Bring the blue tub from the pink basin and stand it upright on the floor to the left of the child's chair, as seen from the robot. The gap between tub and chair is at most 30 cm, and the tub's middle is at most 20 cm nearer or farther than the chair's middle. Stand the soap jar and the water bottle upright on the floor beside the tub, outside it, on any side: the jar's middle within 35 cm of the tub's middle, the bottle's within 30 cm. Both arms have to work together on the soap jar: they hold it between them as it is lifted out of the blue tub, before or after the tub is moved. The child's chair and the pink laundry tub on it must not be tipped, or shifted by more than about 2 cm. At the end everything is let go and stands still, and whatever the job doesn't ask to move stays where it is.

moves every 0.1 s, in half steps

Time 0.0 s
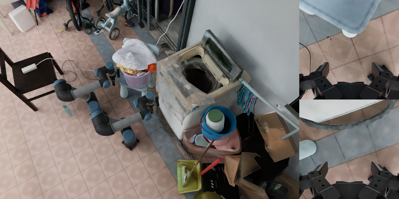C562 R501992481500600501514501401085 L404992562499600499515499401085

R506502491500502500500
R522504465498508498500
R542510427493516495500
R554516386489524494500
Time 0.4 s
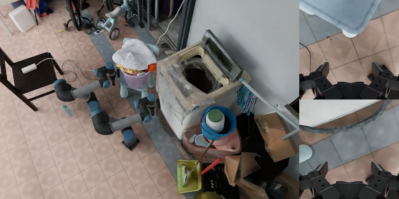C562 R506993473502600498508498400085 L404992562499600499515499401085

R555520356485530495500
R547522333483536497500
R532526321482538499500
R513526317482538499500
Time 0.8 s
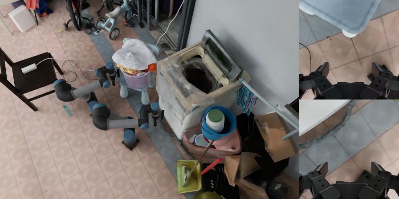C562 R514996444503599487486488402085 L404992562499600499515499401085

R495526326482538501500
R478524343484536503500
R470522371487530506500
R468518404489522506500
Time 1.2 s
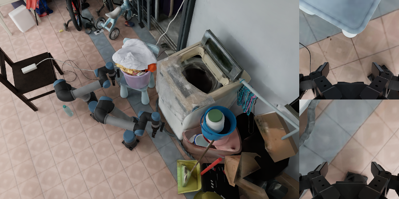C562 R511999417498597477466478408085 L404992562499600499515499401085

R477512441493514505500
R487508474496508503500
R495504493
R496506501
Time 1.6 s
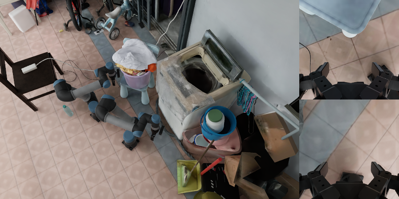C562 R509999411496597475462475411085 L404992562499600499515499401085

R496506501
R496506501
R498504500
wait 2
R508494499502500498500
R534468498506500489500
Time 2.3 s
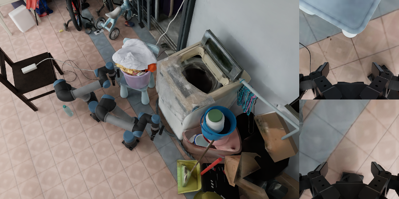C562 R509999412495597475462475411085 L404992562499600499515499401085

R576430494512502477500
R618386487518502464500
R650346475522500451500
R670308463520498441500
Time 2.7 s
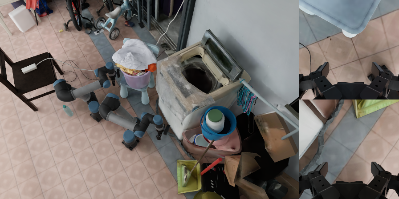C562 R531979409519597486458495409085 L404992562499600499515499401085

R680276451519494436500
R678250439514490432500
R612332455506492454500
R601322451502490453500
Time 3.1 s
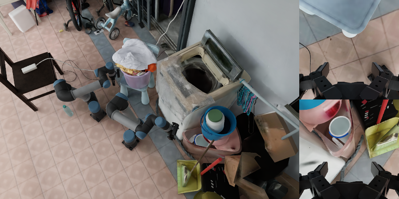C562 R558942400552585495465516408085 L404992562499600499515499401085

R596298446499488449500
R584320450498488456500
R567330455494488458500
R557322455490486457500
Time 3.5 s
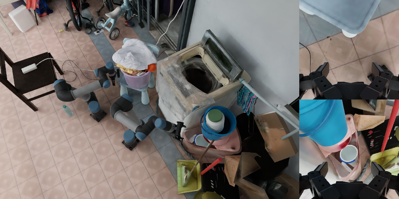C562 R572910391574568498477523405085 L404992562499600499515499401085

R563270444486482446500
R543312456486482456500
R525360469488486468500
R513414481492492479500
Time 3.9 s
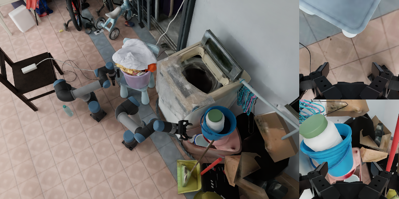C562 R579880384588547502492519402085 L404992562499600499515499401085

R504462491496496491500
R502490498
hold
hold
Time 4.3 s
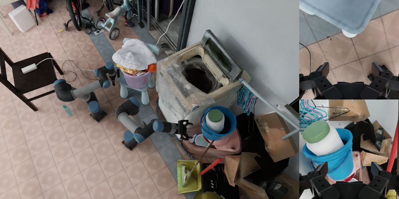C562 R579875383590544503494518402085 L404992562499600499515499401085

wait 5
L495500505
L481502516
L457504530
L433504545
L408506555
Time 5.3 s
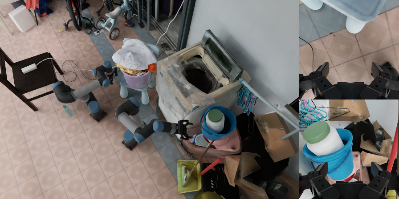C562 R579875383590544503494518402085 L395993567499600499515499401085

L389508559
L368510557
L354508549
L342508539500500498500
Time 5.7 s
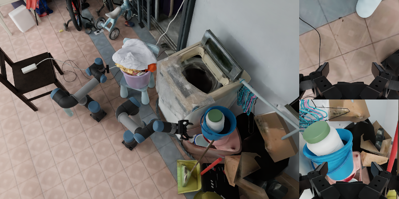C562 R579875383590544503494518402085 L372994577499600499515499401085

L336510526
L335512510
L340510495
L350510481
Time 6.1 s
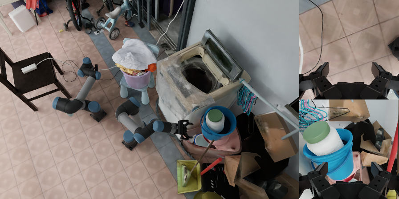C562 R579875383590544503494518402085 L343996579500600499515499401085

L363508472
L382508467
L404506467
L429506470
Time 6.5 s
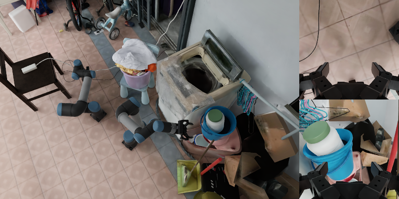C562 R579875383590544503494518402085 L322997573500600499515499401085

L456504480
L480502489
L493502497
hold
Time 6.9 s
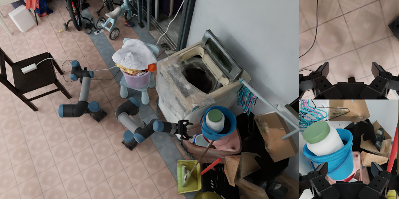C562 R579875383590544503494518402085 L319997571500600499515499401085

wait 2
L493502497502500498500
L477502488
L455502474
L431504458
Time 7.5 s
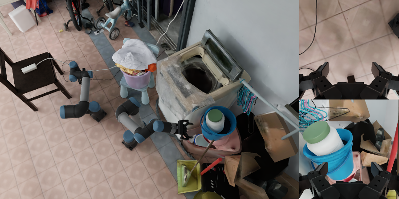C562 R579875383590544503494518402085 L313997568501600499515499401085

L414506442
L403508424
L396508407
L397508391
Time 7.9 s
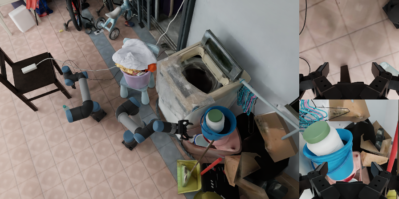C562 R579875383590544503494518402085 L296999554501600499515499401085

L400508376
L412510364
L423510357
L439510357
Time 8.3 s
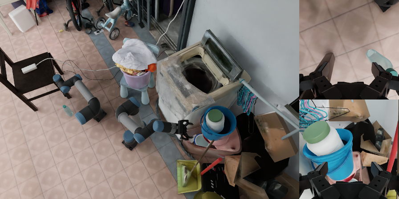C562 R579875383590544503494518402085 L280999530501600499515499401085

L454508360
L470508367
L482506381
L490506402502500502500
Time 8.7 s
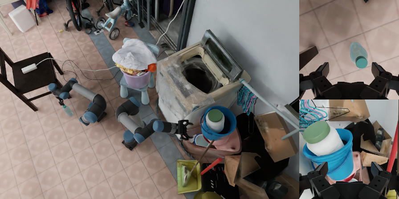C562 R579875383590544503494518402085 L275999507501600500515499401085

L497504425
L500502455
L500500480
L501500496
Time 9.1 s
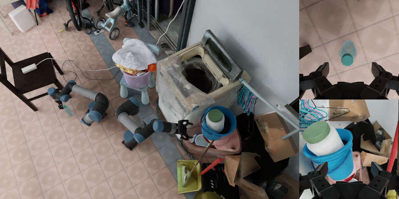C562 R579875383590544503494518402085 L275999499500600500515500401085

hold
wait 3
L496512503500500500491
L494524503500500500491
L492530503500500500492
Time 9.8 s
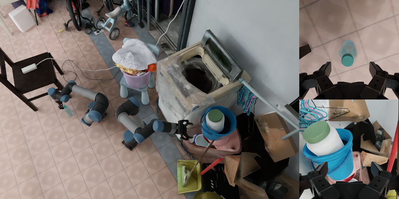C562 R579875383590544503494518402085 L274999500500600500515500401076

L492530503500500500485
L493530505500500500485
L493534505500500500485
L492534503
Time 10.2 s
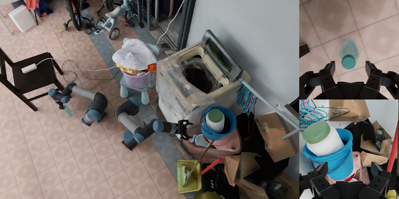C562 R579875383590544503494518402085 L273999500500600501515501401061

L492528503
L494528503500500500495
L496530503500500500495
L498530502
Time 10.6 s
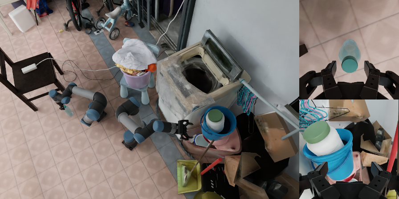C562 R579875383590544503494518402085 L272999501500600501515501401057

L498526500
L498522500
L498516500500500500460
L500508502500500500460
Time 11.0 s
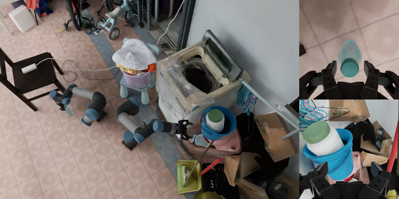C562 R579875383590544503494518402085 L272999501500600501515501401048

L500502502500500500460
L500500500498500498460
L500500500498500498464
L500500500500500500464
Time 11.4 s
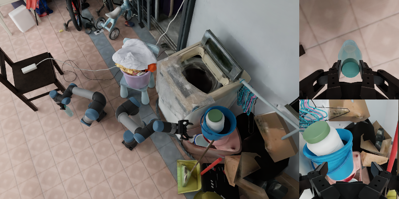C562 R579875383590544503494518402085 L272999501500600500515500401036

L498500502500500500464
hold
hold
hold
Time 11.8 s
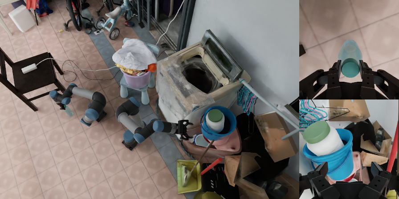C562 R579875383590544503494518402085 L272999501500600500515500401036

hold
L500490500
L500480500
L512462500
L524450500
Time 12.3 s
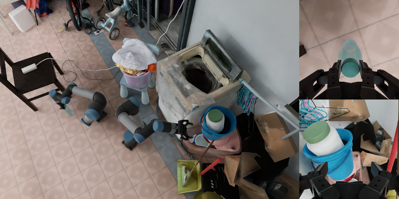C562 R579875383590544503494518402085 L273999501501600500515500401036

L538440499
L543440500
L529460501
L513480502
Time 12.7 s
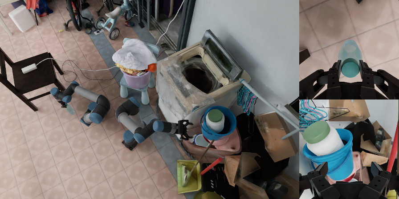C562 R579875383590544503494518402085 L279999501501600500515500401036

L498496500
L498496500
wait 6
L499500506
L498502525500504500490
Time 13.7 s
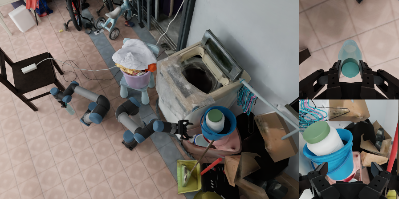C562 R579875383590544503494518402085 L279999501500600500515500401035

L498504553500508500490
L501506583500512500490
L508508608500514500490
L517510629500516500490
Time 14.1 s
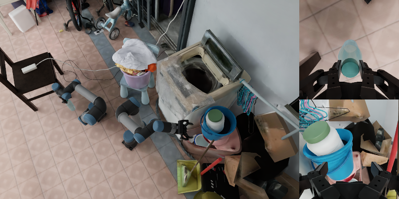C562 R579875383590544503494518402085 L280999517500600500508500400035

L531514645500518500490
L548516654500518500490
L567516656500520500490
L587516651500520500490
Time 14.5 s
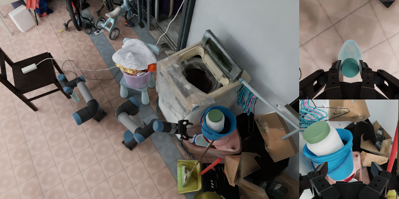C562 R579875383590544503494518402085 L289999544500600500496500400035

L601518642500522500490
L613518630500520500490
L618518613498520500490
L619516594498518500490
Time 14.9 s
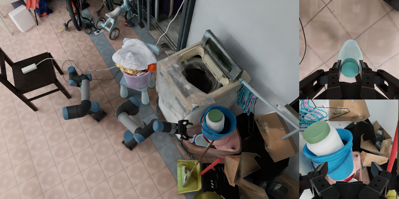C562 R579875383590544503494518402085 L309999567500600500483500401035

L611514573498516500490
L598512555500512498490
L576510537500508498490
L549508522500506500490
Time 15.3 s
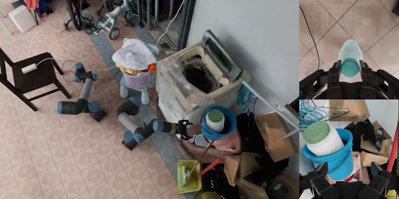C562 R579875383590544503494518402085 L325999577500600500476501403035

L522506508
L506506501
L500504498
L500504498
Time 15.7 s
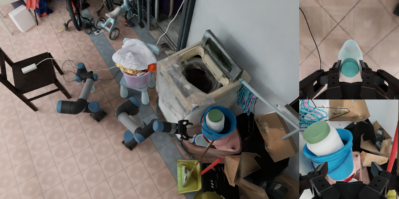C562 R579875383590544503494518402085 L327999578500600500475500403035

hold
hold
L500514500
L500526500
L500530500
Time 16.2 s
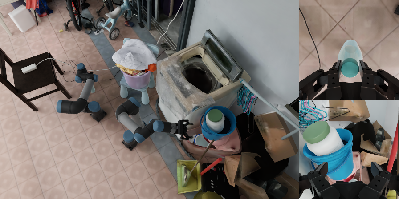C562 R579875383590544503494518402085 L327999578500600500475500403035

L500526498
L500514500500500500525
L500506500500500500525
L500500500500500500525
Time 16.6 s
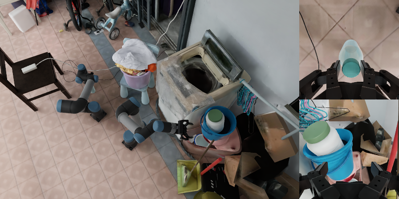C562 R579875383590544503494518402085 L327999578500600500475500403047

L500500500500500500518
L500498500500500500507
hold
hold
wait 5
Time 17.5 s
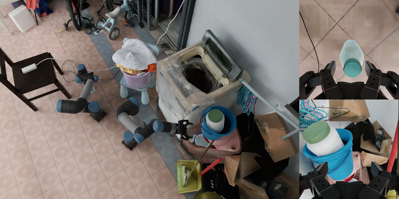C562 R579875383590544503494518402085 L327999578500600500475500403060

L500480500500500500525
L500460500500500500525
L500424500500500500524
L500404500500500500512
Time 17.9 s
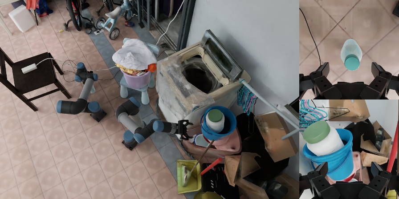C562 R579875383590544503494518402085 L327999577500600500475500403085

L500390500
L500390500
L500400500
L500408500
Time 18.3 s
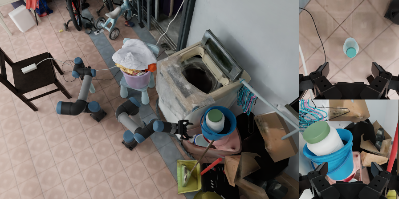C562 R579875383590544503494518402085 L327992577500600500475500403085

L500448500
L500478500
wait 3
R506500497
R517500493506506501500
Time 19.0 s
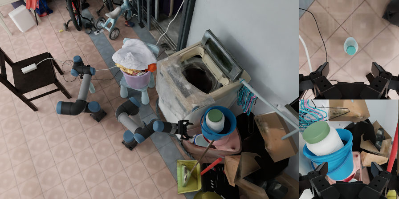C562 R580875383590544503494519402085 L327986577500600500475500403085

R532502486513510504500
R549502481521516506500
R567504476525520506500
R583508477531524504500
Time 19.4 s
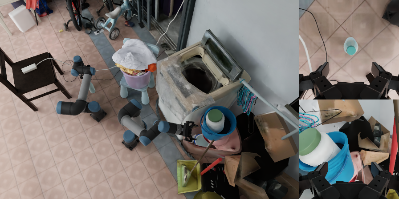C562 R589876379588547499483531406085 L327986577500600500475500403085

R596512478533528504500
R605514483535530504500
R610516488535532502500
R611518494536532499500
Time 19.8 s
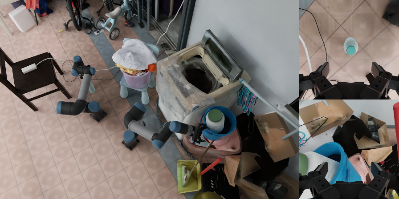C562 R608879376587549493466550420085 L327986577500600500475500403085

R610522502534532498500
R603522508532530496500
R594522513530526497500
R578518514526522495500
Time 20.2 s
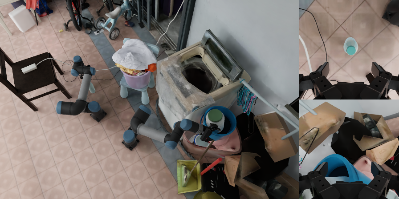C562 R626883377586550488454565439085 L327986577500600500475500403085

R561514513520516496500
R536508510509510496500
R517502505504504499500
R505500503
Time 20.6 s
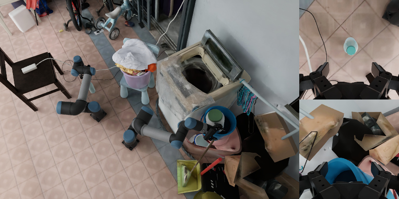C562 R632885379586550486451569447085 L327986577500600500475500403085

hold
hold
hold
R505510503504496501500
R509518506507490503500
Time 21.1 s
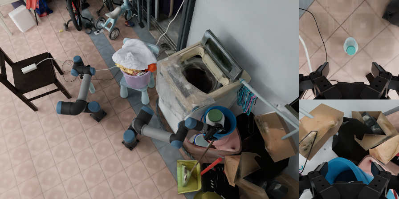C562 R633886379586550487451569447085 L327986577500600500475500403085

R510528508509486506494
R510530508507486507494
R505522505507490505494
R505520503505488505500
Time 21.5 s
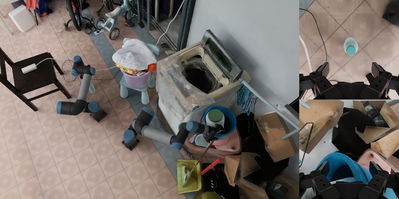C562 R634890381584553497453570446079 L327986577500600500475500403085

R504520501505488505500
R504524501505488505500
R502520502505488503493
R502520500503488506493
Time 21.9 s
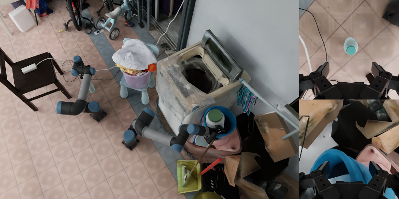C562 R635894382583556504455571445075 L327986577500600500475500403085

R502518500503490504493
R502514500503492504500
R500510500
R498506500500494502500
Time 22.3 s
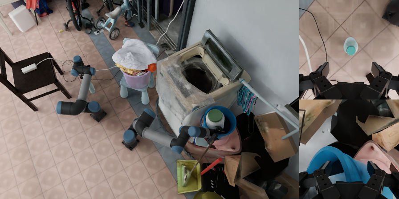C562 R635896382581557509457570444071 L327986577500600500475500403085

R498508500500494502500
R498508500498492502500
R500508500500492500500
R500506498500494500500
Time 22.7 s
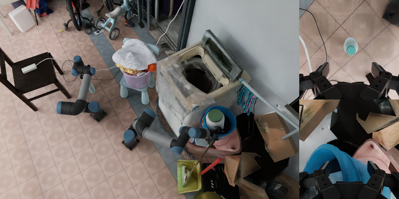C562 R635898382580558513459570442071 L327986577500600500475500403085

R500506498500494500500
R498504498
R498504500500496500494
R498506500500496502494
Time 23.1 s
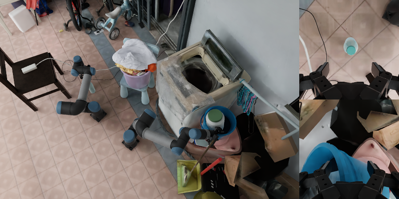C562 R635899382580558514460570441071 L327986577500600500475500403085

R498504500500494500494
R498504498
R500504498500496500500
R498502500498496502500
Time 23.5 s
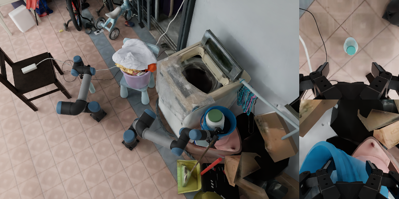C562 R635900382579559517461569439065 L327986577500600500475500403085

R498502500
R498504500498496500500
R498506500
R498508500500494500500
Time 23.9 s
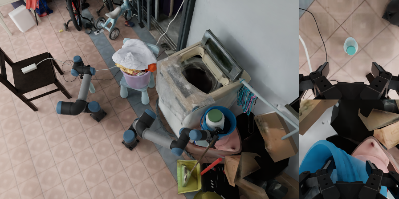C562 R635900382579559518462569438065 L327986577500600500475500403085

R498508500
R500508500
R502508500
R502508500
R502508500
R502508500
R502508500
R502508500
R502508500
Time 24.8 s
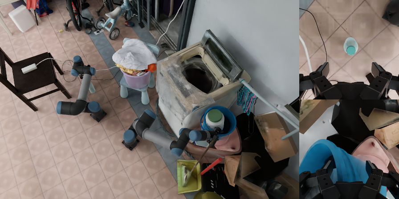C562 R635900382579559519464569437065 L327986577500600500475500403085

R502508500500500502489
R502508500500500502489
R502506500500500502480
R502506500502500502490
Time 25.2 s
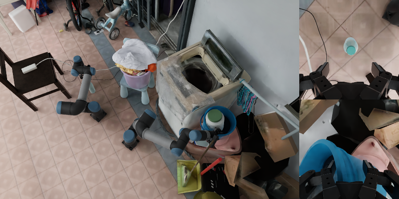C562 R635900382579559519463569437049 L327986577500600500475500403085

R502506500502500502483
R500504500500498502492
R500504500500498502485
R502504498500500502492
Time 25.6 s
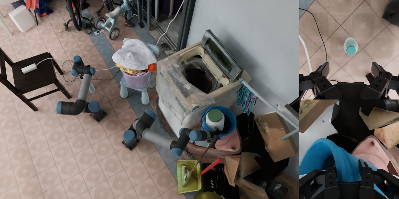C562 R635901383578560519463568437033 L327986577500600500475500403085

R502502498500500500483
R500500500500500500490
R500496500500500500479
R500496500500500500479
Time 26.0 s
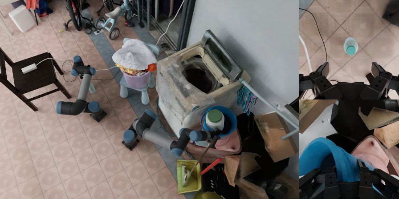C562 R635901382578560519463568437029 L327986577500600500475500403085

R500492500500500500471
R498486502500500498471
R498480502500500500472
R496474503
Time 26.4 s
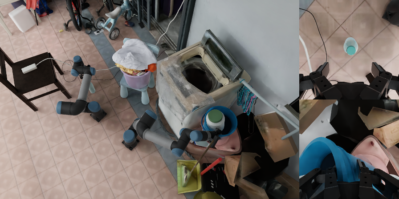C562 R635901382577561519462568437028 L327986577500600500475500403085

R498466502
R498460502
R500456500
R500454498
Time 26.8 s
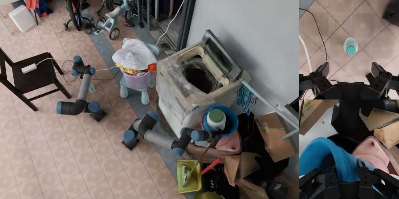C562 R636897381577561519462568438028 L327986577500600500475500403085

R502456498
R500458498
R498468500
R494476503
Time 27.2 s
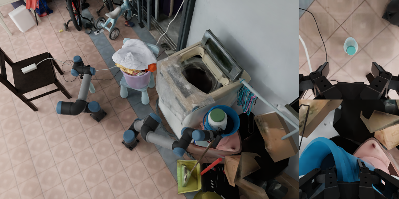C562 R637893380577561519462568437028 L327986577500600500475500403085

R495482505
R495480505
R493478505
R493480505
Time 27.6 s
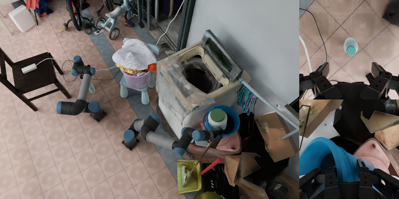C562 R637892380577561519462568437028 L327986577500600500475500403085

R495486505
R497488505
R496492503
R498496502
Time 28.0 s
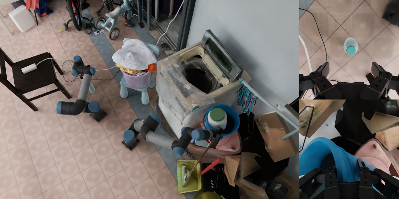C562 R636891381578560519463568437028 L327986577500600500475500403085

hold
hold
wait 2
R509502494500506500490
R520504486498512500490
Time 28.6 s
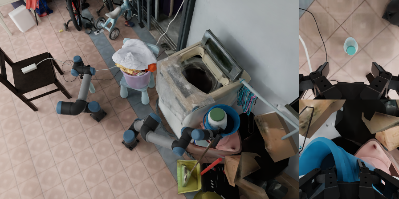C562 R637891380578560518462568438028 L327986577500600500475500403085

R520506486498514500490
R523508484496516501490
R525510483494520501490
R529508480492524501490
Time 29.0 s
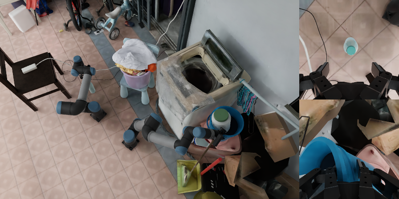C562 R641892378579560507455566440028 L327986577500600500475500403085

R521506482492530503490
R513500483492536503490
R484484491491540504490
R458472495491542504490
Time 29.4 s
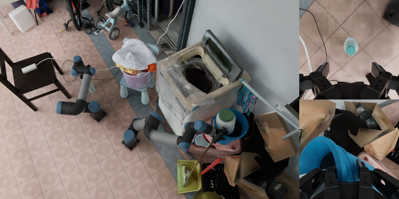C562 R641891375577562487441562449027 L327986577500600500475500403085

R451472499494530503490
R459480497496520501473
R467488498498510500474
R465486496498512500474
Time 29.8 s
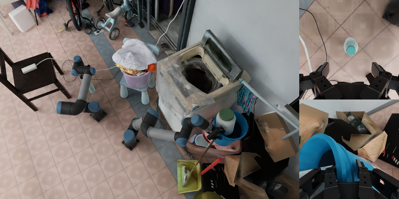C562 R634888375574563476434561455026 L327986577500600500475500403085

R465484498498512500490
R465484496498512500490
R465486498498512500490
R471486497498510500490
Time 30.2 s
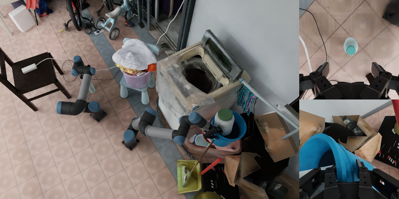C562 R628886375572563471431560460025 L327986577500600500475500403085

R469492498498510500490
R467494496498508498490
R461496497500510498490
R463494497500510498490
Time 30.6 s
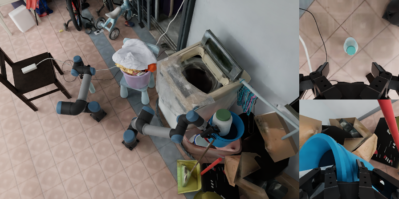C562 R623886375570563468429560463025 L327986577500600500475500403085

R463496497500510500490
R462496495498510498490
R462496495498510498490
R464494494498510498490
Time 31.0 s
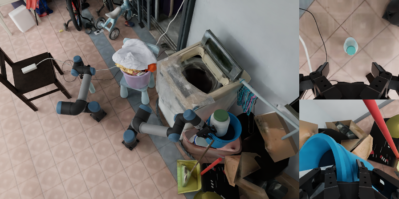C562 R617886374568563464427560467025 L327986577500600500475500403085

R466498494498510498490
R466502494498508498490
R464506494498508498490
R464504494498506500490
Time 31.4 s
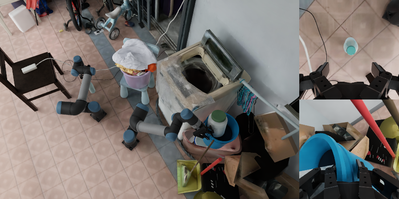C562 R611887374567563461426560470025 L327986577500600500475500403085

R464504492498508500490
R464504492500508498490
R464506492500508498490
R466504494498508498490
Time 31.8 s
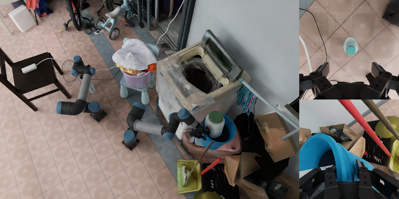C562 R606889374565563459425560473025 L327986577500600500475500403085

R468504492498506498490
R468508490
R467510488
R468510490
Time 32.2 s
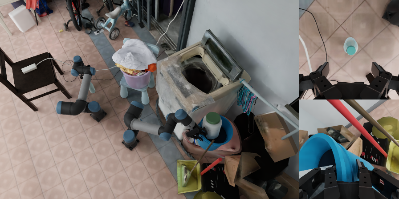C562 R600892372565563457424560475025 L327986577500600500475500403085

R468508490498504500490
R468510490
R468510490
R470510489
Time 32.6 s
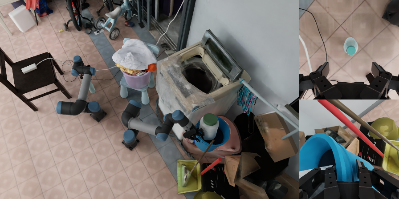C562 R595894371564564456424560476025 L327986577500600500475500403085

R472510489
R471510487
R471512485
R471512485498498498490
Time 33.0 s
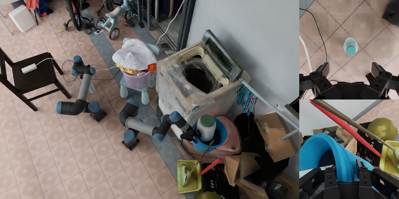C562 R590897370564563457424560476025 L327986577500600500475500403085

R473514485
R471514487
R471514487498498498490
R471512487
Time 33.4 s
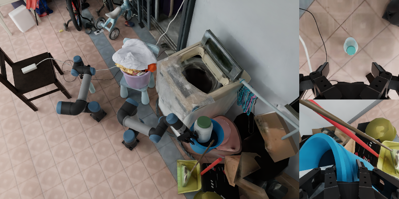C562 R585900368565563457425560474025 L327986577500600500475500403085

R473512485498496500490
R475514484500496500490
R475516484500494500490
R475516484500494498490
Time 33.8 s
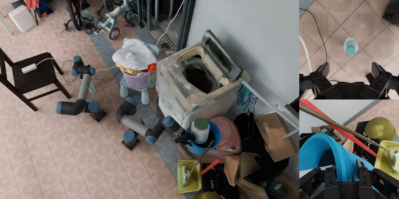C562 R581902366566563460425560472025 L327986577500600500475500403085

R473514485498494500490
R472516483
R473516485498496500490
R475518484498494498490
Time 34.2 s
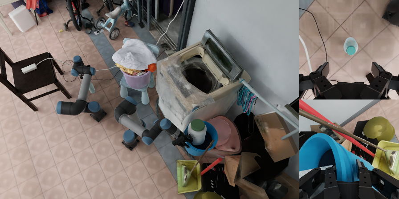C562 R576906363568563462426560469025 L327986577500600500475500403085

R477516484498492498490
R477518484498492500490
R475518484500492500490
R475520484500492500490
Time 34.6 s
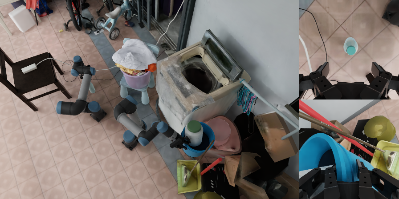C562 R572909361570563466429560465025 L327986577500600500475500403085

R475520484500492500490
R477520484498492500490
R475520484500492500490
R477520484500492500490
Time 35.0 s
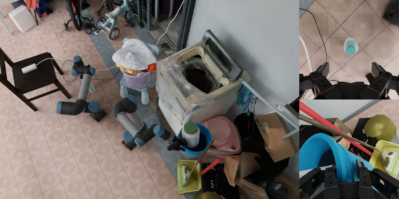C562 R568912359572562469431561461025 L327986577500600500475500403085

R477522484500492502490
R477522486498490502490
R475524486500488502490
R475524486500488500490
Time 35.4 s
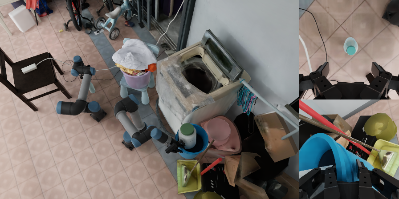C562 R564914357573563473433560457025 L327986577500600500475500403085

R475524486500488500490
R475524486500488500490
R477524486500488500490
R477524488502486502490
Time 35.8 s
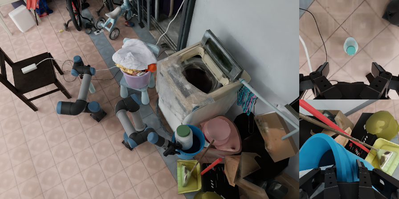C562 R559918355576562480437560451025 L327986577500600500475500403085

R478526490500484502490
R476526490502482502490
R476526490500484500490
R476524490502484500490
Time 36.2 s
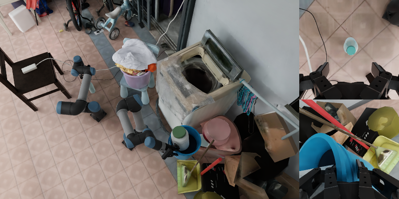C562 R555922353577563488442560445025 L327986577500600500475500403085

R477526494500482500490
R475526496502478500490
R475526498500476500490
R479522498502480500490
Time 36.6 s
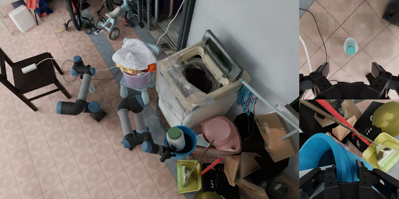C562 R550926353578563498450560437025 L327986577500600500475500403085

R482522503502478500490
R481522508502474502490
R479522508502472500490
R482520511502472500490
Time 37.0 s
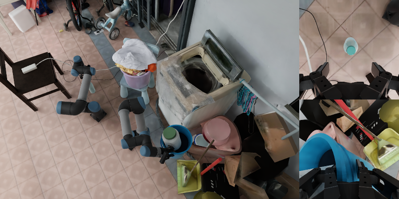C562 R547929355577563510461560430025 L327986577500600500475500403085

R485520517502472500490
R487518521502472502490
R487518521502474502490
R488516523502476500490
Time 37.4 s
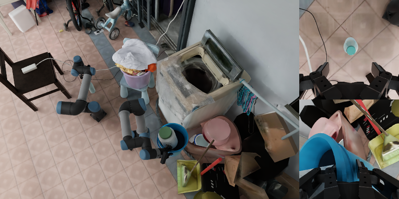C562 R545932360574563523473560424025 L327986577500600500475500403085

R489518526502476500490
R491514520502482500490
R494514521502482502490
R494512523502482502490
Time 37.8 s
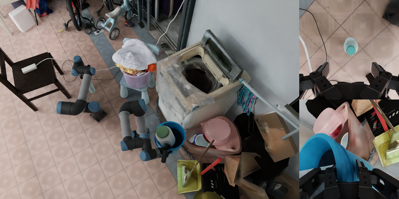C562 R543933364571563532483559421025 L327986577500600500475500403085

R493514530504480501490
R493514530504480501490
R496512523504486501490
R496510523502486502490
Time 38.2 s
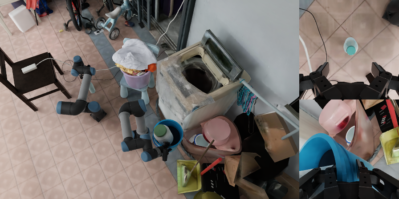C562 R542934369568563539491559420025 L327986577500600500475500403085

R496510525502486502490
R496512533502482502490
R496512533504482501490
R496512533504482501490
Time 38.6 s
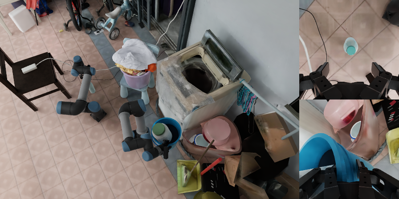C562 R542935375563563546499559419025 L327986577500600500475500403085

R496510521502488502490
R496510523503490504490
R496510525503490504490
R496510535505486503490
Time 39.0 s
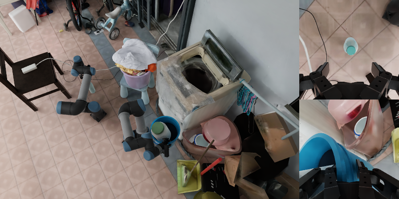C562 R541936378560563549504559419025 L327986577500600500475500403085

R496510533504484501490
R496510535504484501490
R496510533502484502490
R496510533502486502490
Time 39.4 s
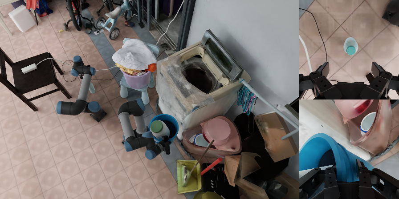C562 R541937385555563555512559420025 L327986577500600500475500403085

R494510534502486502490
R494510536504486501490
R495510538505486503490
R495512538505488503490
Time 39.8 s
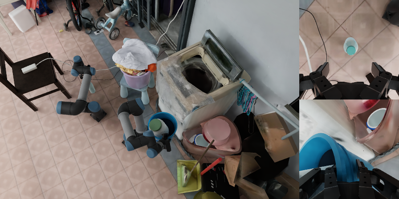C562 R540937391550563559518559421025 L327986577500600500475500403085

R496512535503488504490
R496512533502488502490
R496508523504490501490
R494508521505492503490
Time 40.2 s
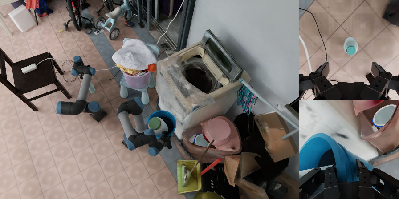C562 R540938396547563562523559422025 L327986577500600500475500403085

R496508521505492503490
R494510523503492504490
R496510521504492501490
R494510521505494503490
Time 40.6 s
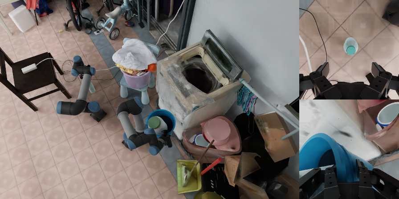C562 R540939399544563564526559423025 L327986577500600500475500403085

R496510521505494503490
R495508519503494504490
R497508515503494504490
R496508513505494503490
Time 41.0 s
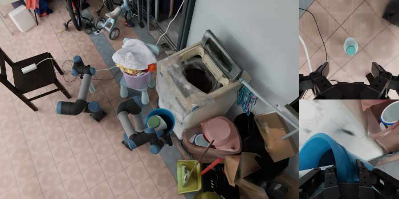C562 R540939402542563565528559424025 L327986577500600500475500403085

R496508513505496503490
R496508513504496501490
R496508511
R496508509502496502490
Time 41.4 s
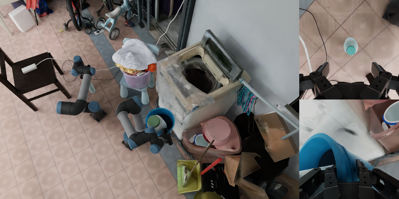C562 R539939404541563566530559425025 L327986577500600500475500403085

R498508509503496504490
R498508509505496503490
R498506509505496503490
R497506507
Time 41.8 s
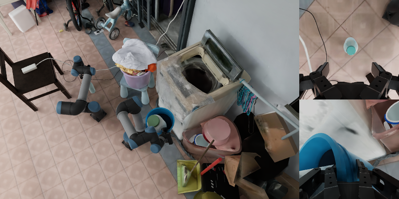C562 R539939405540563566531559425025 L327986577500600500475500403085

R497506507
R497508507
R498506509
R498508509505496503490
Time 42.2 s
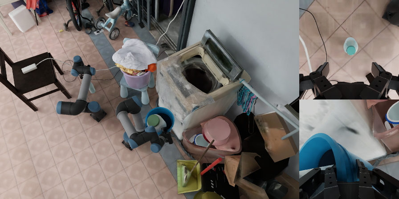C562 R539940406539563567532559425025 L327986577500600500475500403085

R497506507505496503490
R497506507
R497506507
R497506507
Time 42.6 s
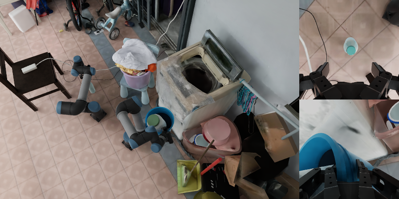C562 R539940407538563567532559426025 L327986577500600500475500403085

R497506505
R496506503
R496506503
R498504502
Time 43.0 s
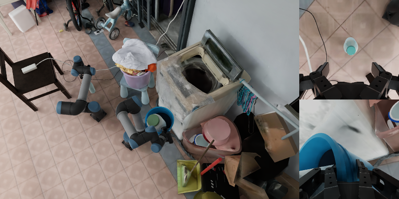C562 R539940408538563568532560427025 L327986577500600500475500403085

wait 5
R498504511500496500490
R496508521500494500490
R494510532498492502490
R494510534498492502490
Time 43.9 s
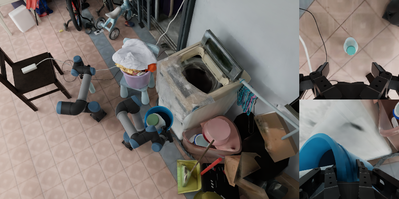C562 R538942411535563570534561428025 L327986577500600500475500403085

R495508529498494500490
R495508529500494500490
R496508531
R496508535500494500490
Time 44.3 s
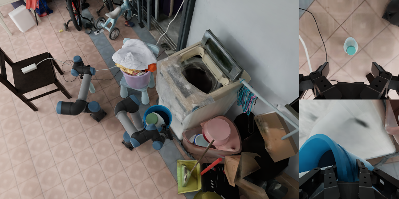C562 R537944416531563571536561429026 L327986577500600500475500403085

R496508535500494500490
R496506535500492500490
R494508536500494500490
R494506536500494500490
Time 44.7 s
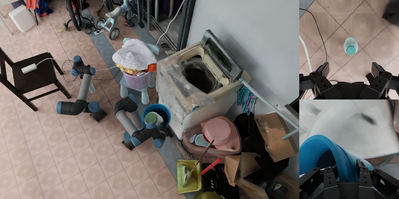C562 R536946421528564572539561431027 L327986577500600500475500403085

R496506531500494500490
R498506533
R496506533500494500490
R495506538500494500490
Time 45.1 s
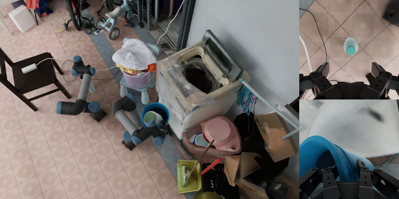C562 R535948427524564573541561432028 L327986577500600500475500403085

R497506537500494500490
R497508537500496500490
R496508535500494500490
R500500500500500500490
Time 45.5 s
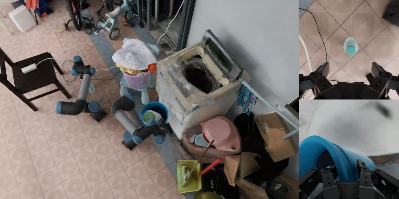C562 R534950431521565573543561434029 L327986577500600500475500403085

R500500500
R499498484
R496500499
R500494490
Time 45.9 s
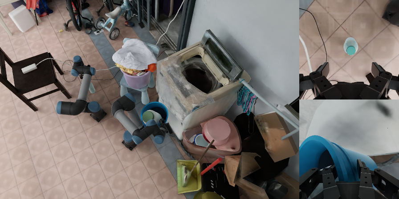C562 R533950430522565573543561433030 L327986577500600500475500403085

R502494489
R503494493
R502496500
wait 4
R498502490498494502490
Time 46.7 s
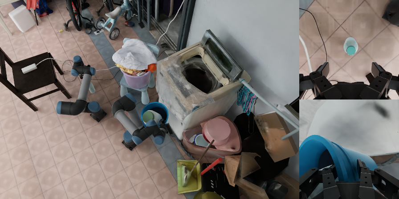C562 R534949428522565573543561433030 L327986577500600500475500403085

R496504480497490505490
R496506476497486507490
R496504478497488507490
R496506480497488505490
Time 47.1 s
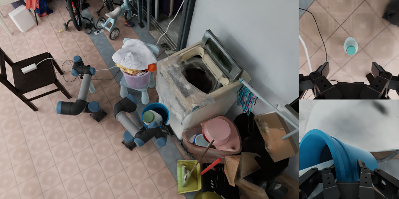C562 R533950425515567573545561435029 L327986577500600500475500403085

R494506481497488505490
R495506483497490505490
R495504485499490504490
R495504485499492504490
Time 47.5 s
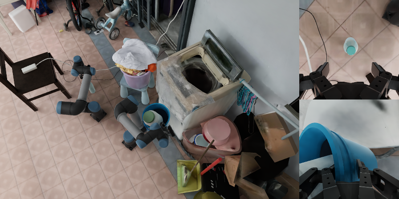C562 R533951422509568573547561437027 L327986577500600500475500403085

R496504487498492502490
R496504489497492505490
R496504491498490502490
R496504491499490504490
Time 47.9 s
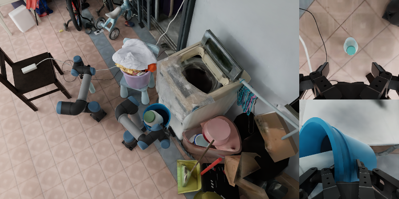C562 R532951420505569572549561438025 L327986577500600500475500403085

R496504491498492502490
R497504492497492505490
R497504492498492502490
R497504494498494502490
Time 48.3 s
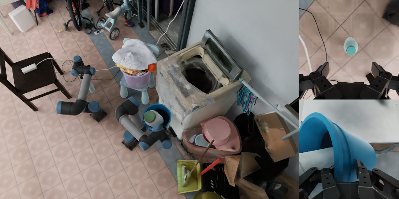C562 R532951418500570572551562440024 L327986577500600500475500403085

R497504494498494502490
R497504494498494502490
R497502492498494502490
R497502494498494502490
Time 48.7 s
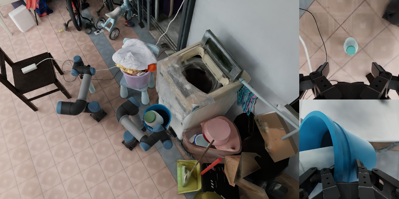C562 R532952417497571571552561441023 L327986577500600500475500403085

R497502494498494502490
R497504494500494502490
R497504496499488504490
R498504500497482507490
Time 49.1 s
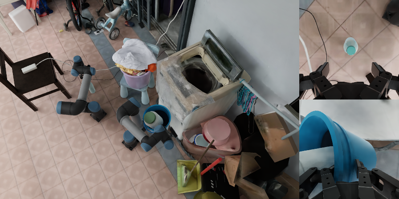C562 R532952417493571570554562443023 L327986577500600500475500403085

R499504504495478507490
R498504502495482505490
R498504500496488503490
hold
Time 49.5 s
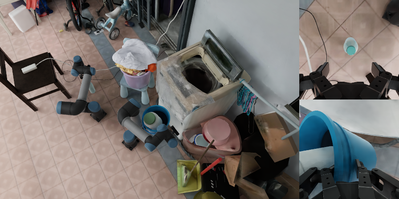C562 R532952417485573567558562446023 L327986577500600500475500403085

hold
hold
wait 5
R504510501500496500490
R510520500500492500490
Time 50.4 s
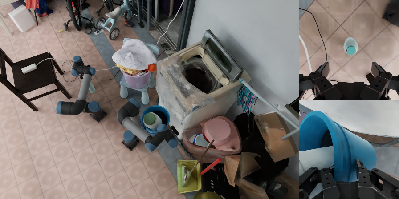C562 R532953417483573567559562448023 L327986577500600500475500403085

R516530497500488500490
R512522498500490500490
R510524500500490500490
R509526502500490500490
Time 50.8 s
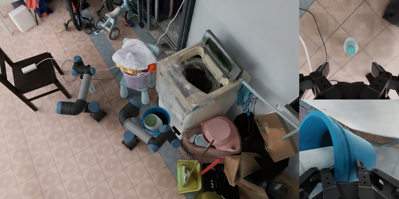C562 R534958417479573565562561451023 L327986577500600500475500403085

R513532502500488502490
R513532502500486502490
R514532501500486500490
R510528500500488500490
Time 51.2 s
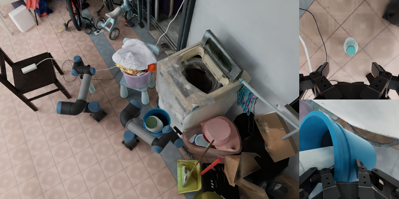C562 R537963417473573563566562457023 L327986577500600500475500403085

R505526507500492500490
R501526516500492502490
R500528522502492500490
R500526522500490500490
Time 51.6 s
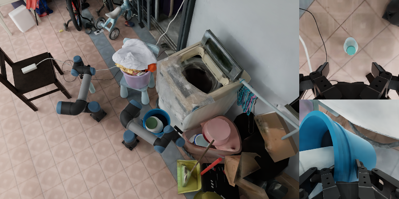C562 R537967420470572562568562461023 L327986577500600500475500403085

R500528520500490500490
R498528521500490500490
R498528521500492500490
R499518514
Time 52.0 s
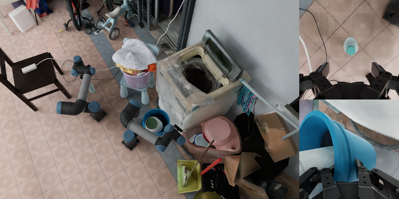C562 R537972423467572560570562464023 L327986577500600500475500403085

R495512517
R488508523
R483510530
R483508531
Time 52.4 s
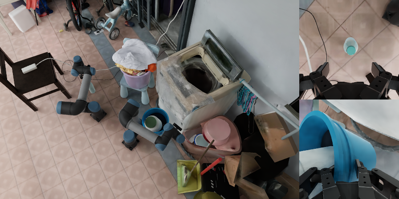C562 R536974426466573560570562465023 L327986577500600500475500403085

R485508529502502500490
R485508531
R485508531500504498490
R485508529
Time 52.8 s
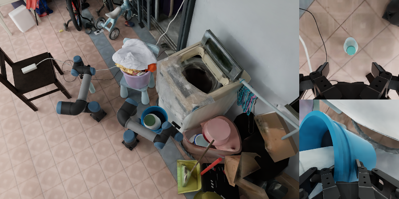C562 R533975431466572561570562465023 L327986577500600500475500403085

R483508530500504500490
R483506530500504500490
R483506531500506500490
R483504530
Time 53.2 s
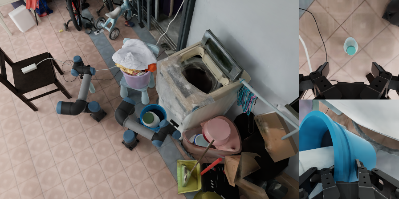C562 R530976437468573561569562462023 L327986577500600500475500403085

R481506530500506500490
R481504530
R483506531500506500490
R485504529502506500490
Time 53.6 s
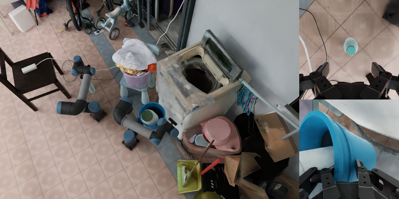C562 R527977442470572562568562461023 L327986577500600500475500403085

R483506530502506500490
R483506528500506498490
R481506530500506498490
R481506530500506498490
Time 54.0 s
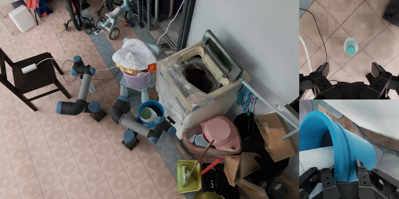C562 R524978447472572563567562458023 L327986577500600500475500403085

R481506530500506500490
R483506530
R483506530500506500490
R483506530
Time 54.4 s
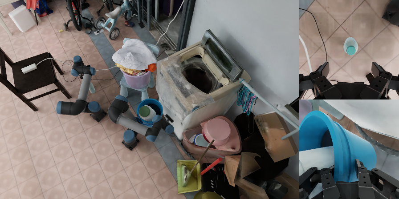C562 R521979452474573564566562457023 L327986577500600500475500403085

R483506528500506500490
R483506528
R481508528500506500490
R481508528
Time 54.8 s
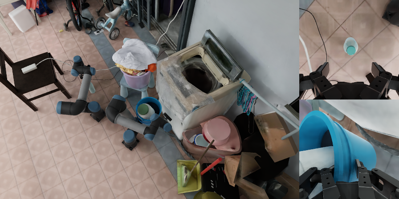C562 R517980457475573564564562455023 L327986577500600500475500403085

R481508528
R483508528502504500490
R481508530
R483508528500506500490
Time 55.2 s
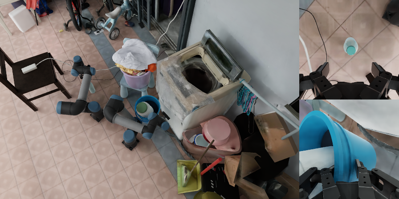C562 R514982461476572565563562454023 L327986577500600500475500403085

R483510528
R482512526
R480512526
R480510526
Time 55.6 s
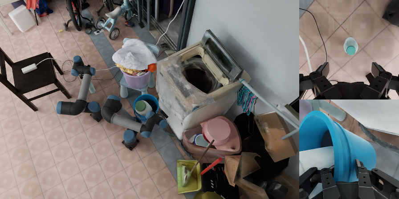C562 R511983465477573565563562453023 L327986577500600500475500403085

R480512526
R483512528
R482512526
R482510526500500500490
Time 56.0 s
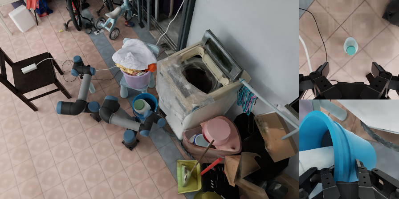C562 R507985469477573565563562453023 L327986577500600500475500403085

R482512524500498500490
R482514526500496500490
R482516526500496500490
R482516526500496500490
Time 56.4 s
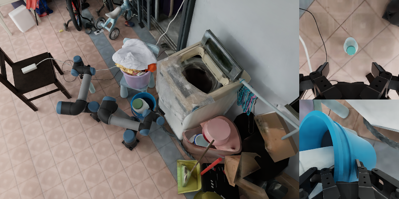C562 R504988474474573563564562454023 L327986577500600500475500403085

R484516525500496500490
R484516525502496500490
R482516526500496502490
R482516526500496502490
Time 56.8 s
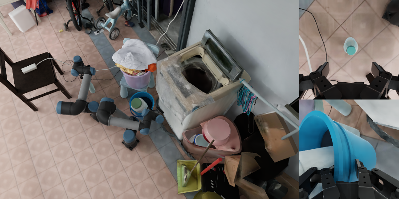C562 R500991478472573562565562456023 L327986577500600500475500403085

R484516523500494500490
R486518523502492500490
R484520521500492500490
R484522523500492500490
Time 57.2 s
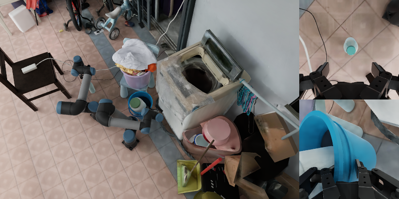C562 R497994482468573561567563459023 L327986577500600500475500403085

R484522523500492500490
R484520523500492500490
R484520523500492502490
R486520521500494502490
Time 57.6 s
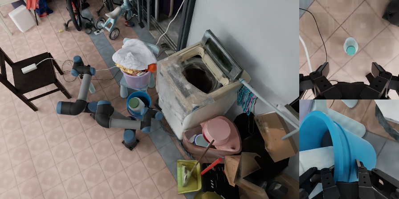C562 R494998485465573558568563463023 L327986577500600500475500403085

R485522519500492502490
R485524517500494500490
R482526515500492500490
R482526515500492502490
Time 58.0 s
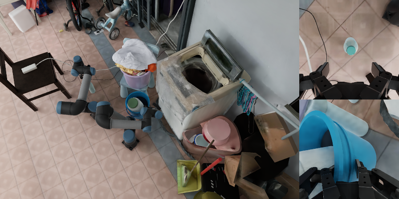C562 R491999488462573556570563466023 L327986577500600500475500403085

R482524515500492502490
R482526515500492502490
R482526515500492500490
R482524515500492500490
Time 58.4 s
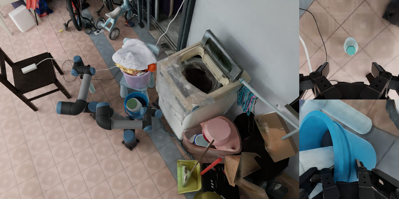C562 R488999491458573553571563470023 L327986577500600500475500403085

R484524513500492500490
R486524511
R487522508500494502490
R487520506
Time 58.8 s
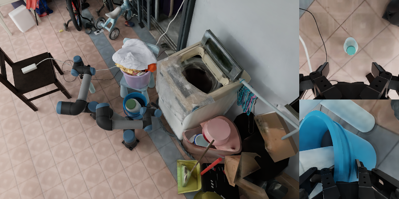C562 R485999492455573551572564472023 L327986577500600500475500403085

R489518506500496500490
R489516506500496500490
R491514508
R493512505
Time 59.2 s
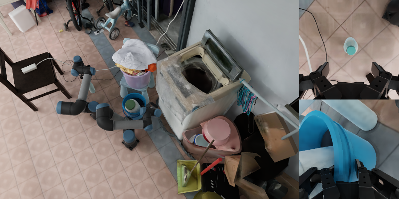C562 R483999493454573550573564474023 L327986577500600500475500403085

R495512505500498500490
R494510503
R492510503
R492508503502498500490
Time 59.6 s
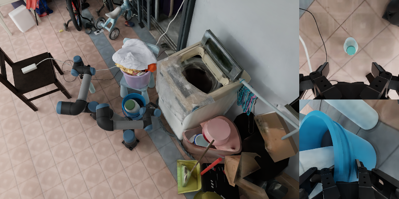C562 R482999493453573549573564475023 L327986577500600500475500403085

R495508505
R497508505
R497508505
R496506503500498500490
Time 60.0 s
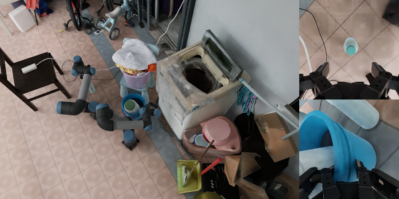C562 R481999494453573549573564476023 L327986577500600500475500403085

R496504503
R496504503
R499504504
R497506505
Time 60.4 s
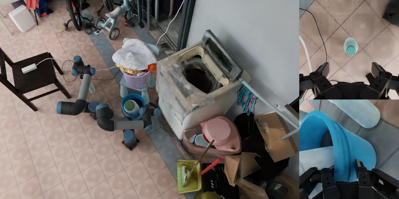C562 R481999494452573548574564476023 L327986577500600500475500403085

R497506505
R496504503
R496504503500500500490
R496504503
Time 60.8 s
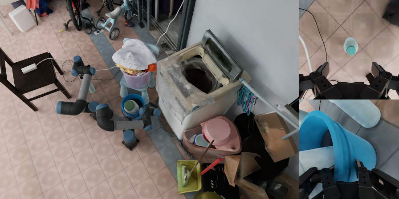C562 R480999494452574547574564477023 L327986577500600500475500403085

R497506505500498500490
R496506503
R498504502
hold
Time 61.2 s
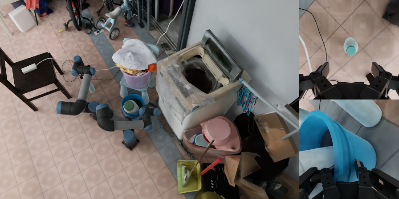C562 R480999494451574547574564477023 L327986577500600500475500403085

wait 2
R502504502
R500506502
R500506502502500500537
R500502502502500502537
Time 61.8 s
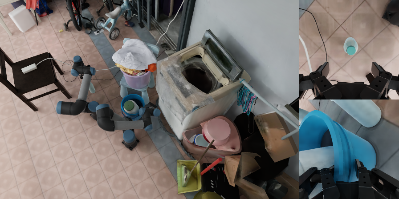C562 R480999494451573547574564478027 L327986577500600500475500403085

R500500502500500502537
R500502500500500500528
R500502500500500498515
hold
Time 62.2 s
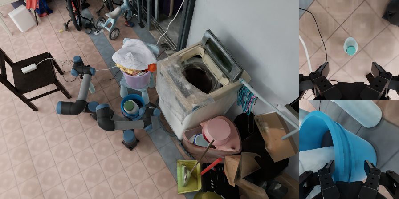C562 R480999494451573547574564478059 L327986577500600500475500403085

hold
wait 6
R502494498502496498500
R501488496501492496500
R503478493504484491500
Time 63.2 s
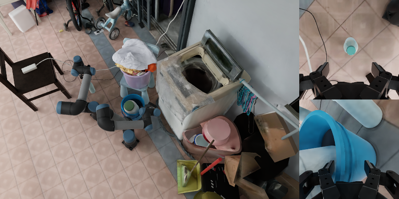C562 R480999494451573547575563480059 L327986577500600500475500403085

R505474493504480487500
R506464491507472482508
R504458489506466479508
R502454487510462476511
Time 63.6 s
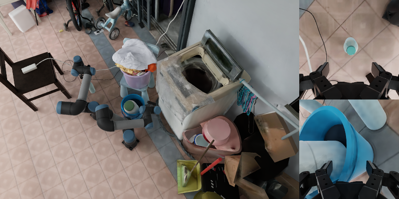C562 R481999492451577541584554497067 L327986577500600500475500403085

R502454487510462476500
R499456486510464476506
R496458487508464476500
R492462487510464476505
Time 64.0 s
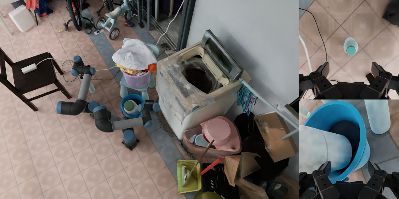C562 R480999490455582534589541520073 L327986577500600500475500403085

R490462490510462478500
R486464488510462476500
R482464489510464476500
R478468490512464475500
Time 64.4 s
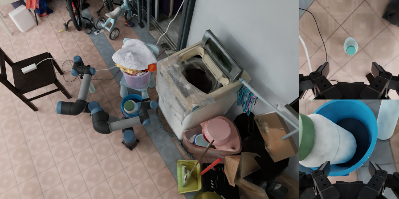C562 R477998488459586530587526542076 L327986577500600500475500403085

R476468492512464475500
R472470493512464475505
R468470494509464474505
R466474494510464476506
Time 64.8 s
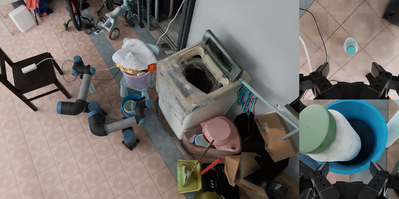C562 R472993487466590527577510562081 L327986577500600500475500403085

R464474494511464474500
R464474494512464475500
R462474495511464474500
R471482497509474480500
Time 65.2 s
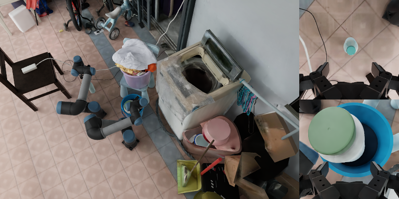C562 R467989486473593527564496577082 L327986577500600500475500403085

R481488497506482487500
R487492498503490493500
R489494498503490493500
R490494500503492493500
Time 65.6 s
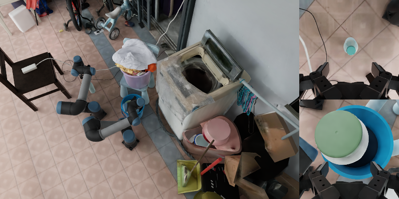C562 R464988485478593528556489582082 L327986577500600500475500403085

R492494499503492493500
R492494499503492495500
R492494499503494495500
R494496499501494496500
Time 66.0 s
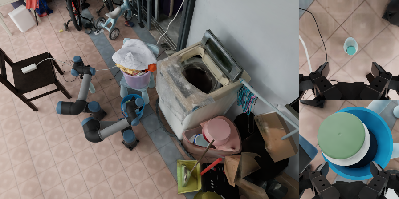C562 R462987485479594528552486585082 L327986577500600500475500403085

R494496499
R494496499501496496500
R494496499502496498500
R494496499503494495500
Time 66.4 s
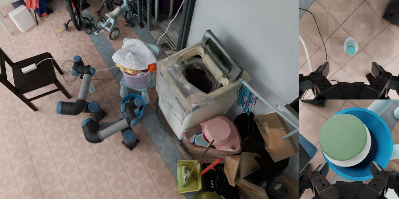C562 R461986485480594528549484586082 L327986577500600500475500403085

R496496501
R496496501501496496500
R496496501502496498500
R494496499
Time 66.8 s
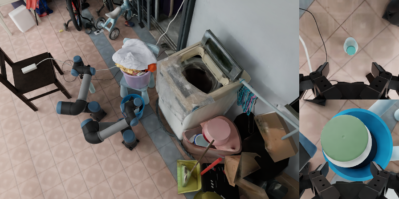C562 R461986485481594528546483587082 L327986577500600500475500403085

R494496499502496498500
R494496499502496498500
R496496501
hold
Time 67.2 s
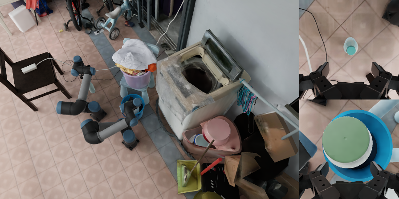C562 R460985485482594529544482588082 L327986577500600500475500403085

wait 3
L507500503
L524502510504502497500
L550506517505504495500
L579508522509508492500
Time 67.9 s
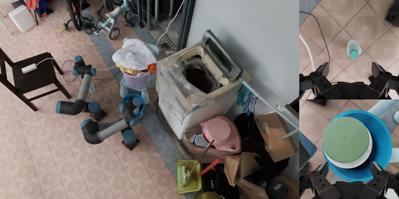C562 R460985485482594529544482588082 L331986579501600502474502403085

L608510523510510488500
L634512520512514486500
L656512510511516482500
L674512497511518480500
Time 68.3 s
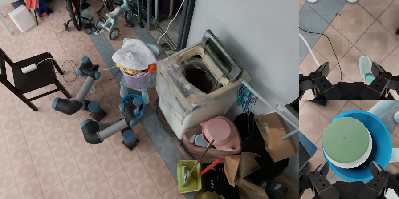C562 R460985485482594529544481588082 L357988583511599508466512407085

L687510476509520474500
L695512454507522472500
L697510430502524469500
L692508404496526468500
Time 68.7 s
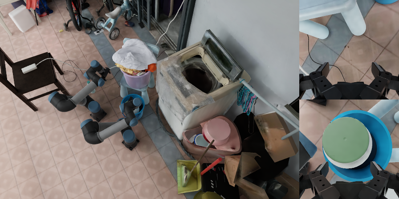C562 R460985485482594529544481588082 L392990574530595509456522413085

L680504382492528469500
L664502360486530470500
L644502344483530473500
L620502334479530473500
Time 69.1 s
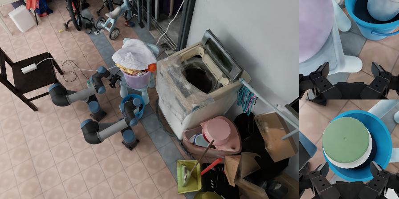C562 R460985485482594529544481588082 L421990549547588494445524420085

L595500328478530478500
L571498333476528482500
L550496340477528486500
L531498356477526488500
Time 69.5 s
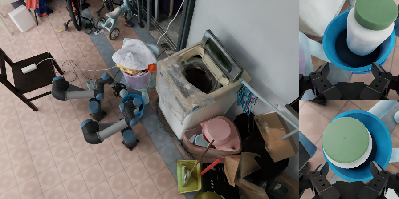C562 R460985485482594529544481588082 L434990520554580473434520427085

L516498375480522491500
L506498397483518495500
L500498425487514496500
L498500454491510498500
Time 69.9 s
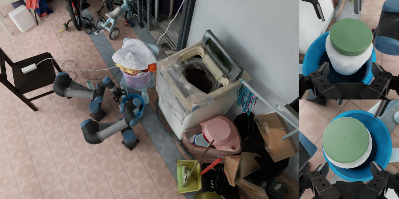C562 R460985485482594529544481588082 L435990503553575460428516433085

L496500480
L499500494
hold
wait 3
R500506500500498498500 L504504497502500500500
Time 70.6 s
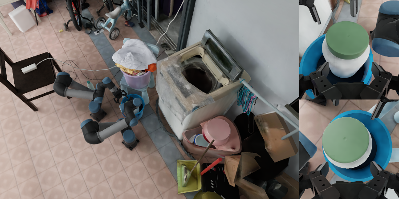C562 R460985485482594529544481588082 L435990501553574458426515434085

R498512500 L508506497504500501500
R498516498502498498500 L511506494506500501500
R498516498 L511506496
R500514498502498500500 L511504494504498499500
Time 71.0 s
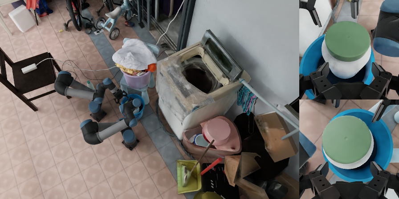C562 R459987485483594530543480588082 L437991500552575460426517435085

R498514500 L511504496504498499500
R498512500 L509504496
R498512500 L506504499504500499500
R498510500500498500500 L506502499
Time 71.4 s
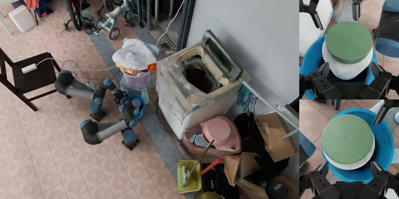C562 R459989485483594530543480588082 L438991499553576462427518434085

R498510500 L506502497
R498508500 L508502497
R498508500 L506502497
R498508500 L506502499
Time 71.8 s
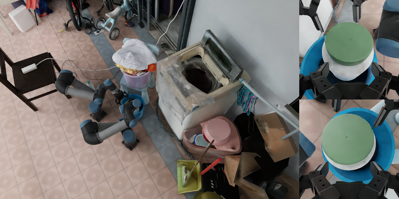C562 R459989485483594530542480588082 L439992498553576462427519435085

R496510501 L506502499502500502500
R496510501 L506502499
R496508501 L508502497
R498508500 L506500497
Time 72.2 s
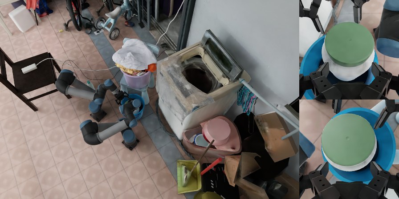C562 R459990485483594530542480588082 L440992498552577463427519435085

R498508500 L508500497
R496510501 L506500499502500500500
R496508501500498500500 L508500499
R496508501 L506500499
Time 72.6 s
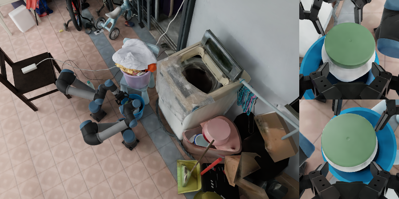C562 R459991485483594530542479589082 L441993498552577463426519435085

R498506500 L506498499
R498506500 L504498499
R498506500
R498506500
hold
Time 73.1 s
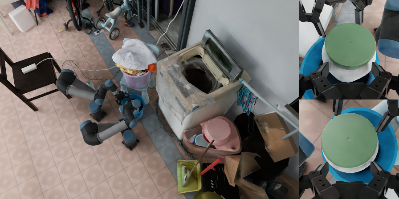C562 R458992485483594530541479589082 L441993497552577463426519435085

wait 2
R498500502 L502498498
R496500503 L504498497
R496500503 L503498495
R496500501 L503498495
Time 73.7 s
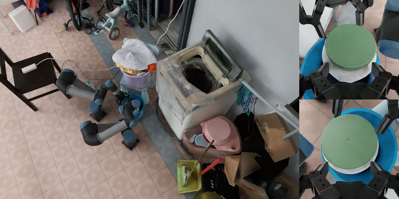C562 R458992486483594530541479589082 L442993497552577464426519435085

R496500503 L503498495
R494500503 L504498497
R494500503 L504498497502498500500
R494500501 L503498495
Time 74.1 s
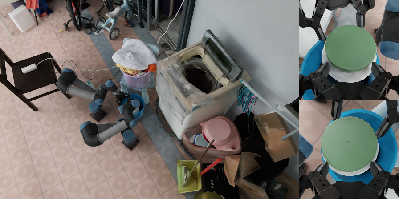C562 R457992486483594530541479589082 L442992496553577464427520435085

R496500503 L503498495
R500500500 L500500500
hold
R500500498
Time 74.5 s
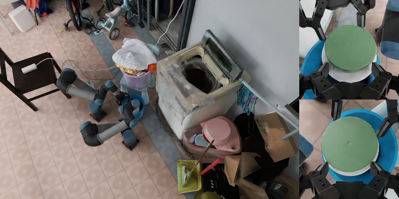C562 R457992486483594530541480589082 L442993496553577465427520434085

hold
hold
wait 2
R500500500 L498500502
R502500500 L496500503
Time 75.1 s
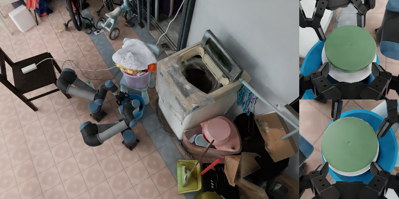C562 R457992486483594530541479589082 L442992496553577465427520435085

R502498500 L496500503
hold
R500498500500500498494 L498502500500500502494
R500498500500500498494 L498502500500500502494
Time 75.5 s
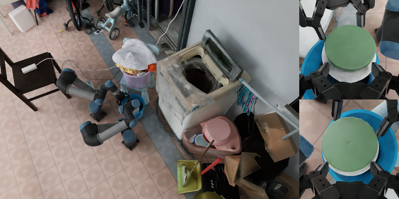C562 R457992486483594530541479589081 L442992496553577465427520435083

R500498500500500498495 L498500500500500500495
L498498502
hold
hold
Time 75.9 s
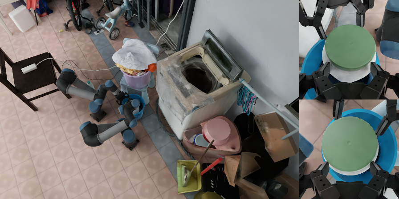C562 R457991486484594530541479589079 L442992497553577465427520435079

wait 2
L500498500
R498496500 L500496500
R498494500 L502492500
R498490500 L502490500
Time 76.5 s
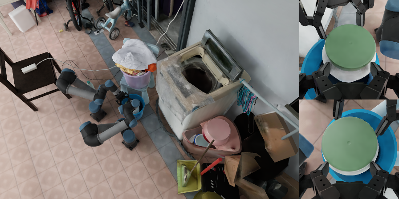C562 R457991486483594529541479589079 L441992497553577465427520435079

R498486502 L502486500
R498482502 L502482500
R498476502 L502474500
R498472502 L502470498
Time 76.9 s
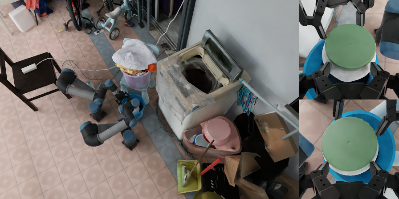C562 R457989486483594529541480589079 L441990497552577465427520435079

R498462502 L502460498
R498456502 L502454500
R498450502 L504448499
R498450502 L504448499
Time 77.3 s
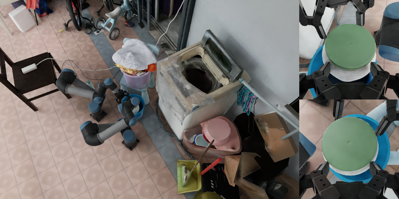C562 R457982486483594529541480589079 L441983497552578465427520435079

R498450502 L502448498
R496450503 L502448500
R496450503 L502448500
R496450503 L504448499
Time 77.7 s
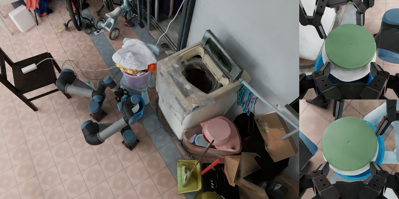C562 R457973486484594529541480589078 L441974497552577465427520435079

R496452503 L502448498
R496452503 L502448500
R496452503 L502448500
R498450502 L504448499
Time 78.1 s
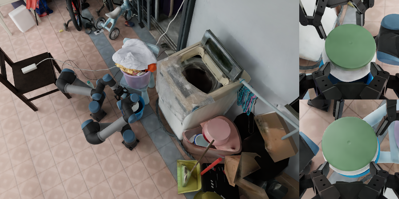C562 R457966486484594529541480589078 L441967497552578465427520435079

R498452502 L504450499
R498452502 L504450499
R496462503 L504458499
R496468501 L504466497
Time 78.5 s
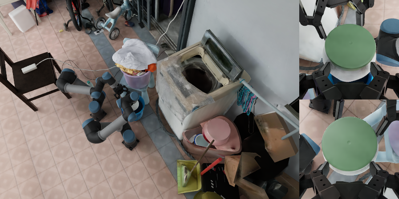C562 R457958486484594529541480589078 L441959497552578465427520435079

R496482501 L502480498
R496490501 L504486497
R496496503 L504492499
R496496503 L504492499
R496496503 L502494500
R496496503 L502494500
R496496503 L504494499
R496496503 L504494499
R491496504502502502500 L498492502
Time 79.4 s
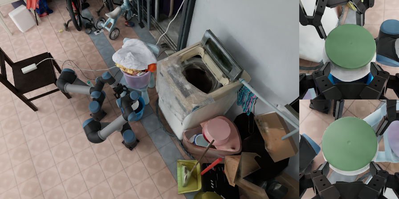C562 R457957486484594529541480589078 L441958497552578465427520435079

R483496507502504502500 L491492506500504500500
R474494511502506502500 L484492511500508500500
R468494514500508500500 L478492514500510498500
R464494515500510500500 L477492516500510498500
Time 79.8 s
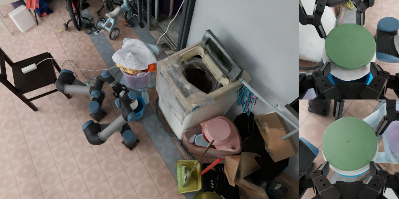C562 R453956487484594530545480587078 L438958499551578463424520438079

R464496515502510500500 L474490515500510498500
R464496517502510500500 L476492515500512498500
R472498513502506500500 L482492511500508498500
R472496513502508500500 L482492511500508498500
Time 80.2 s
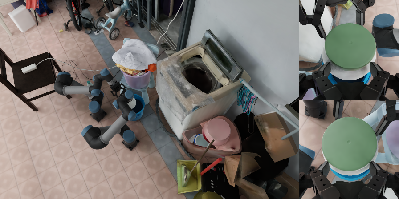C562 R448956489487594530550480584078 L434958502548578460421520442079

R470496514502508502500 L480490512498508498500
R464494515502510502500 L476488515498512498500
R472496513502506502500 L481490509498510498500
R472496513502506500500 L481490509500510498500
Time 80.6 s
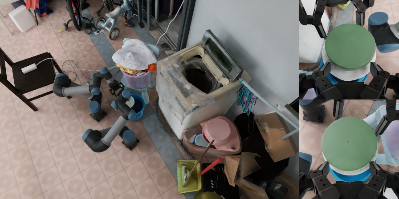C562 R444956491488594531555480581078 L430957505546578457418520447079

R472496513502508500500 L480492512500508498500
R466496516502510500500 L476490515500510498500
R474498513502508502500 L481490509500508498500
R474498513502506502500 L481492509500508498500
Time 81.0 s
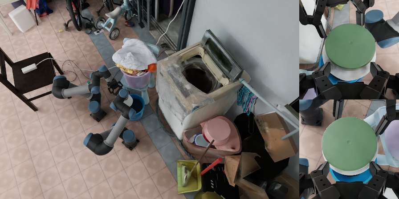C562 R439956493490594532559480578078 L426957507544578455415520451079

R472496513502506502500 L479492508498508498500
R466496516502506500500 L474492511498508498500
R466496516502506500500 L474490511498508498500
R474498513502506500500 L481492508500508498500
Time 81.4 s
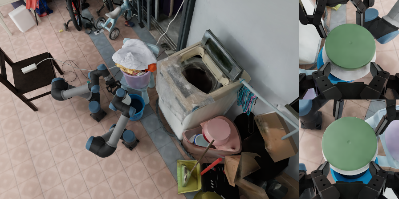C562 R434956495492594532562480575077 L421957510542578453413520455079

R474498513 L481492506500506498500
R472498511 L479494506
R466498514502502502500 L471492507498504498500
R466498512 L471492507
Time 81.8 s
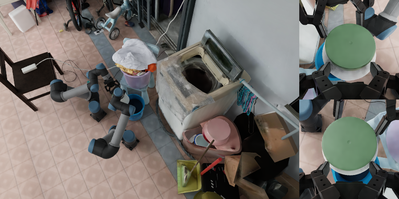C562 R429956497492594533564480574077 L417957512541578452412520457079

R466498512502504502500 L471492507498506498500
R466498512 L471494507
R472498511502504500500 L477492506
R472498511 L476494504500504498500
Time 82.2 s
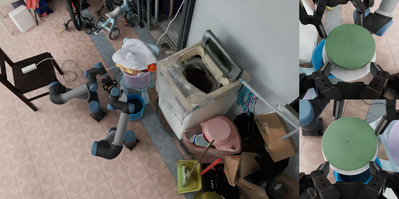C562 R424956498493594533566480572077 L412957513540578451411519459079

R472498511 L476492504
R466498514500502500500 L470494505
R466498514 L471492507500504498500
R464496515502504500500 L471492507
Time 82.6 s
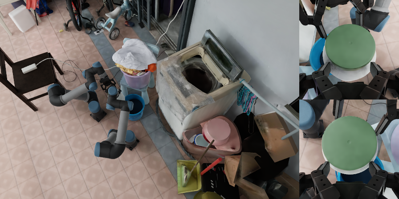C562 R419957499494595532567480572077 L407958515539578451410519460079

R466496514 L472492505
R472494511 L478492504
R472494511502502502500 L478492504498504498500
R470494514 L476492504
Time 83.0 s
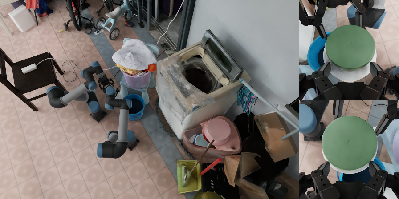C562 R413957501494594532568480570077 L402958517537578450410519462079

R466496514 L472496505
R466496514504502501500 L472496505499504496500
R466496514 L473496507
R466496514504504501500 L471494507
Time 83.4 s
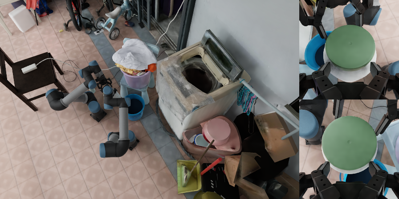C562 R407958502494594533569480569077 L396958518537578449409519464079

R472496513 L478494504
R476502513 L482502503500502498500
R480508512 L486510503
R478514512 L484514503
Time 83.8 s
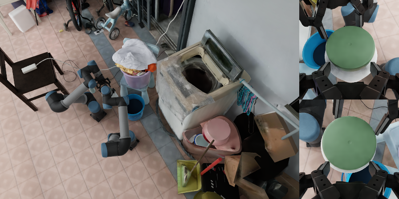C562 R404960503495594533570480568077 L393960520537578449409520465079

R480512512502502500500 L484514503498502498500
R482512511 L486514503
R484510511 L488512502
R485510509 L490512500
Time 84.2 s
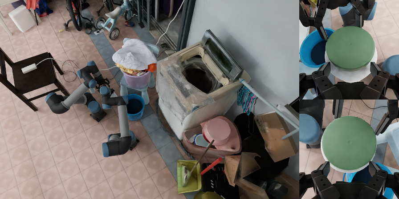C562 R401963504496595532571480568077 L390963521536578449408520465079

R485508509 L490510500500502500500
R487508508 L492510499
R492502510 L496504501
R494502509 L498506498
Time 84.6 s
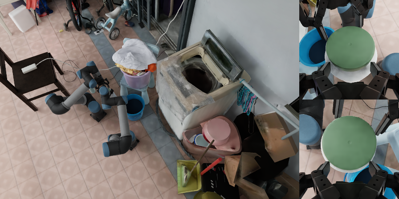C562 R399964505496595532571480568077 L389965521536578449408520466079

R493504507 L498506498
R493506507 L498508498
R493504507 L498506498
R493502507 L498506498
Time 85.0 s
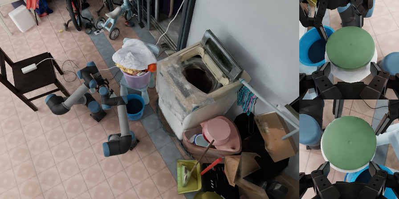C562 R399966505496595532571480568077 L388966521535578449408519466079

R493502507504502501500 L498504498
R495502507 L500504498
R495502507 L500504498
R495500507 L500504498
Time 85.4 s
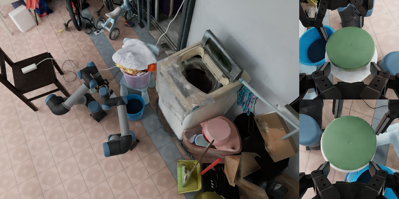C562 R398968505496594533571480567077 L388967521535578449408519466079

R495498507 L500504498
R495498507 L500504498
R495498507 L500504498
R495498507 L500502498
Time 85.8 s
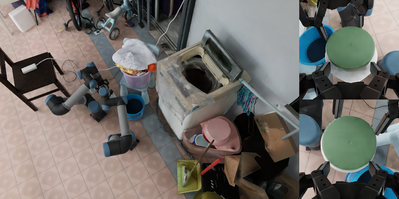C562 R398968505496594533571480567077 L387968522535578449408519466079

R495500507 L500502498
R495500507 L498504498
R495500507 L498504498
R495498507 L500504498498502498500
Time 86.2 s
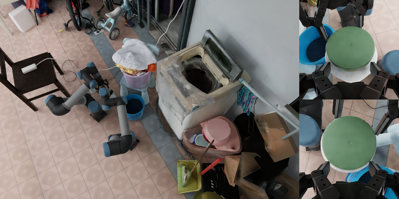C562 R397969505496594533571480567077 L387969522535578449408520466079

R495498507 L499502496
R497498507
R497496507
R499496506
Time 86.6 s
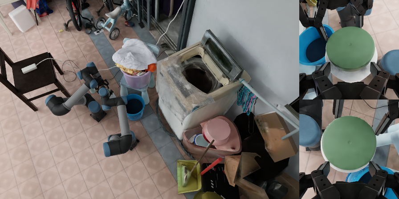C562 R397970505496594533571480567077 L387970522535578448408520467079

R497494507
R499494506
R499494506 L502498498
R499494506 L502498498
R497494507 L502498498
R499494506 L501498496
R499494506 L501498496
R497496507 L501500496
R497500507 L503504495
R497510507 L503514495
R498520509 L503524495
R498514509 L503518495
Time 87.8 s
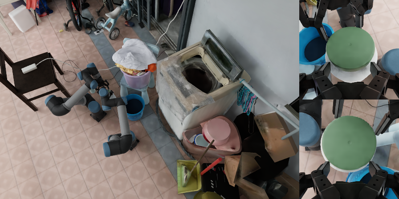C562 R397973505496594532571480567077 L387972522535578448408519467079

R498514509 L503518495
R497516507 L503520495
R495524507 L501530494
R497524507 L501530496
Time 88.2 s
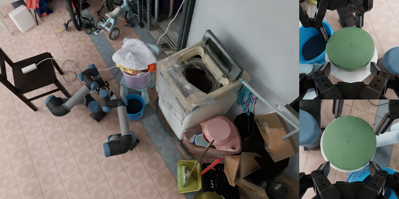C562 R397977505496595532571480567077 L387977522535578448408519467079

R498524509 L503528495
R498512509 L503516495
R498512509 L503518495
R498516509 L503520495
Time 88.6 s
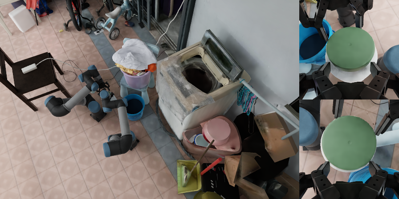C562 R397983505496595532571480567077 L387982522535578448408519467079

R498524509 L503530495
R498524509 L501528496
R498524509 L501530496
R498524509 L503530495
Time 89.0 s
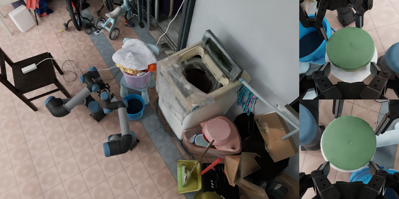C562 R397989506496594533571480567077 L387988522535578448408519467079

R497526507 L503530493
R498514509 L503520493
R498514509 L501520496
R498516509 L503522495
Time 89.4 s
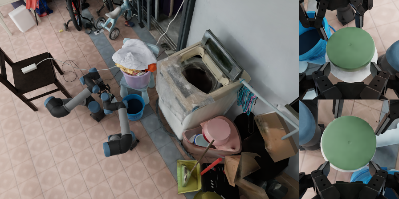C562 R397993505496595532571480567077 L387993522535578448408520467079

R498524509 L503530495
R498526509 L503530495
R498524509 L501530496
R498524509 L501530496
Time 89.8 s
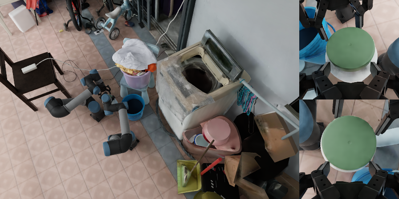C562 R397999505496595532571480567077 L387998522535578448408519467079

R498524509 L503530495
R498516509 L503520495
R498514509 L503520495
R498516509 L501522496
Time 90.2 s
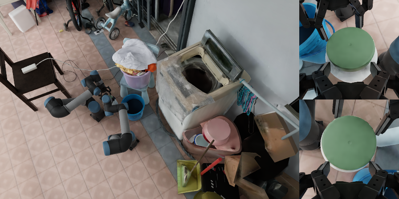C562 R397999505496595532571480567077 L387999522535578448408519467079

R498524509 L501530496
R498522509 L503528495
R498520509 L503526495
R498518509 L503524495
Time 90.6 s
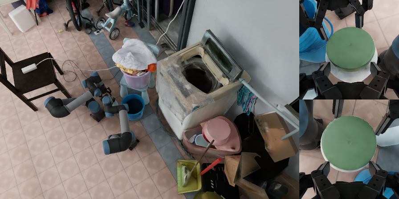C562 R397999505496595532571480567077 L387999522535578448408520467079

R498512509 L501518496
R498510511 L503516495
R498510511 L504516497
R498510509 L504516497
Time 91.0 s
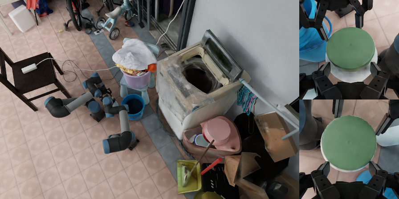C562 R397999505496595532571480567077 L387999522535578448408520467079

R498508509 L503514495
R498506509 L503512495
R498504509 L503512495
R498502509 L503510495
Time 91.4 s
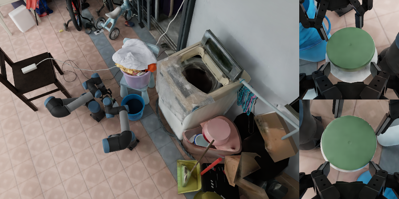C562 R397999505496595532571480567077 L387999522535578448408520467079

R498498509 L503506495
R498498511 L501506496
R498498511 L501504496
R498500509 L503506495
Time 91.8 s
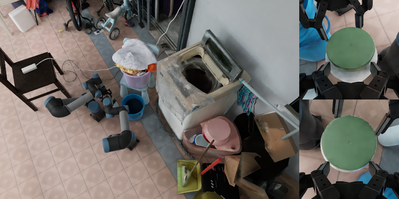C562 R397999505496595532571480567077 L386999522535578448408520467079

R499498508 L503506495
R499498508 L503506495
R498496511 L502504498
R498496511 L502504498
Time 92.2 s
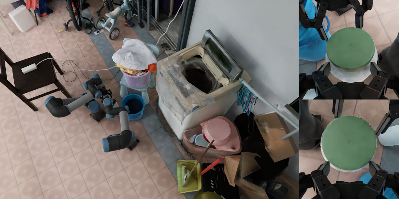C562 R397999505496595532571480567077 L387999522535578448408520467079

R498496511 L502504498
R498496509 L503504495
R498496509 L503502495
R499494508 L503502495
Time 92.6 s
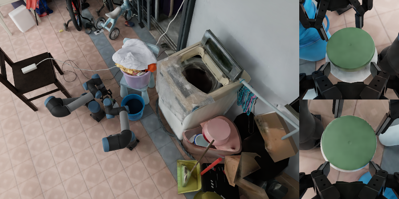C562 R397999505496595532571480567077 L387999522535578448408520467079

R498494509 L501502496
R498496509 L501504496
R498496509 L501504496
R498496511 L503504495
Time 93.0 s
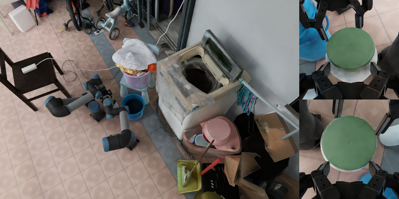C562 R397999505496595532571480567077 L386999522535578448408520467079

R498496511 L503504495
R498494511 L503502495
R498492509 L503500495
R498490509 L503498495
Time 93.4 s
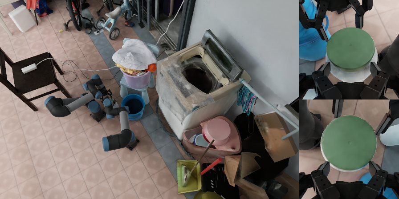C562 R397999505496595532571480567077 L386999522535578448408520467079

R498490509 L503498495
R498490511 L503498495
R498490511 L503498495
R498488509 L503498495
R498488509 L503498495
R498488509 L503498495
R498490511 L504498497
R498488511 L504498497
R496492509504500499500 L499500496497500496500
R494492509504500497500 L497502496497500494500
R486494511503502495500 L491506498499500492500
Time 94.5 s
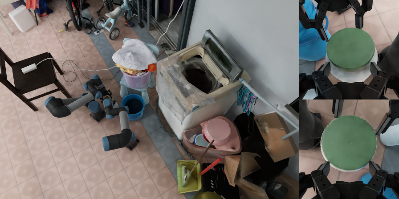C562 R397999505497595532571479567077 L386999522537577448408521467079

R482494511503502493500 L487506498498502490500
R478494512503502493500 L484506499498502490500
R476492513505500493500 L482504499497502492500
R482490511 L486502499
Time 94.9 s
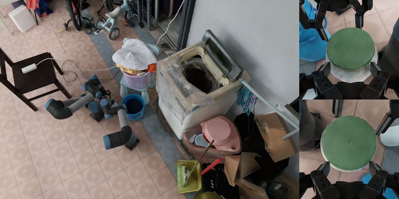C562 R394999506502595532571476567077 L383999522540576448409526468079

R485492509 L489502496
R493494507502500502508 L495502495498500500506
R495494505502500502508 L495502497498500500506
R498492502502500502507 L494500501498500500506
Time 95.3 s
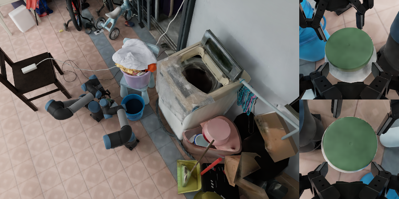C562 R392999506503594533570475567085 L382999522540575448409526468085

R502490498 L493496505
R507480493 L492484510
R508472488 L492474512
R510458488 L491456518
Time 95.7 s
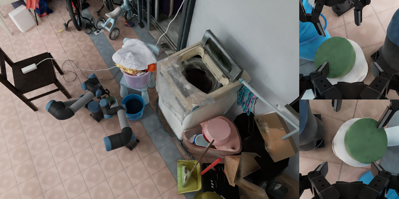C562 R393999505502594533570475567084 L381999524540575447409526468085

R510450490 L492444522
R509456494 L492448522500498500500
R508468497 L491460520
R506480499 L491470518500496500500
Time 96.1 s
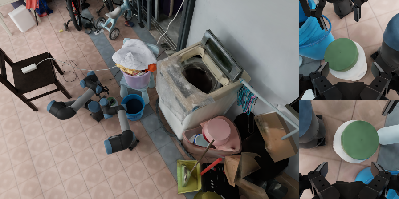C562 R395999503502594533570475567084 L379999527541575447409526467085

R506480499 L493470518
R506480499 L493472518500496500500
R506478499502502500500 L493472518
R506478501 L491470518500496502500
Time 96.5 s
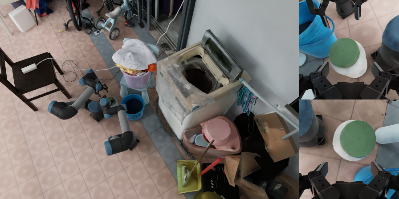C562 R396999502502594533571475566084 L378999530542575448410526465085

R504484501 L494478511
R504486501502502500500 L492480514
R506486499 L493480516500496500500
R510482498502504498500 L489474520
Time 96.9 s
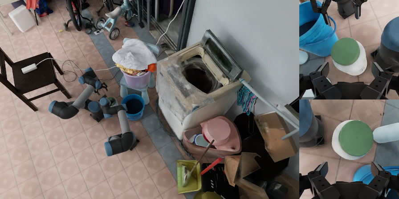C562 R397999502503594534571474565084 L377999533543575449411526463085

R510482498 L491474518500494500500
R510482498502504498500 L489472518
R510482498504504497500 L491472520500494500500
R510482498504506497500 L489472520
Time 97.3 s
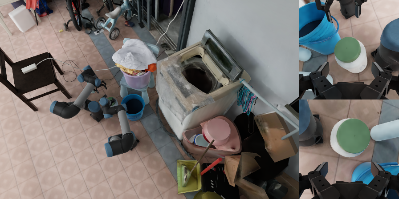C562 R398999501505594534572473564084 L375998536544575450412526461085

R510482500 L491476518500494500500
R510484500502504498500 L489476518
R510486500504504497500 L489476520500494500500
R510488498504506497500 L490474522500494500500
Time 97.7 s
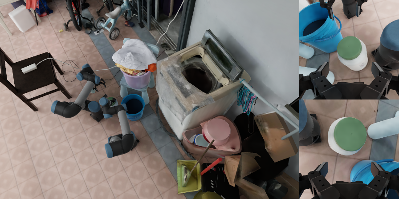C562 R400999501508593535574471561084 L374993539546575452413526458085

R510488498504506497500 L489476520500492500500
R512488498502506498500 L487476521500494502500
R512488498504504497500 L487476521500494502500
R512488498504504497500 L488474523498494502500
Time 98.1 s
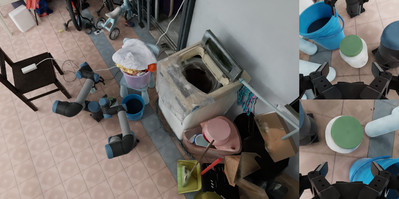C562 R401999500510593535575470559084 L372989543547575454415526455085

R510490498504504497500 L489478518
R510490498502506498500 L487478521500494500500
R510490498502506498500 L487480521500494500500
R512490498503506495500 L486478523500492500500
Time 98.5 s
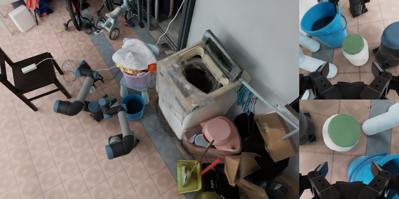C562 R403999500513592536577468556084 L370985547549575455417526451085

R512490498503506495500 L486478523498492500500
R512490498504506497500 L484476523500492500500
R512490498 L484476523500492502500
R512490498504504497500 L486478521500492502500
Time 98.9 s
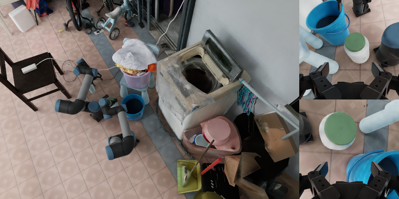C562 R405999499515592537578466553084 L367981550551575458419525447085

R510492498502504498500 L487482519498494502500
R510494498501506496500 L486482521498494500500
R510496500502506498500 L484482523498492500500
R512494500504506497500 L482480524498490502500
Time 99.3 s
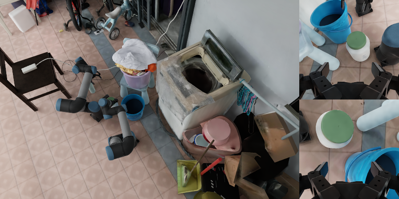C562 R407999499518591537578464551084 L365978554553574459421525444085

R512494500504506497500 L484480523498492502500
R514494497504506497500 L484480523498492502500
R514496497501506496500 L484480523498492500500
R512496498502504498500 L482482524498490500500
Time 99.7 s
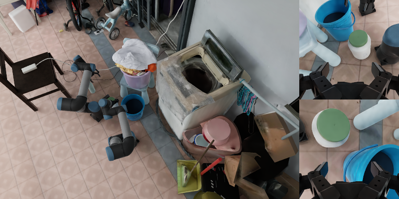C562 R409998499521590538580462547084 L362974558554574461425523438085

R510498498502504498500 L484484521498492500500
R512498498504504497500 L484484521498492502500
R512500498503506495500 L484484521498492502500
R514498497503506495500 L482484524498490502500
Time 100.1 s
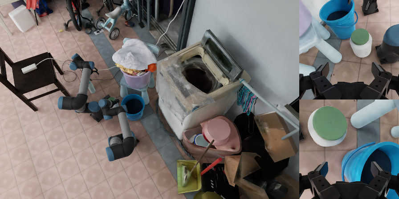C562 R411998498523589538580460545084 L359972562555575463427522435085

R512500498502506498500 L480484524498490502500
R514500497502506498500 L480484524498490502500
R514502497502506498500 L480484524498492502500
R514500497501506496500 L480484524496492503500
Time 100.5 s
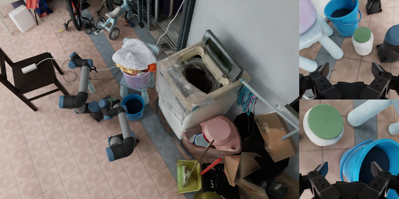C562 R413998498526589538581458541084 L356969566557575466431521430085

R511500496 L482486522496492503500
R512500498502504498500 L482486522496490503500
R512500498504504497500 L482486522498490500500
R514500497504506497500 L480484524498490502500
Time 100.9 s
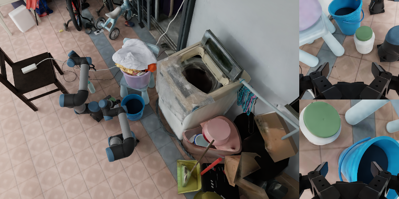C562 R415998498528588539581457539084 L353967570558575468435519426085

R514500497503506495500 L480486524498490502500
R514500497502506498500 L480486524496490503500
R514502497502506498500 L480486524496490501500
R514502497502506498500 L478486524496492501500
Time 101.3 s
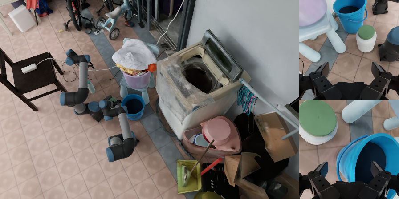C562 R417998497531587538582455535084 L349964575559575470440517422085

R512502498501506496500 L482486522498492502500
R512500498501504496500 L482486522498492502500
R512500498502504498500 L482486524498490502500
R512500498504504497500 L478486526498490502500
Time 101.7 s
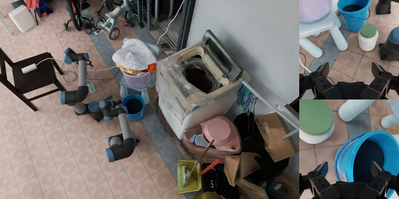C562 R418999497533586538582454533084 L346962578560575472443515419085

R512500498504506497500 L480486524496490503500
R514500497503506495500 L480486524496490503500
R514500497502506498500 L480486524496490503500
R514502497502506498500 L478486524498490502500
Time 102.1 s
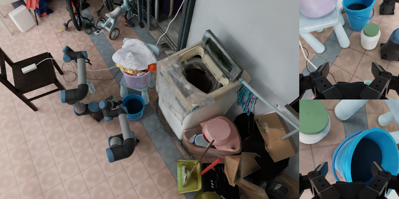C562 R421999496536585538582452529084 L343959583560576475449513415085

R512500498502506498500 L482488522498492500500
R509500496 L482488522498492500500
R509500496502504498500 L482486522496492503500
R510502498 L478486524496490503500
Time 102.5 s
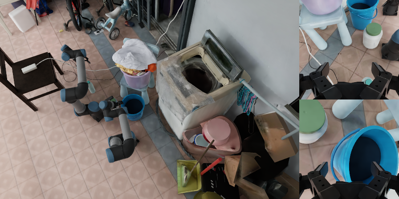C562 R422999496538584538583451527084 L339957587561576477453512413085

R510502498502504498500 L478486524496490503500
R510500498 L478486524498490500500
R508500499502504498500 L480486524498490502500
R510500498502504498500 L480486524496490503500
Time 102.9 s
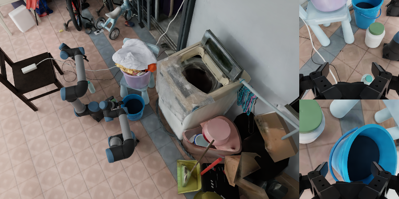C562 R423999496539584538583450525084 L336955591562576480458510410085

R508500499 L482488522496490503500
R508500499502502498500 L482486522496492503500
R506500499 L480488522498492502500
R506502499502504498500 L480486524498490502500
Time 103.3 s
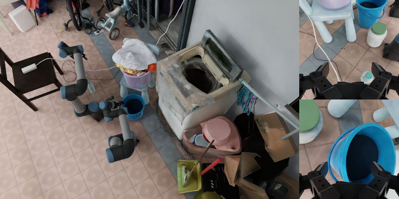C562 R424999496541583538582449524084 L333952595561577482463508407085

R506500499 L478488524498490500500
R506500499 L480486524496490501500
R506500497 L478486526496490501500
R506502497 L480486524496490503500
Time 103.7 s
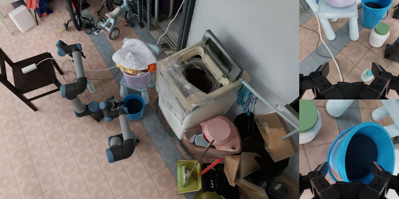C562 R425999495542583538583448522084 L329950599562577485469506405085

R506502497500502498500 L482488522498492502500
L482488522498492502500
L480488522498490502500
L478486524496490503500
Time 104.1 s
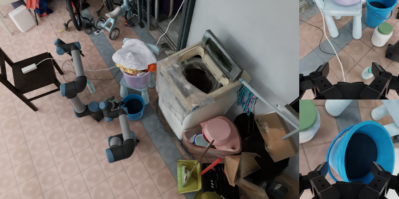C562 R426999495543582537582448522084 L326948603562578487473505404085

L480486522496490501500
L482488522496492501500
L483490519498492500500
L485490517498494502500
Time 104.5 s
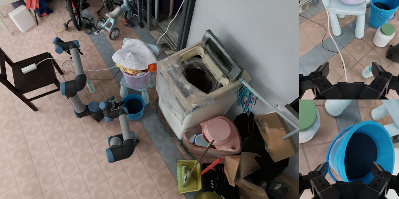C562 R426999495543582537582448522084 L323946607562578489479503402085

L486492515498494502500
L486492515498494502500
L488494514498494500500
L490496510
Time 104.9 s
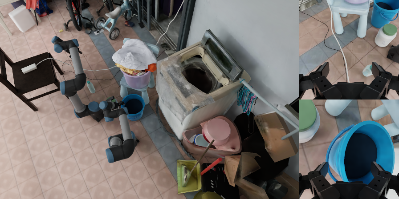C562 R426999495543582537582448522084 L321944609562578491482502402085

L491496508498496500500
L491496508
L492494510498496502500
L491496508
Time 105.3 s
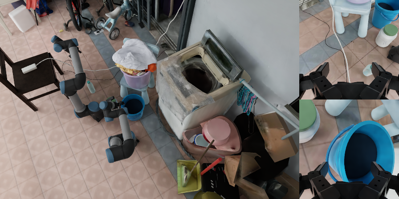C562 R426999495543582537582447522084 L320943611561578491484502401085

L493496507498496500500
L493498507
L493498507
L493498505500498502500
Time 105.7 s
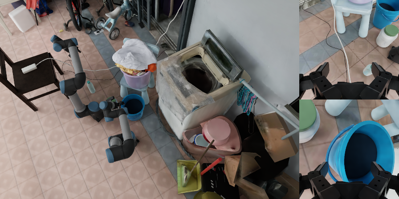C562 R426999495543582537582447522084 L319943612562578492485501401085

L495498505
L495498505498496500500
L494498503
L494498503
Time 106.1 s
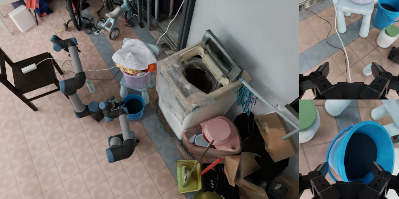C562 R426999495543582537582447522084 L318943613562578492487500401085

L496498503
L497498505
L495498505500498502500
L495498505
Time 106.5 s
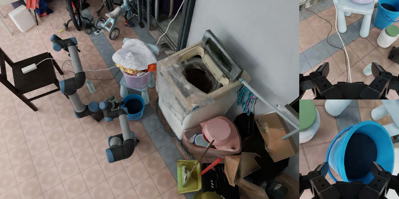C562 R426999495543582537582447522084 L318942613561579493488501401085

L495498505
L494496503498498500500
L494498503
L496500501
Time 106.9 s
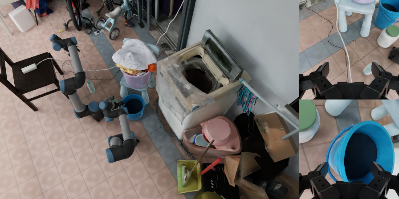C562 R426999495543582537582447522084 L317942614561579493489500401085

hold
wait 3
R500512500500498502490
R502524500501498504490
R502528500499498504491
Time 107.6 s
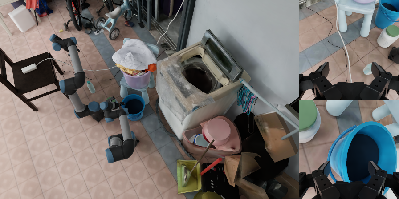C562 R426999495541583538583449522075 L317942614561579493489500401085

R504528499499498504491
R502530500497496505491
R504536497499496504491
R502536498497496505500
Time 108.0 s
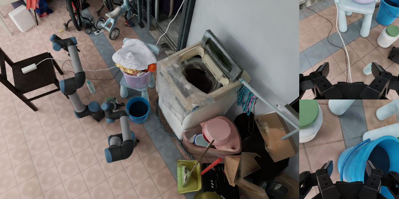C562 R427999495539584538584451524065 L317942614561579493489500401085

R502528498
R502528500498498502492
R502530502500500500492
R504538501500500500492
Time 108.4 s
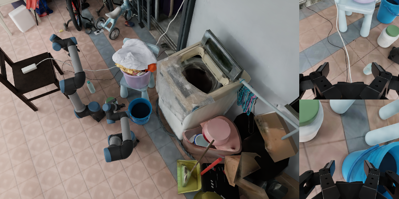C562 R427999495537584538584452524058 L317942614561579493489500401085

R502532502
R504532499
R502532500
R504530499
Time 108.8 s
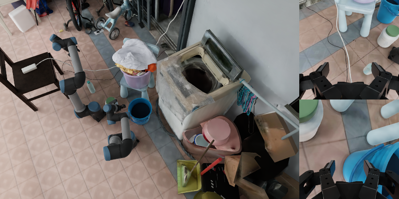C562 R428999496538584539584451524057 L317942614561579493489500401085

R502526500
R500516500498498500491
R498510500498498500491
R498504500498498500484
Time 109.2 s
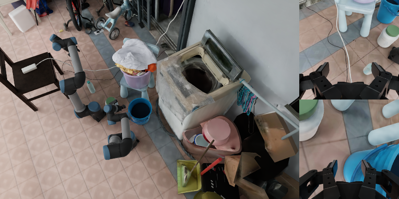C562 R428999496537584539584452525048 L317942614561579493489500401085

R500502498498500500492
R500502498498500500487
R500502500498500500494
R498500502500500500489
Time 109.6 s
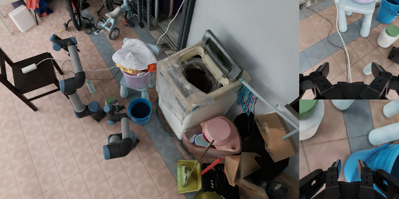C562 R428999496537585538584452525035 L317942614561579493489500401085

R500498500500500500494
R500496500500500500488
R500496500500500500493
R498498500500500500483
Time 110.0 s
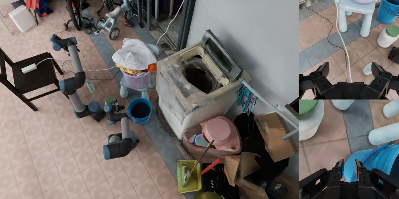C562 R428999496537585538584452525022 L317942614561579493489500401085

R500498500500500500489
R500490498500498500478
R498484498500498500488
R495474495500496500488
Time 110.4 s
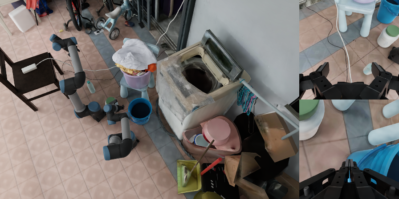C562 R428999495537585538584452526001 L317942614561579493489500401085

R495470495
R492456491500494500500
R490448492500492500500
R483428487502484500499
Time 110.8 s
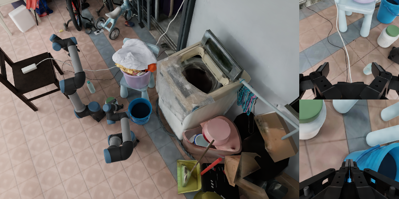C562 R427999494536585539583452528001 L317942614561579493489500401085

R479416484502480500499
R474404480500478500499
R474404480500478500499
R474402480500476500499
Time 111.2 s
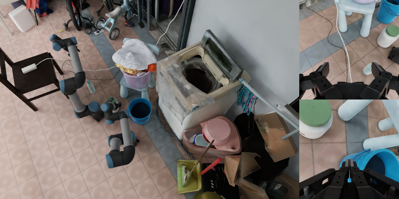C562 R423995491531585543579452538001 L317942614561579493489500401085

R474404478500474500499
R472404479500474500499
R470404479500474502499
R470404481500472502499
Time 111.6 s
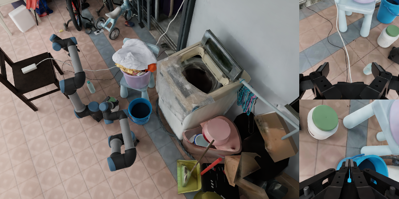C562 R418975487523585548571452552001 L317942614561579493489500401085

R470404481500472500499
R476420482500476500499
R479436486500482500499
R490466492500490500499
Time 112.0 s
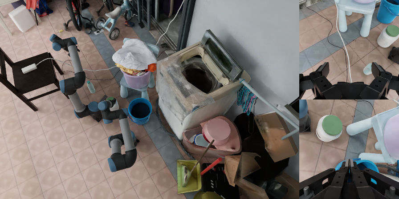C562 R414962485516585551563452561001 L317942614561579493489500401085

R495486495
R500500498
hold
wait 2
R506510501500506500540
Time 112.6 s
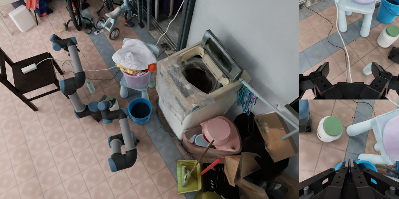C562 R413961484515585551562452561001 L317942614561579493489500401085

R515520503500512500540
R520528507500516500540
R521528506500516500540
R520528507500516500540
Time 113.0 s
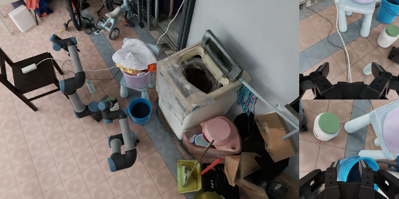C562 R417965485520585549568452556045 L317942614561579493489500401085

R521528506500516500536
R521528506500516500523
R521528506500516500511
R521528506500516500500
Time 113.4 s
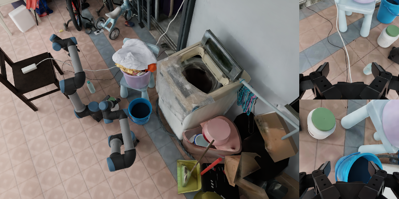C562 R420969486524585547573452549075 L317942614561579493489500401085

R520528507500516500500
R521530506500516500500
R520530507500516500500
R522530508500516500500
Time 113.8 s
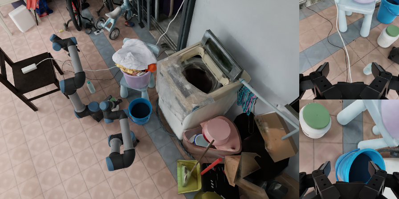C562 R424974487529585545577452541075 L317942614561579493489500401085

R522528508500516500500
R522530508498516500500
R521530506498516500500
R520530507500516500500
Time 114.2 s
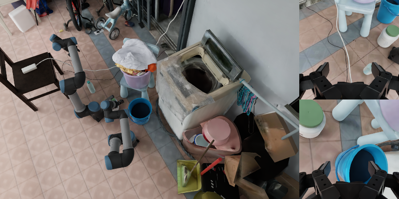C562 R427979489533585542581452534075 L317942614561579493489500401085

R521528506500516500500
R521530506500516500500
R521530506498518500500
R520530507500518498500
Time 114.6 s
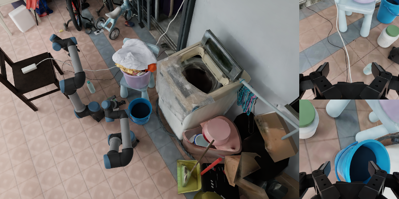C562 R431984490537585538584452525075 L317942614561579493489500401085

R520530507500516498500
R521530506500516500500
R521530506500516500500
R521530506500516500500
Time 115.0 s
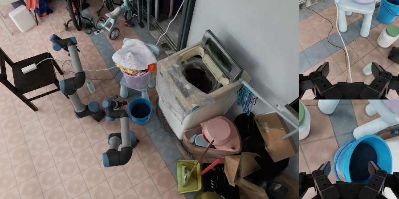C562 R434988491541584535586452517075 L317942614561579493489500401085

R520530507500516500500
R521530506498516500500
R520528507498516500500
R515520503498510500500
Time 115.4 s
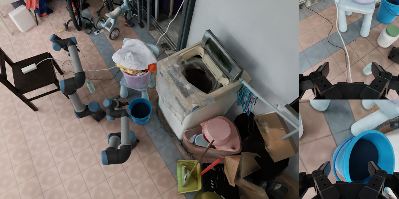C562 R438993492544585530587452509075 L317942614561579493489500401085

R513518504500510500500
R513518502500510500500
R513522504500512500500
R513518504500510500500
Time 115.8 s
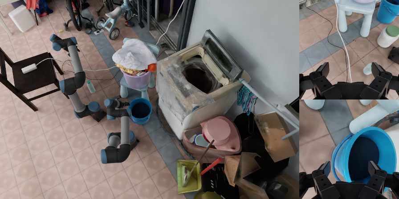C562 R440996492545585528588452504075 L317942614561579493489500401085

R513518504500508500500
R513516502500508500500
R511516502500508500500
R509514502500506500500
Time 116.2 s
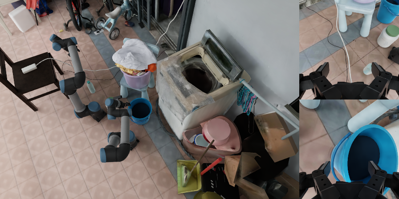C562 R441998493546585526588452500075 L317942614561579493489500401085

R509514502498506498500
R506512501
R504508501498504500500
R504506501500504500500
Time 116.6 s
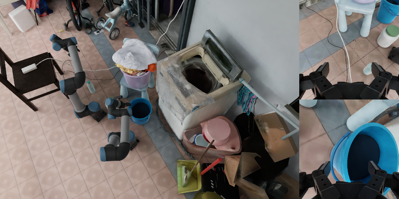C562 R442999493547585524587452498075 L317942614561579493489500401085

R504506501
R506508501500504500500
R504508501
R504508501500504500500
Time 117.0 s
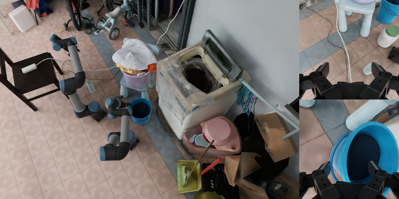C562 R443999493548585523588452496075 L317942614561579493489500401085

R504506501
R504508499
R504508499500502500500
R502508500
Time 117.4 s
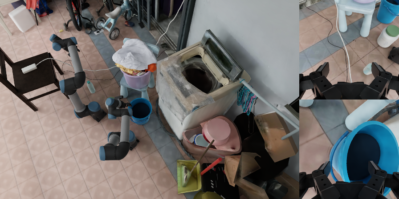C562 R444999494548584523587452495075 L317942614561579493489500401085

R504506501500504500500
R504508501
R504508501500504500500
R504506501
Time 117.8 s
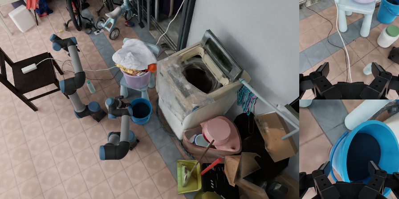C562 R444999494549584522587452493075 L317942614561579493489500401085

R504506501500504500500
R504506499
R502506500
hold
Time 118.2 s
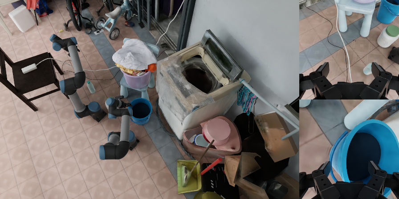C562 R445999494549584522587452492075 L317942614561579493489500401085

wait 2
R502514500498500500491
R502526500500500500491
R500534500500500500492
R500534500500500500491
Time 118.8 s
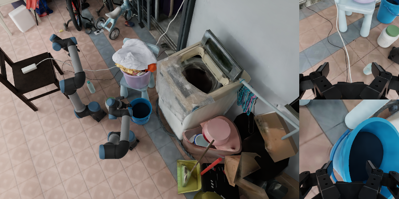C562 R445999494549584522587452492066 L317942614561579493489500401085

R502534500498500500491
R504534499500500500492
R504534499
R502524500
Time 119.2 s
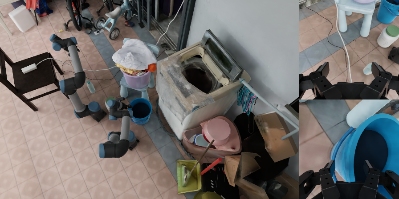C562 R445999494549584522587452492057 L317942614561579493489500401085

R504524499
R504526499
R504524499
R502520500
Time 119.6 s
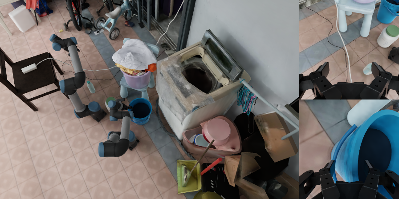C562 R446999494549584522587451492057 L317942614561579493489500401085

R502518500
R500514500498500500491
R500506500498500500491
R500500500500500500484
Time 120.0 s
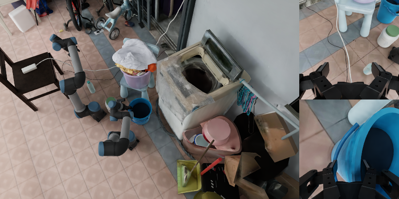C562 R446999494549584521587451492048 L317942614561579493489500401085

R500500500500500500492
R500500500500500500487
R500500500500500500494
R500498502500500500489
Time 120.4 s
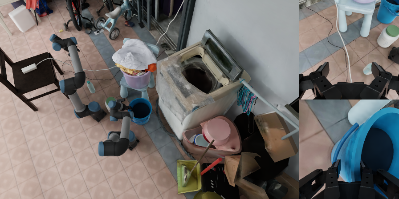C562 R446999494549584521587451492035 L317942614561579493489500401085

R500498500500500500494
R500498500500500500488
R500500500500500500493
R500498500500500500483
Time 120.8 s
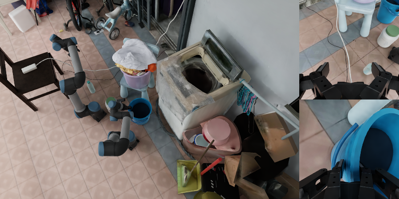C562 R446999494549584521587451492022 L317942614561579493489500401085

R500498500500500500489
R498490500500500502478
R496484501500498500484
R496472499500498500484
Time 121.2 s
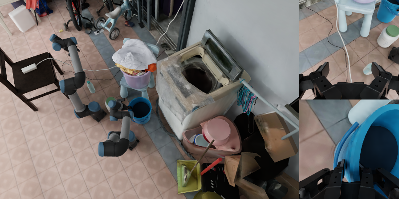C562 R446999494548585521587452492017 L317942614561579493489500401085

R496466499502496500483
R491450498502496500483
R487442496502492500483
R476426490502484500490
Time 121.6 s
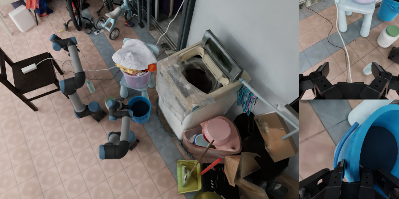C562 R444999492548585522588452496017 L317942614561579493489500401085

R467416484502474500490
R456408480502468500490
R453408478502466500490
R456418480502466500490
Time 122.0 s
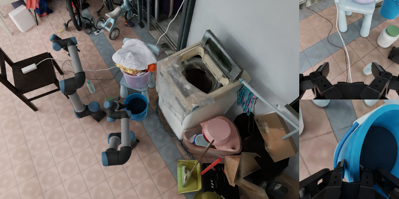C562 R437997489543585530587452510017 L317942614561579493489500401085

R456424480502464500490
R456430484502464500490
R456430484502464500490
R457434488502466500490
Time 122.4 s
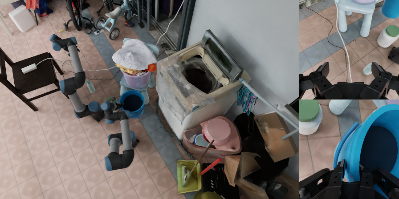C562 R428983485534585539582452532017 L317942614561579493489500401085

R457436488502466500490
R458438491502466502490
R458438491502464502490
R460438495502464500490
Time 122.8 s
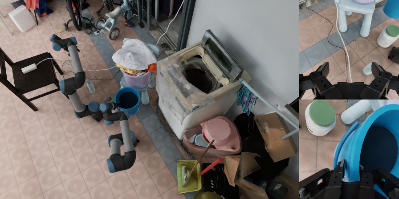C562 R422975484526585545575453546017 L317942614561579493489500401085

R458440495502464500490
R461442497502466500490
R461444497502466502490
R469452498502472500490
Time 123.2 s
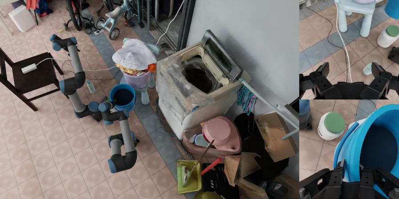C562 R414965483514585550561453563017 L317942614561579493489500401085

R475460498502478500490
R487476498502490500490
R494484501
R500492500
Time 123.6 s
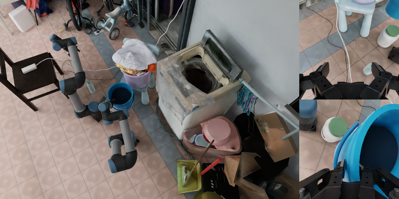C562 R411961482511585551557452567016 L317942614561579493489500401085

R500492502
R500492500
R500494502
R500494500
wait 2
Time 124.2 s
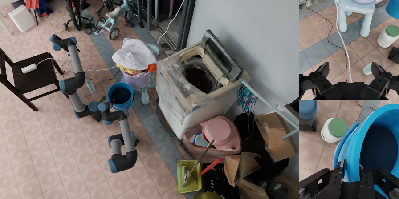C562 R411961482511585552557452567016 L317942614561579493489500401085

hold
hold
R495498507500496500490
R480496524496486501490
R458492548494472499490
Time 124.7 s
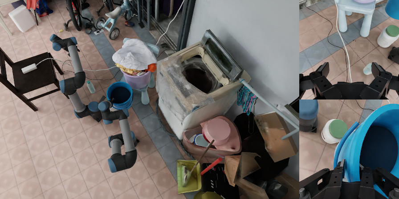C562 R410960483509585552555452568016 L317942614561579493489500401085

R436490571490460500490
R421492590490450500490
R411494604490442502490
R407498613492438501490
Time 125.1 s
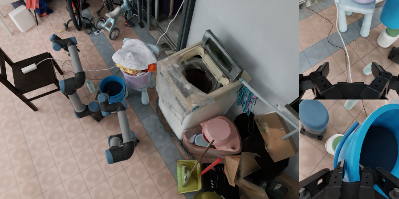C562 R395959501493588546529458586016 L317942614561579493489500401085

R407500615494438503490
R414502607497444505490
R428506595499452504490
R445506575501462504490
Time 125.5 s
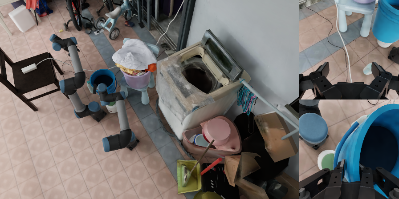C562 R381959519476589539499460591016 L317942614561579493489500401085

R464506549501474504490
R484502521500488502490
R495500505
hold
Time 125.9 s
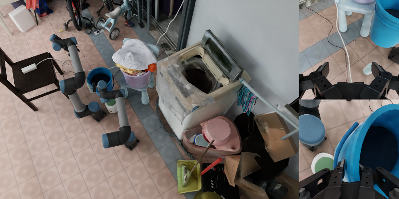C562 R378960523473589537492459591016 L317942614561579493489500401085

hold
hold
R497512517500504500490
R496544556498516500490
R493590605498530498490
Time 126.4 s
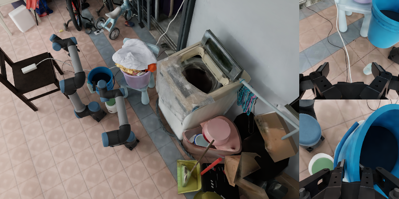C562 R377962526474589538495459591016 L317942614561579493489500401085

R491638640496544499490
R489672652498550498490
R489690642498554500490
R491686618502550500490
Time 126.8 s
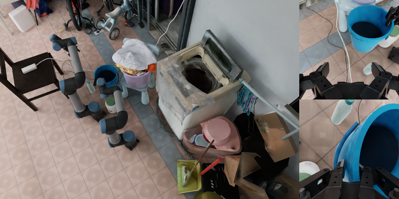C562 R376993556488589544525460588016 L317942614561579493489500401085

R493658585502542500490
R496608547502526500490
R499554518500512500490
R500518500
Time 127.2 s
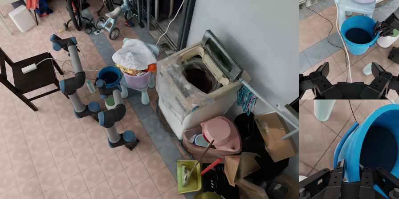C562 R375999565494588547538459583016 L317942614561579493489500401085

R499506496
R501504496
R501504496
R502504498
hold
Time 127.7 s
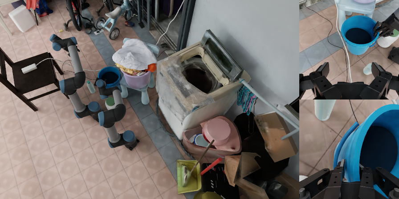C562 R375999564495588546539459583016 L317942614561579493489500401085

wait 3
R502508500
R506516501
R509524502
R511528504
R509526502
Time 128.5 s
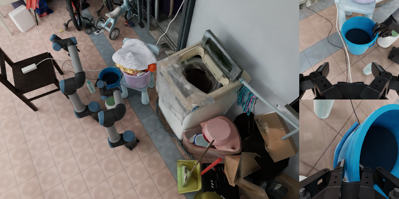C562 R376999564495588546539459583016 L317942614561579493489500401085

R509522502
R506516501
R504514501
R502510502500500500514
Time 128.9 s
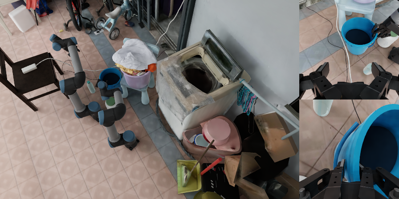C562 R377999564495588546539459583016 L317942614561579493489500401085

R500504502500500500514
R500502502500500500528
R500502500498500500522
R500500500498500500528
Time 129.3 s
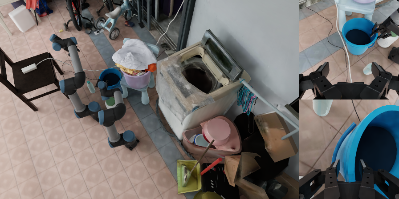C562 R377999565495588546539459583042 L317942614561579493489500401085

R500500500498500500519
R500490500500500500515
R500480498
R499464496
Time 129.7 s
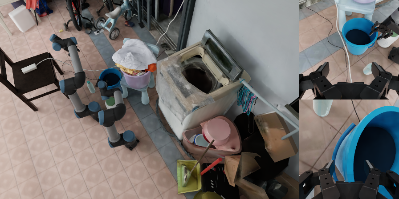C562 R378999564495589546539459583059 L317942614561579493489500401085

R497454496
R495434495500500500508
R495422493500500500508
R498404480500500500510
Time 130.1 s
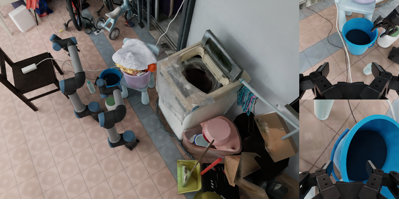C562 R377999564495589546539459583067 L317942614561579493489500401085

R501394471
R503386461
R505388458
R505406462
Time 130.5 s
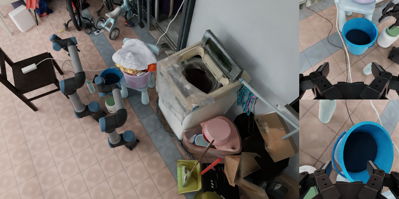C562 R378985557495589546539459583070 L317942614561579493489500401085

R504420467
R503456481
R500478490
hold
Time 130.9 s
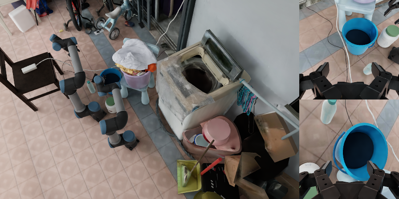C562 R378978554495589546539459583070 L317942614561579493489500401085

hold
hold
hold
hold
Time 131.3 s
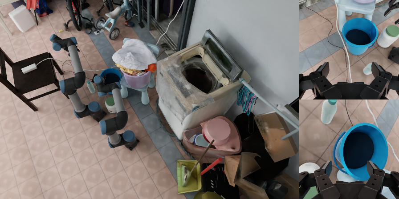C562 R378978554495589546539459583070 L317942614561579493489500401085

hold
hold
hold
hold
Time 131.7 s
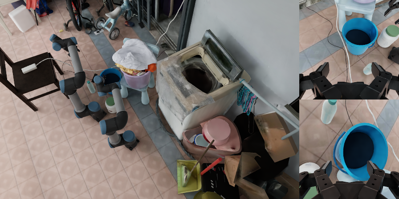C562 R378978554495589546539459583070 L317942614561579493489500401085

hold
hold
hold
hold
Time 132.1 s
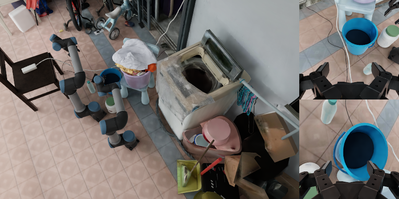C562 R378978554495589546539459583070 L317942614561579493489500401085

done
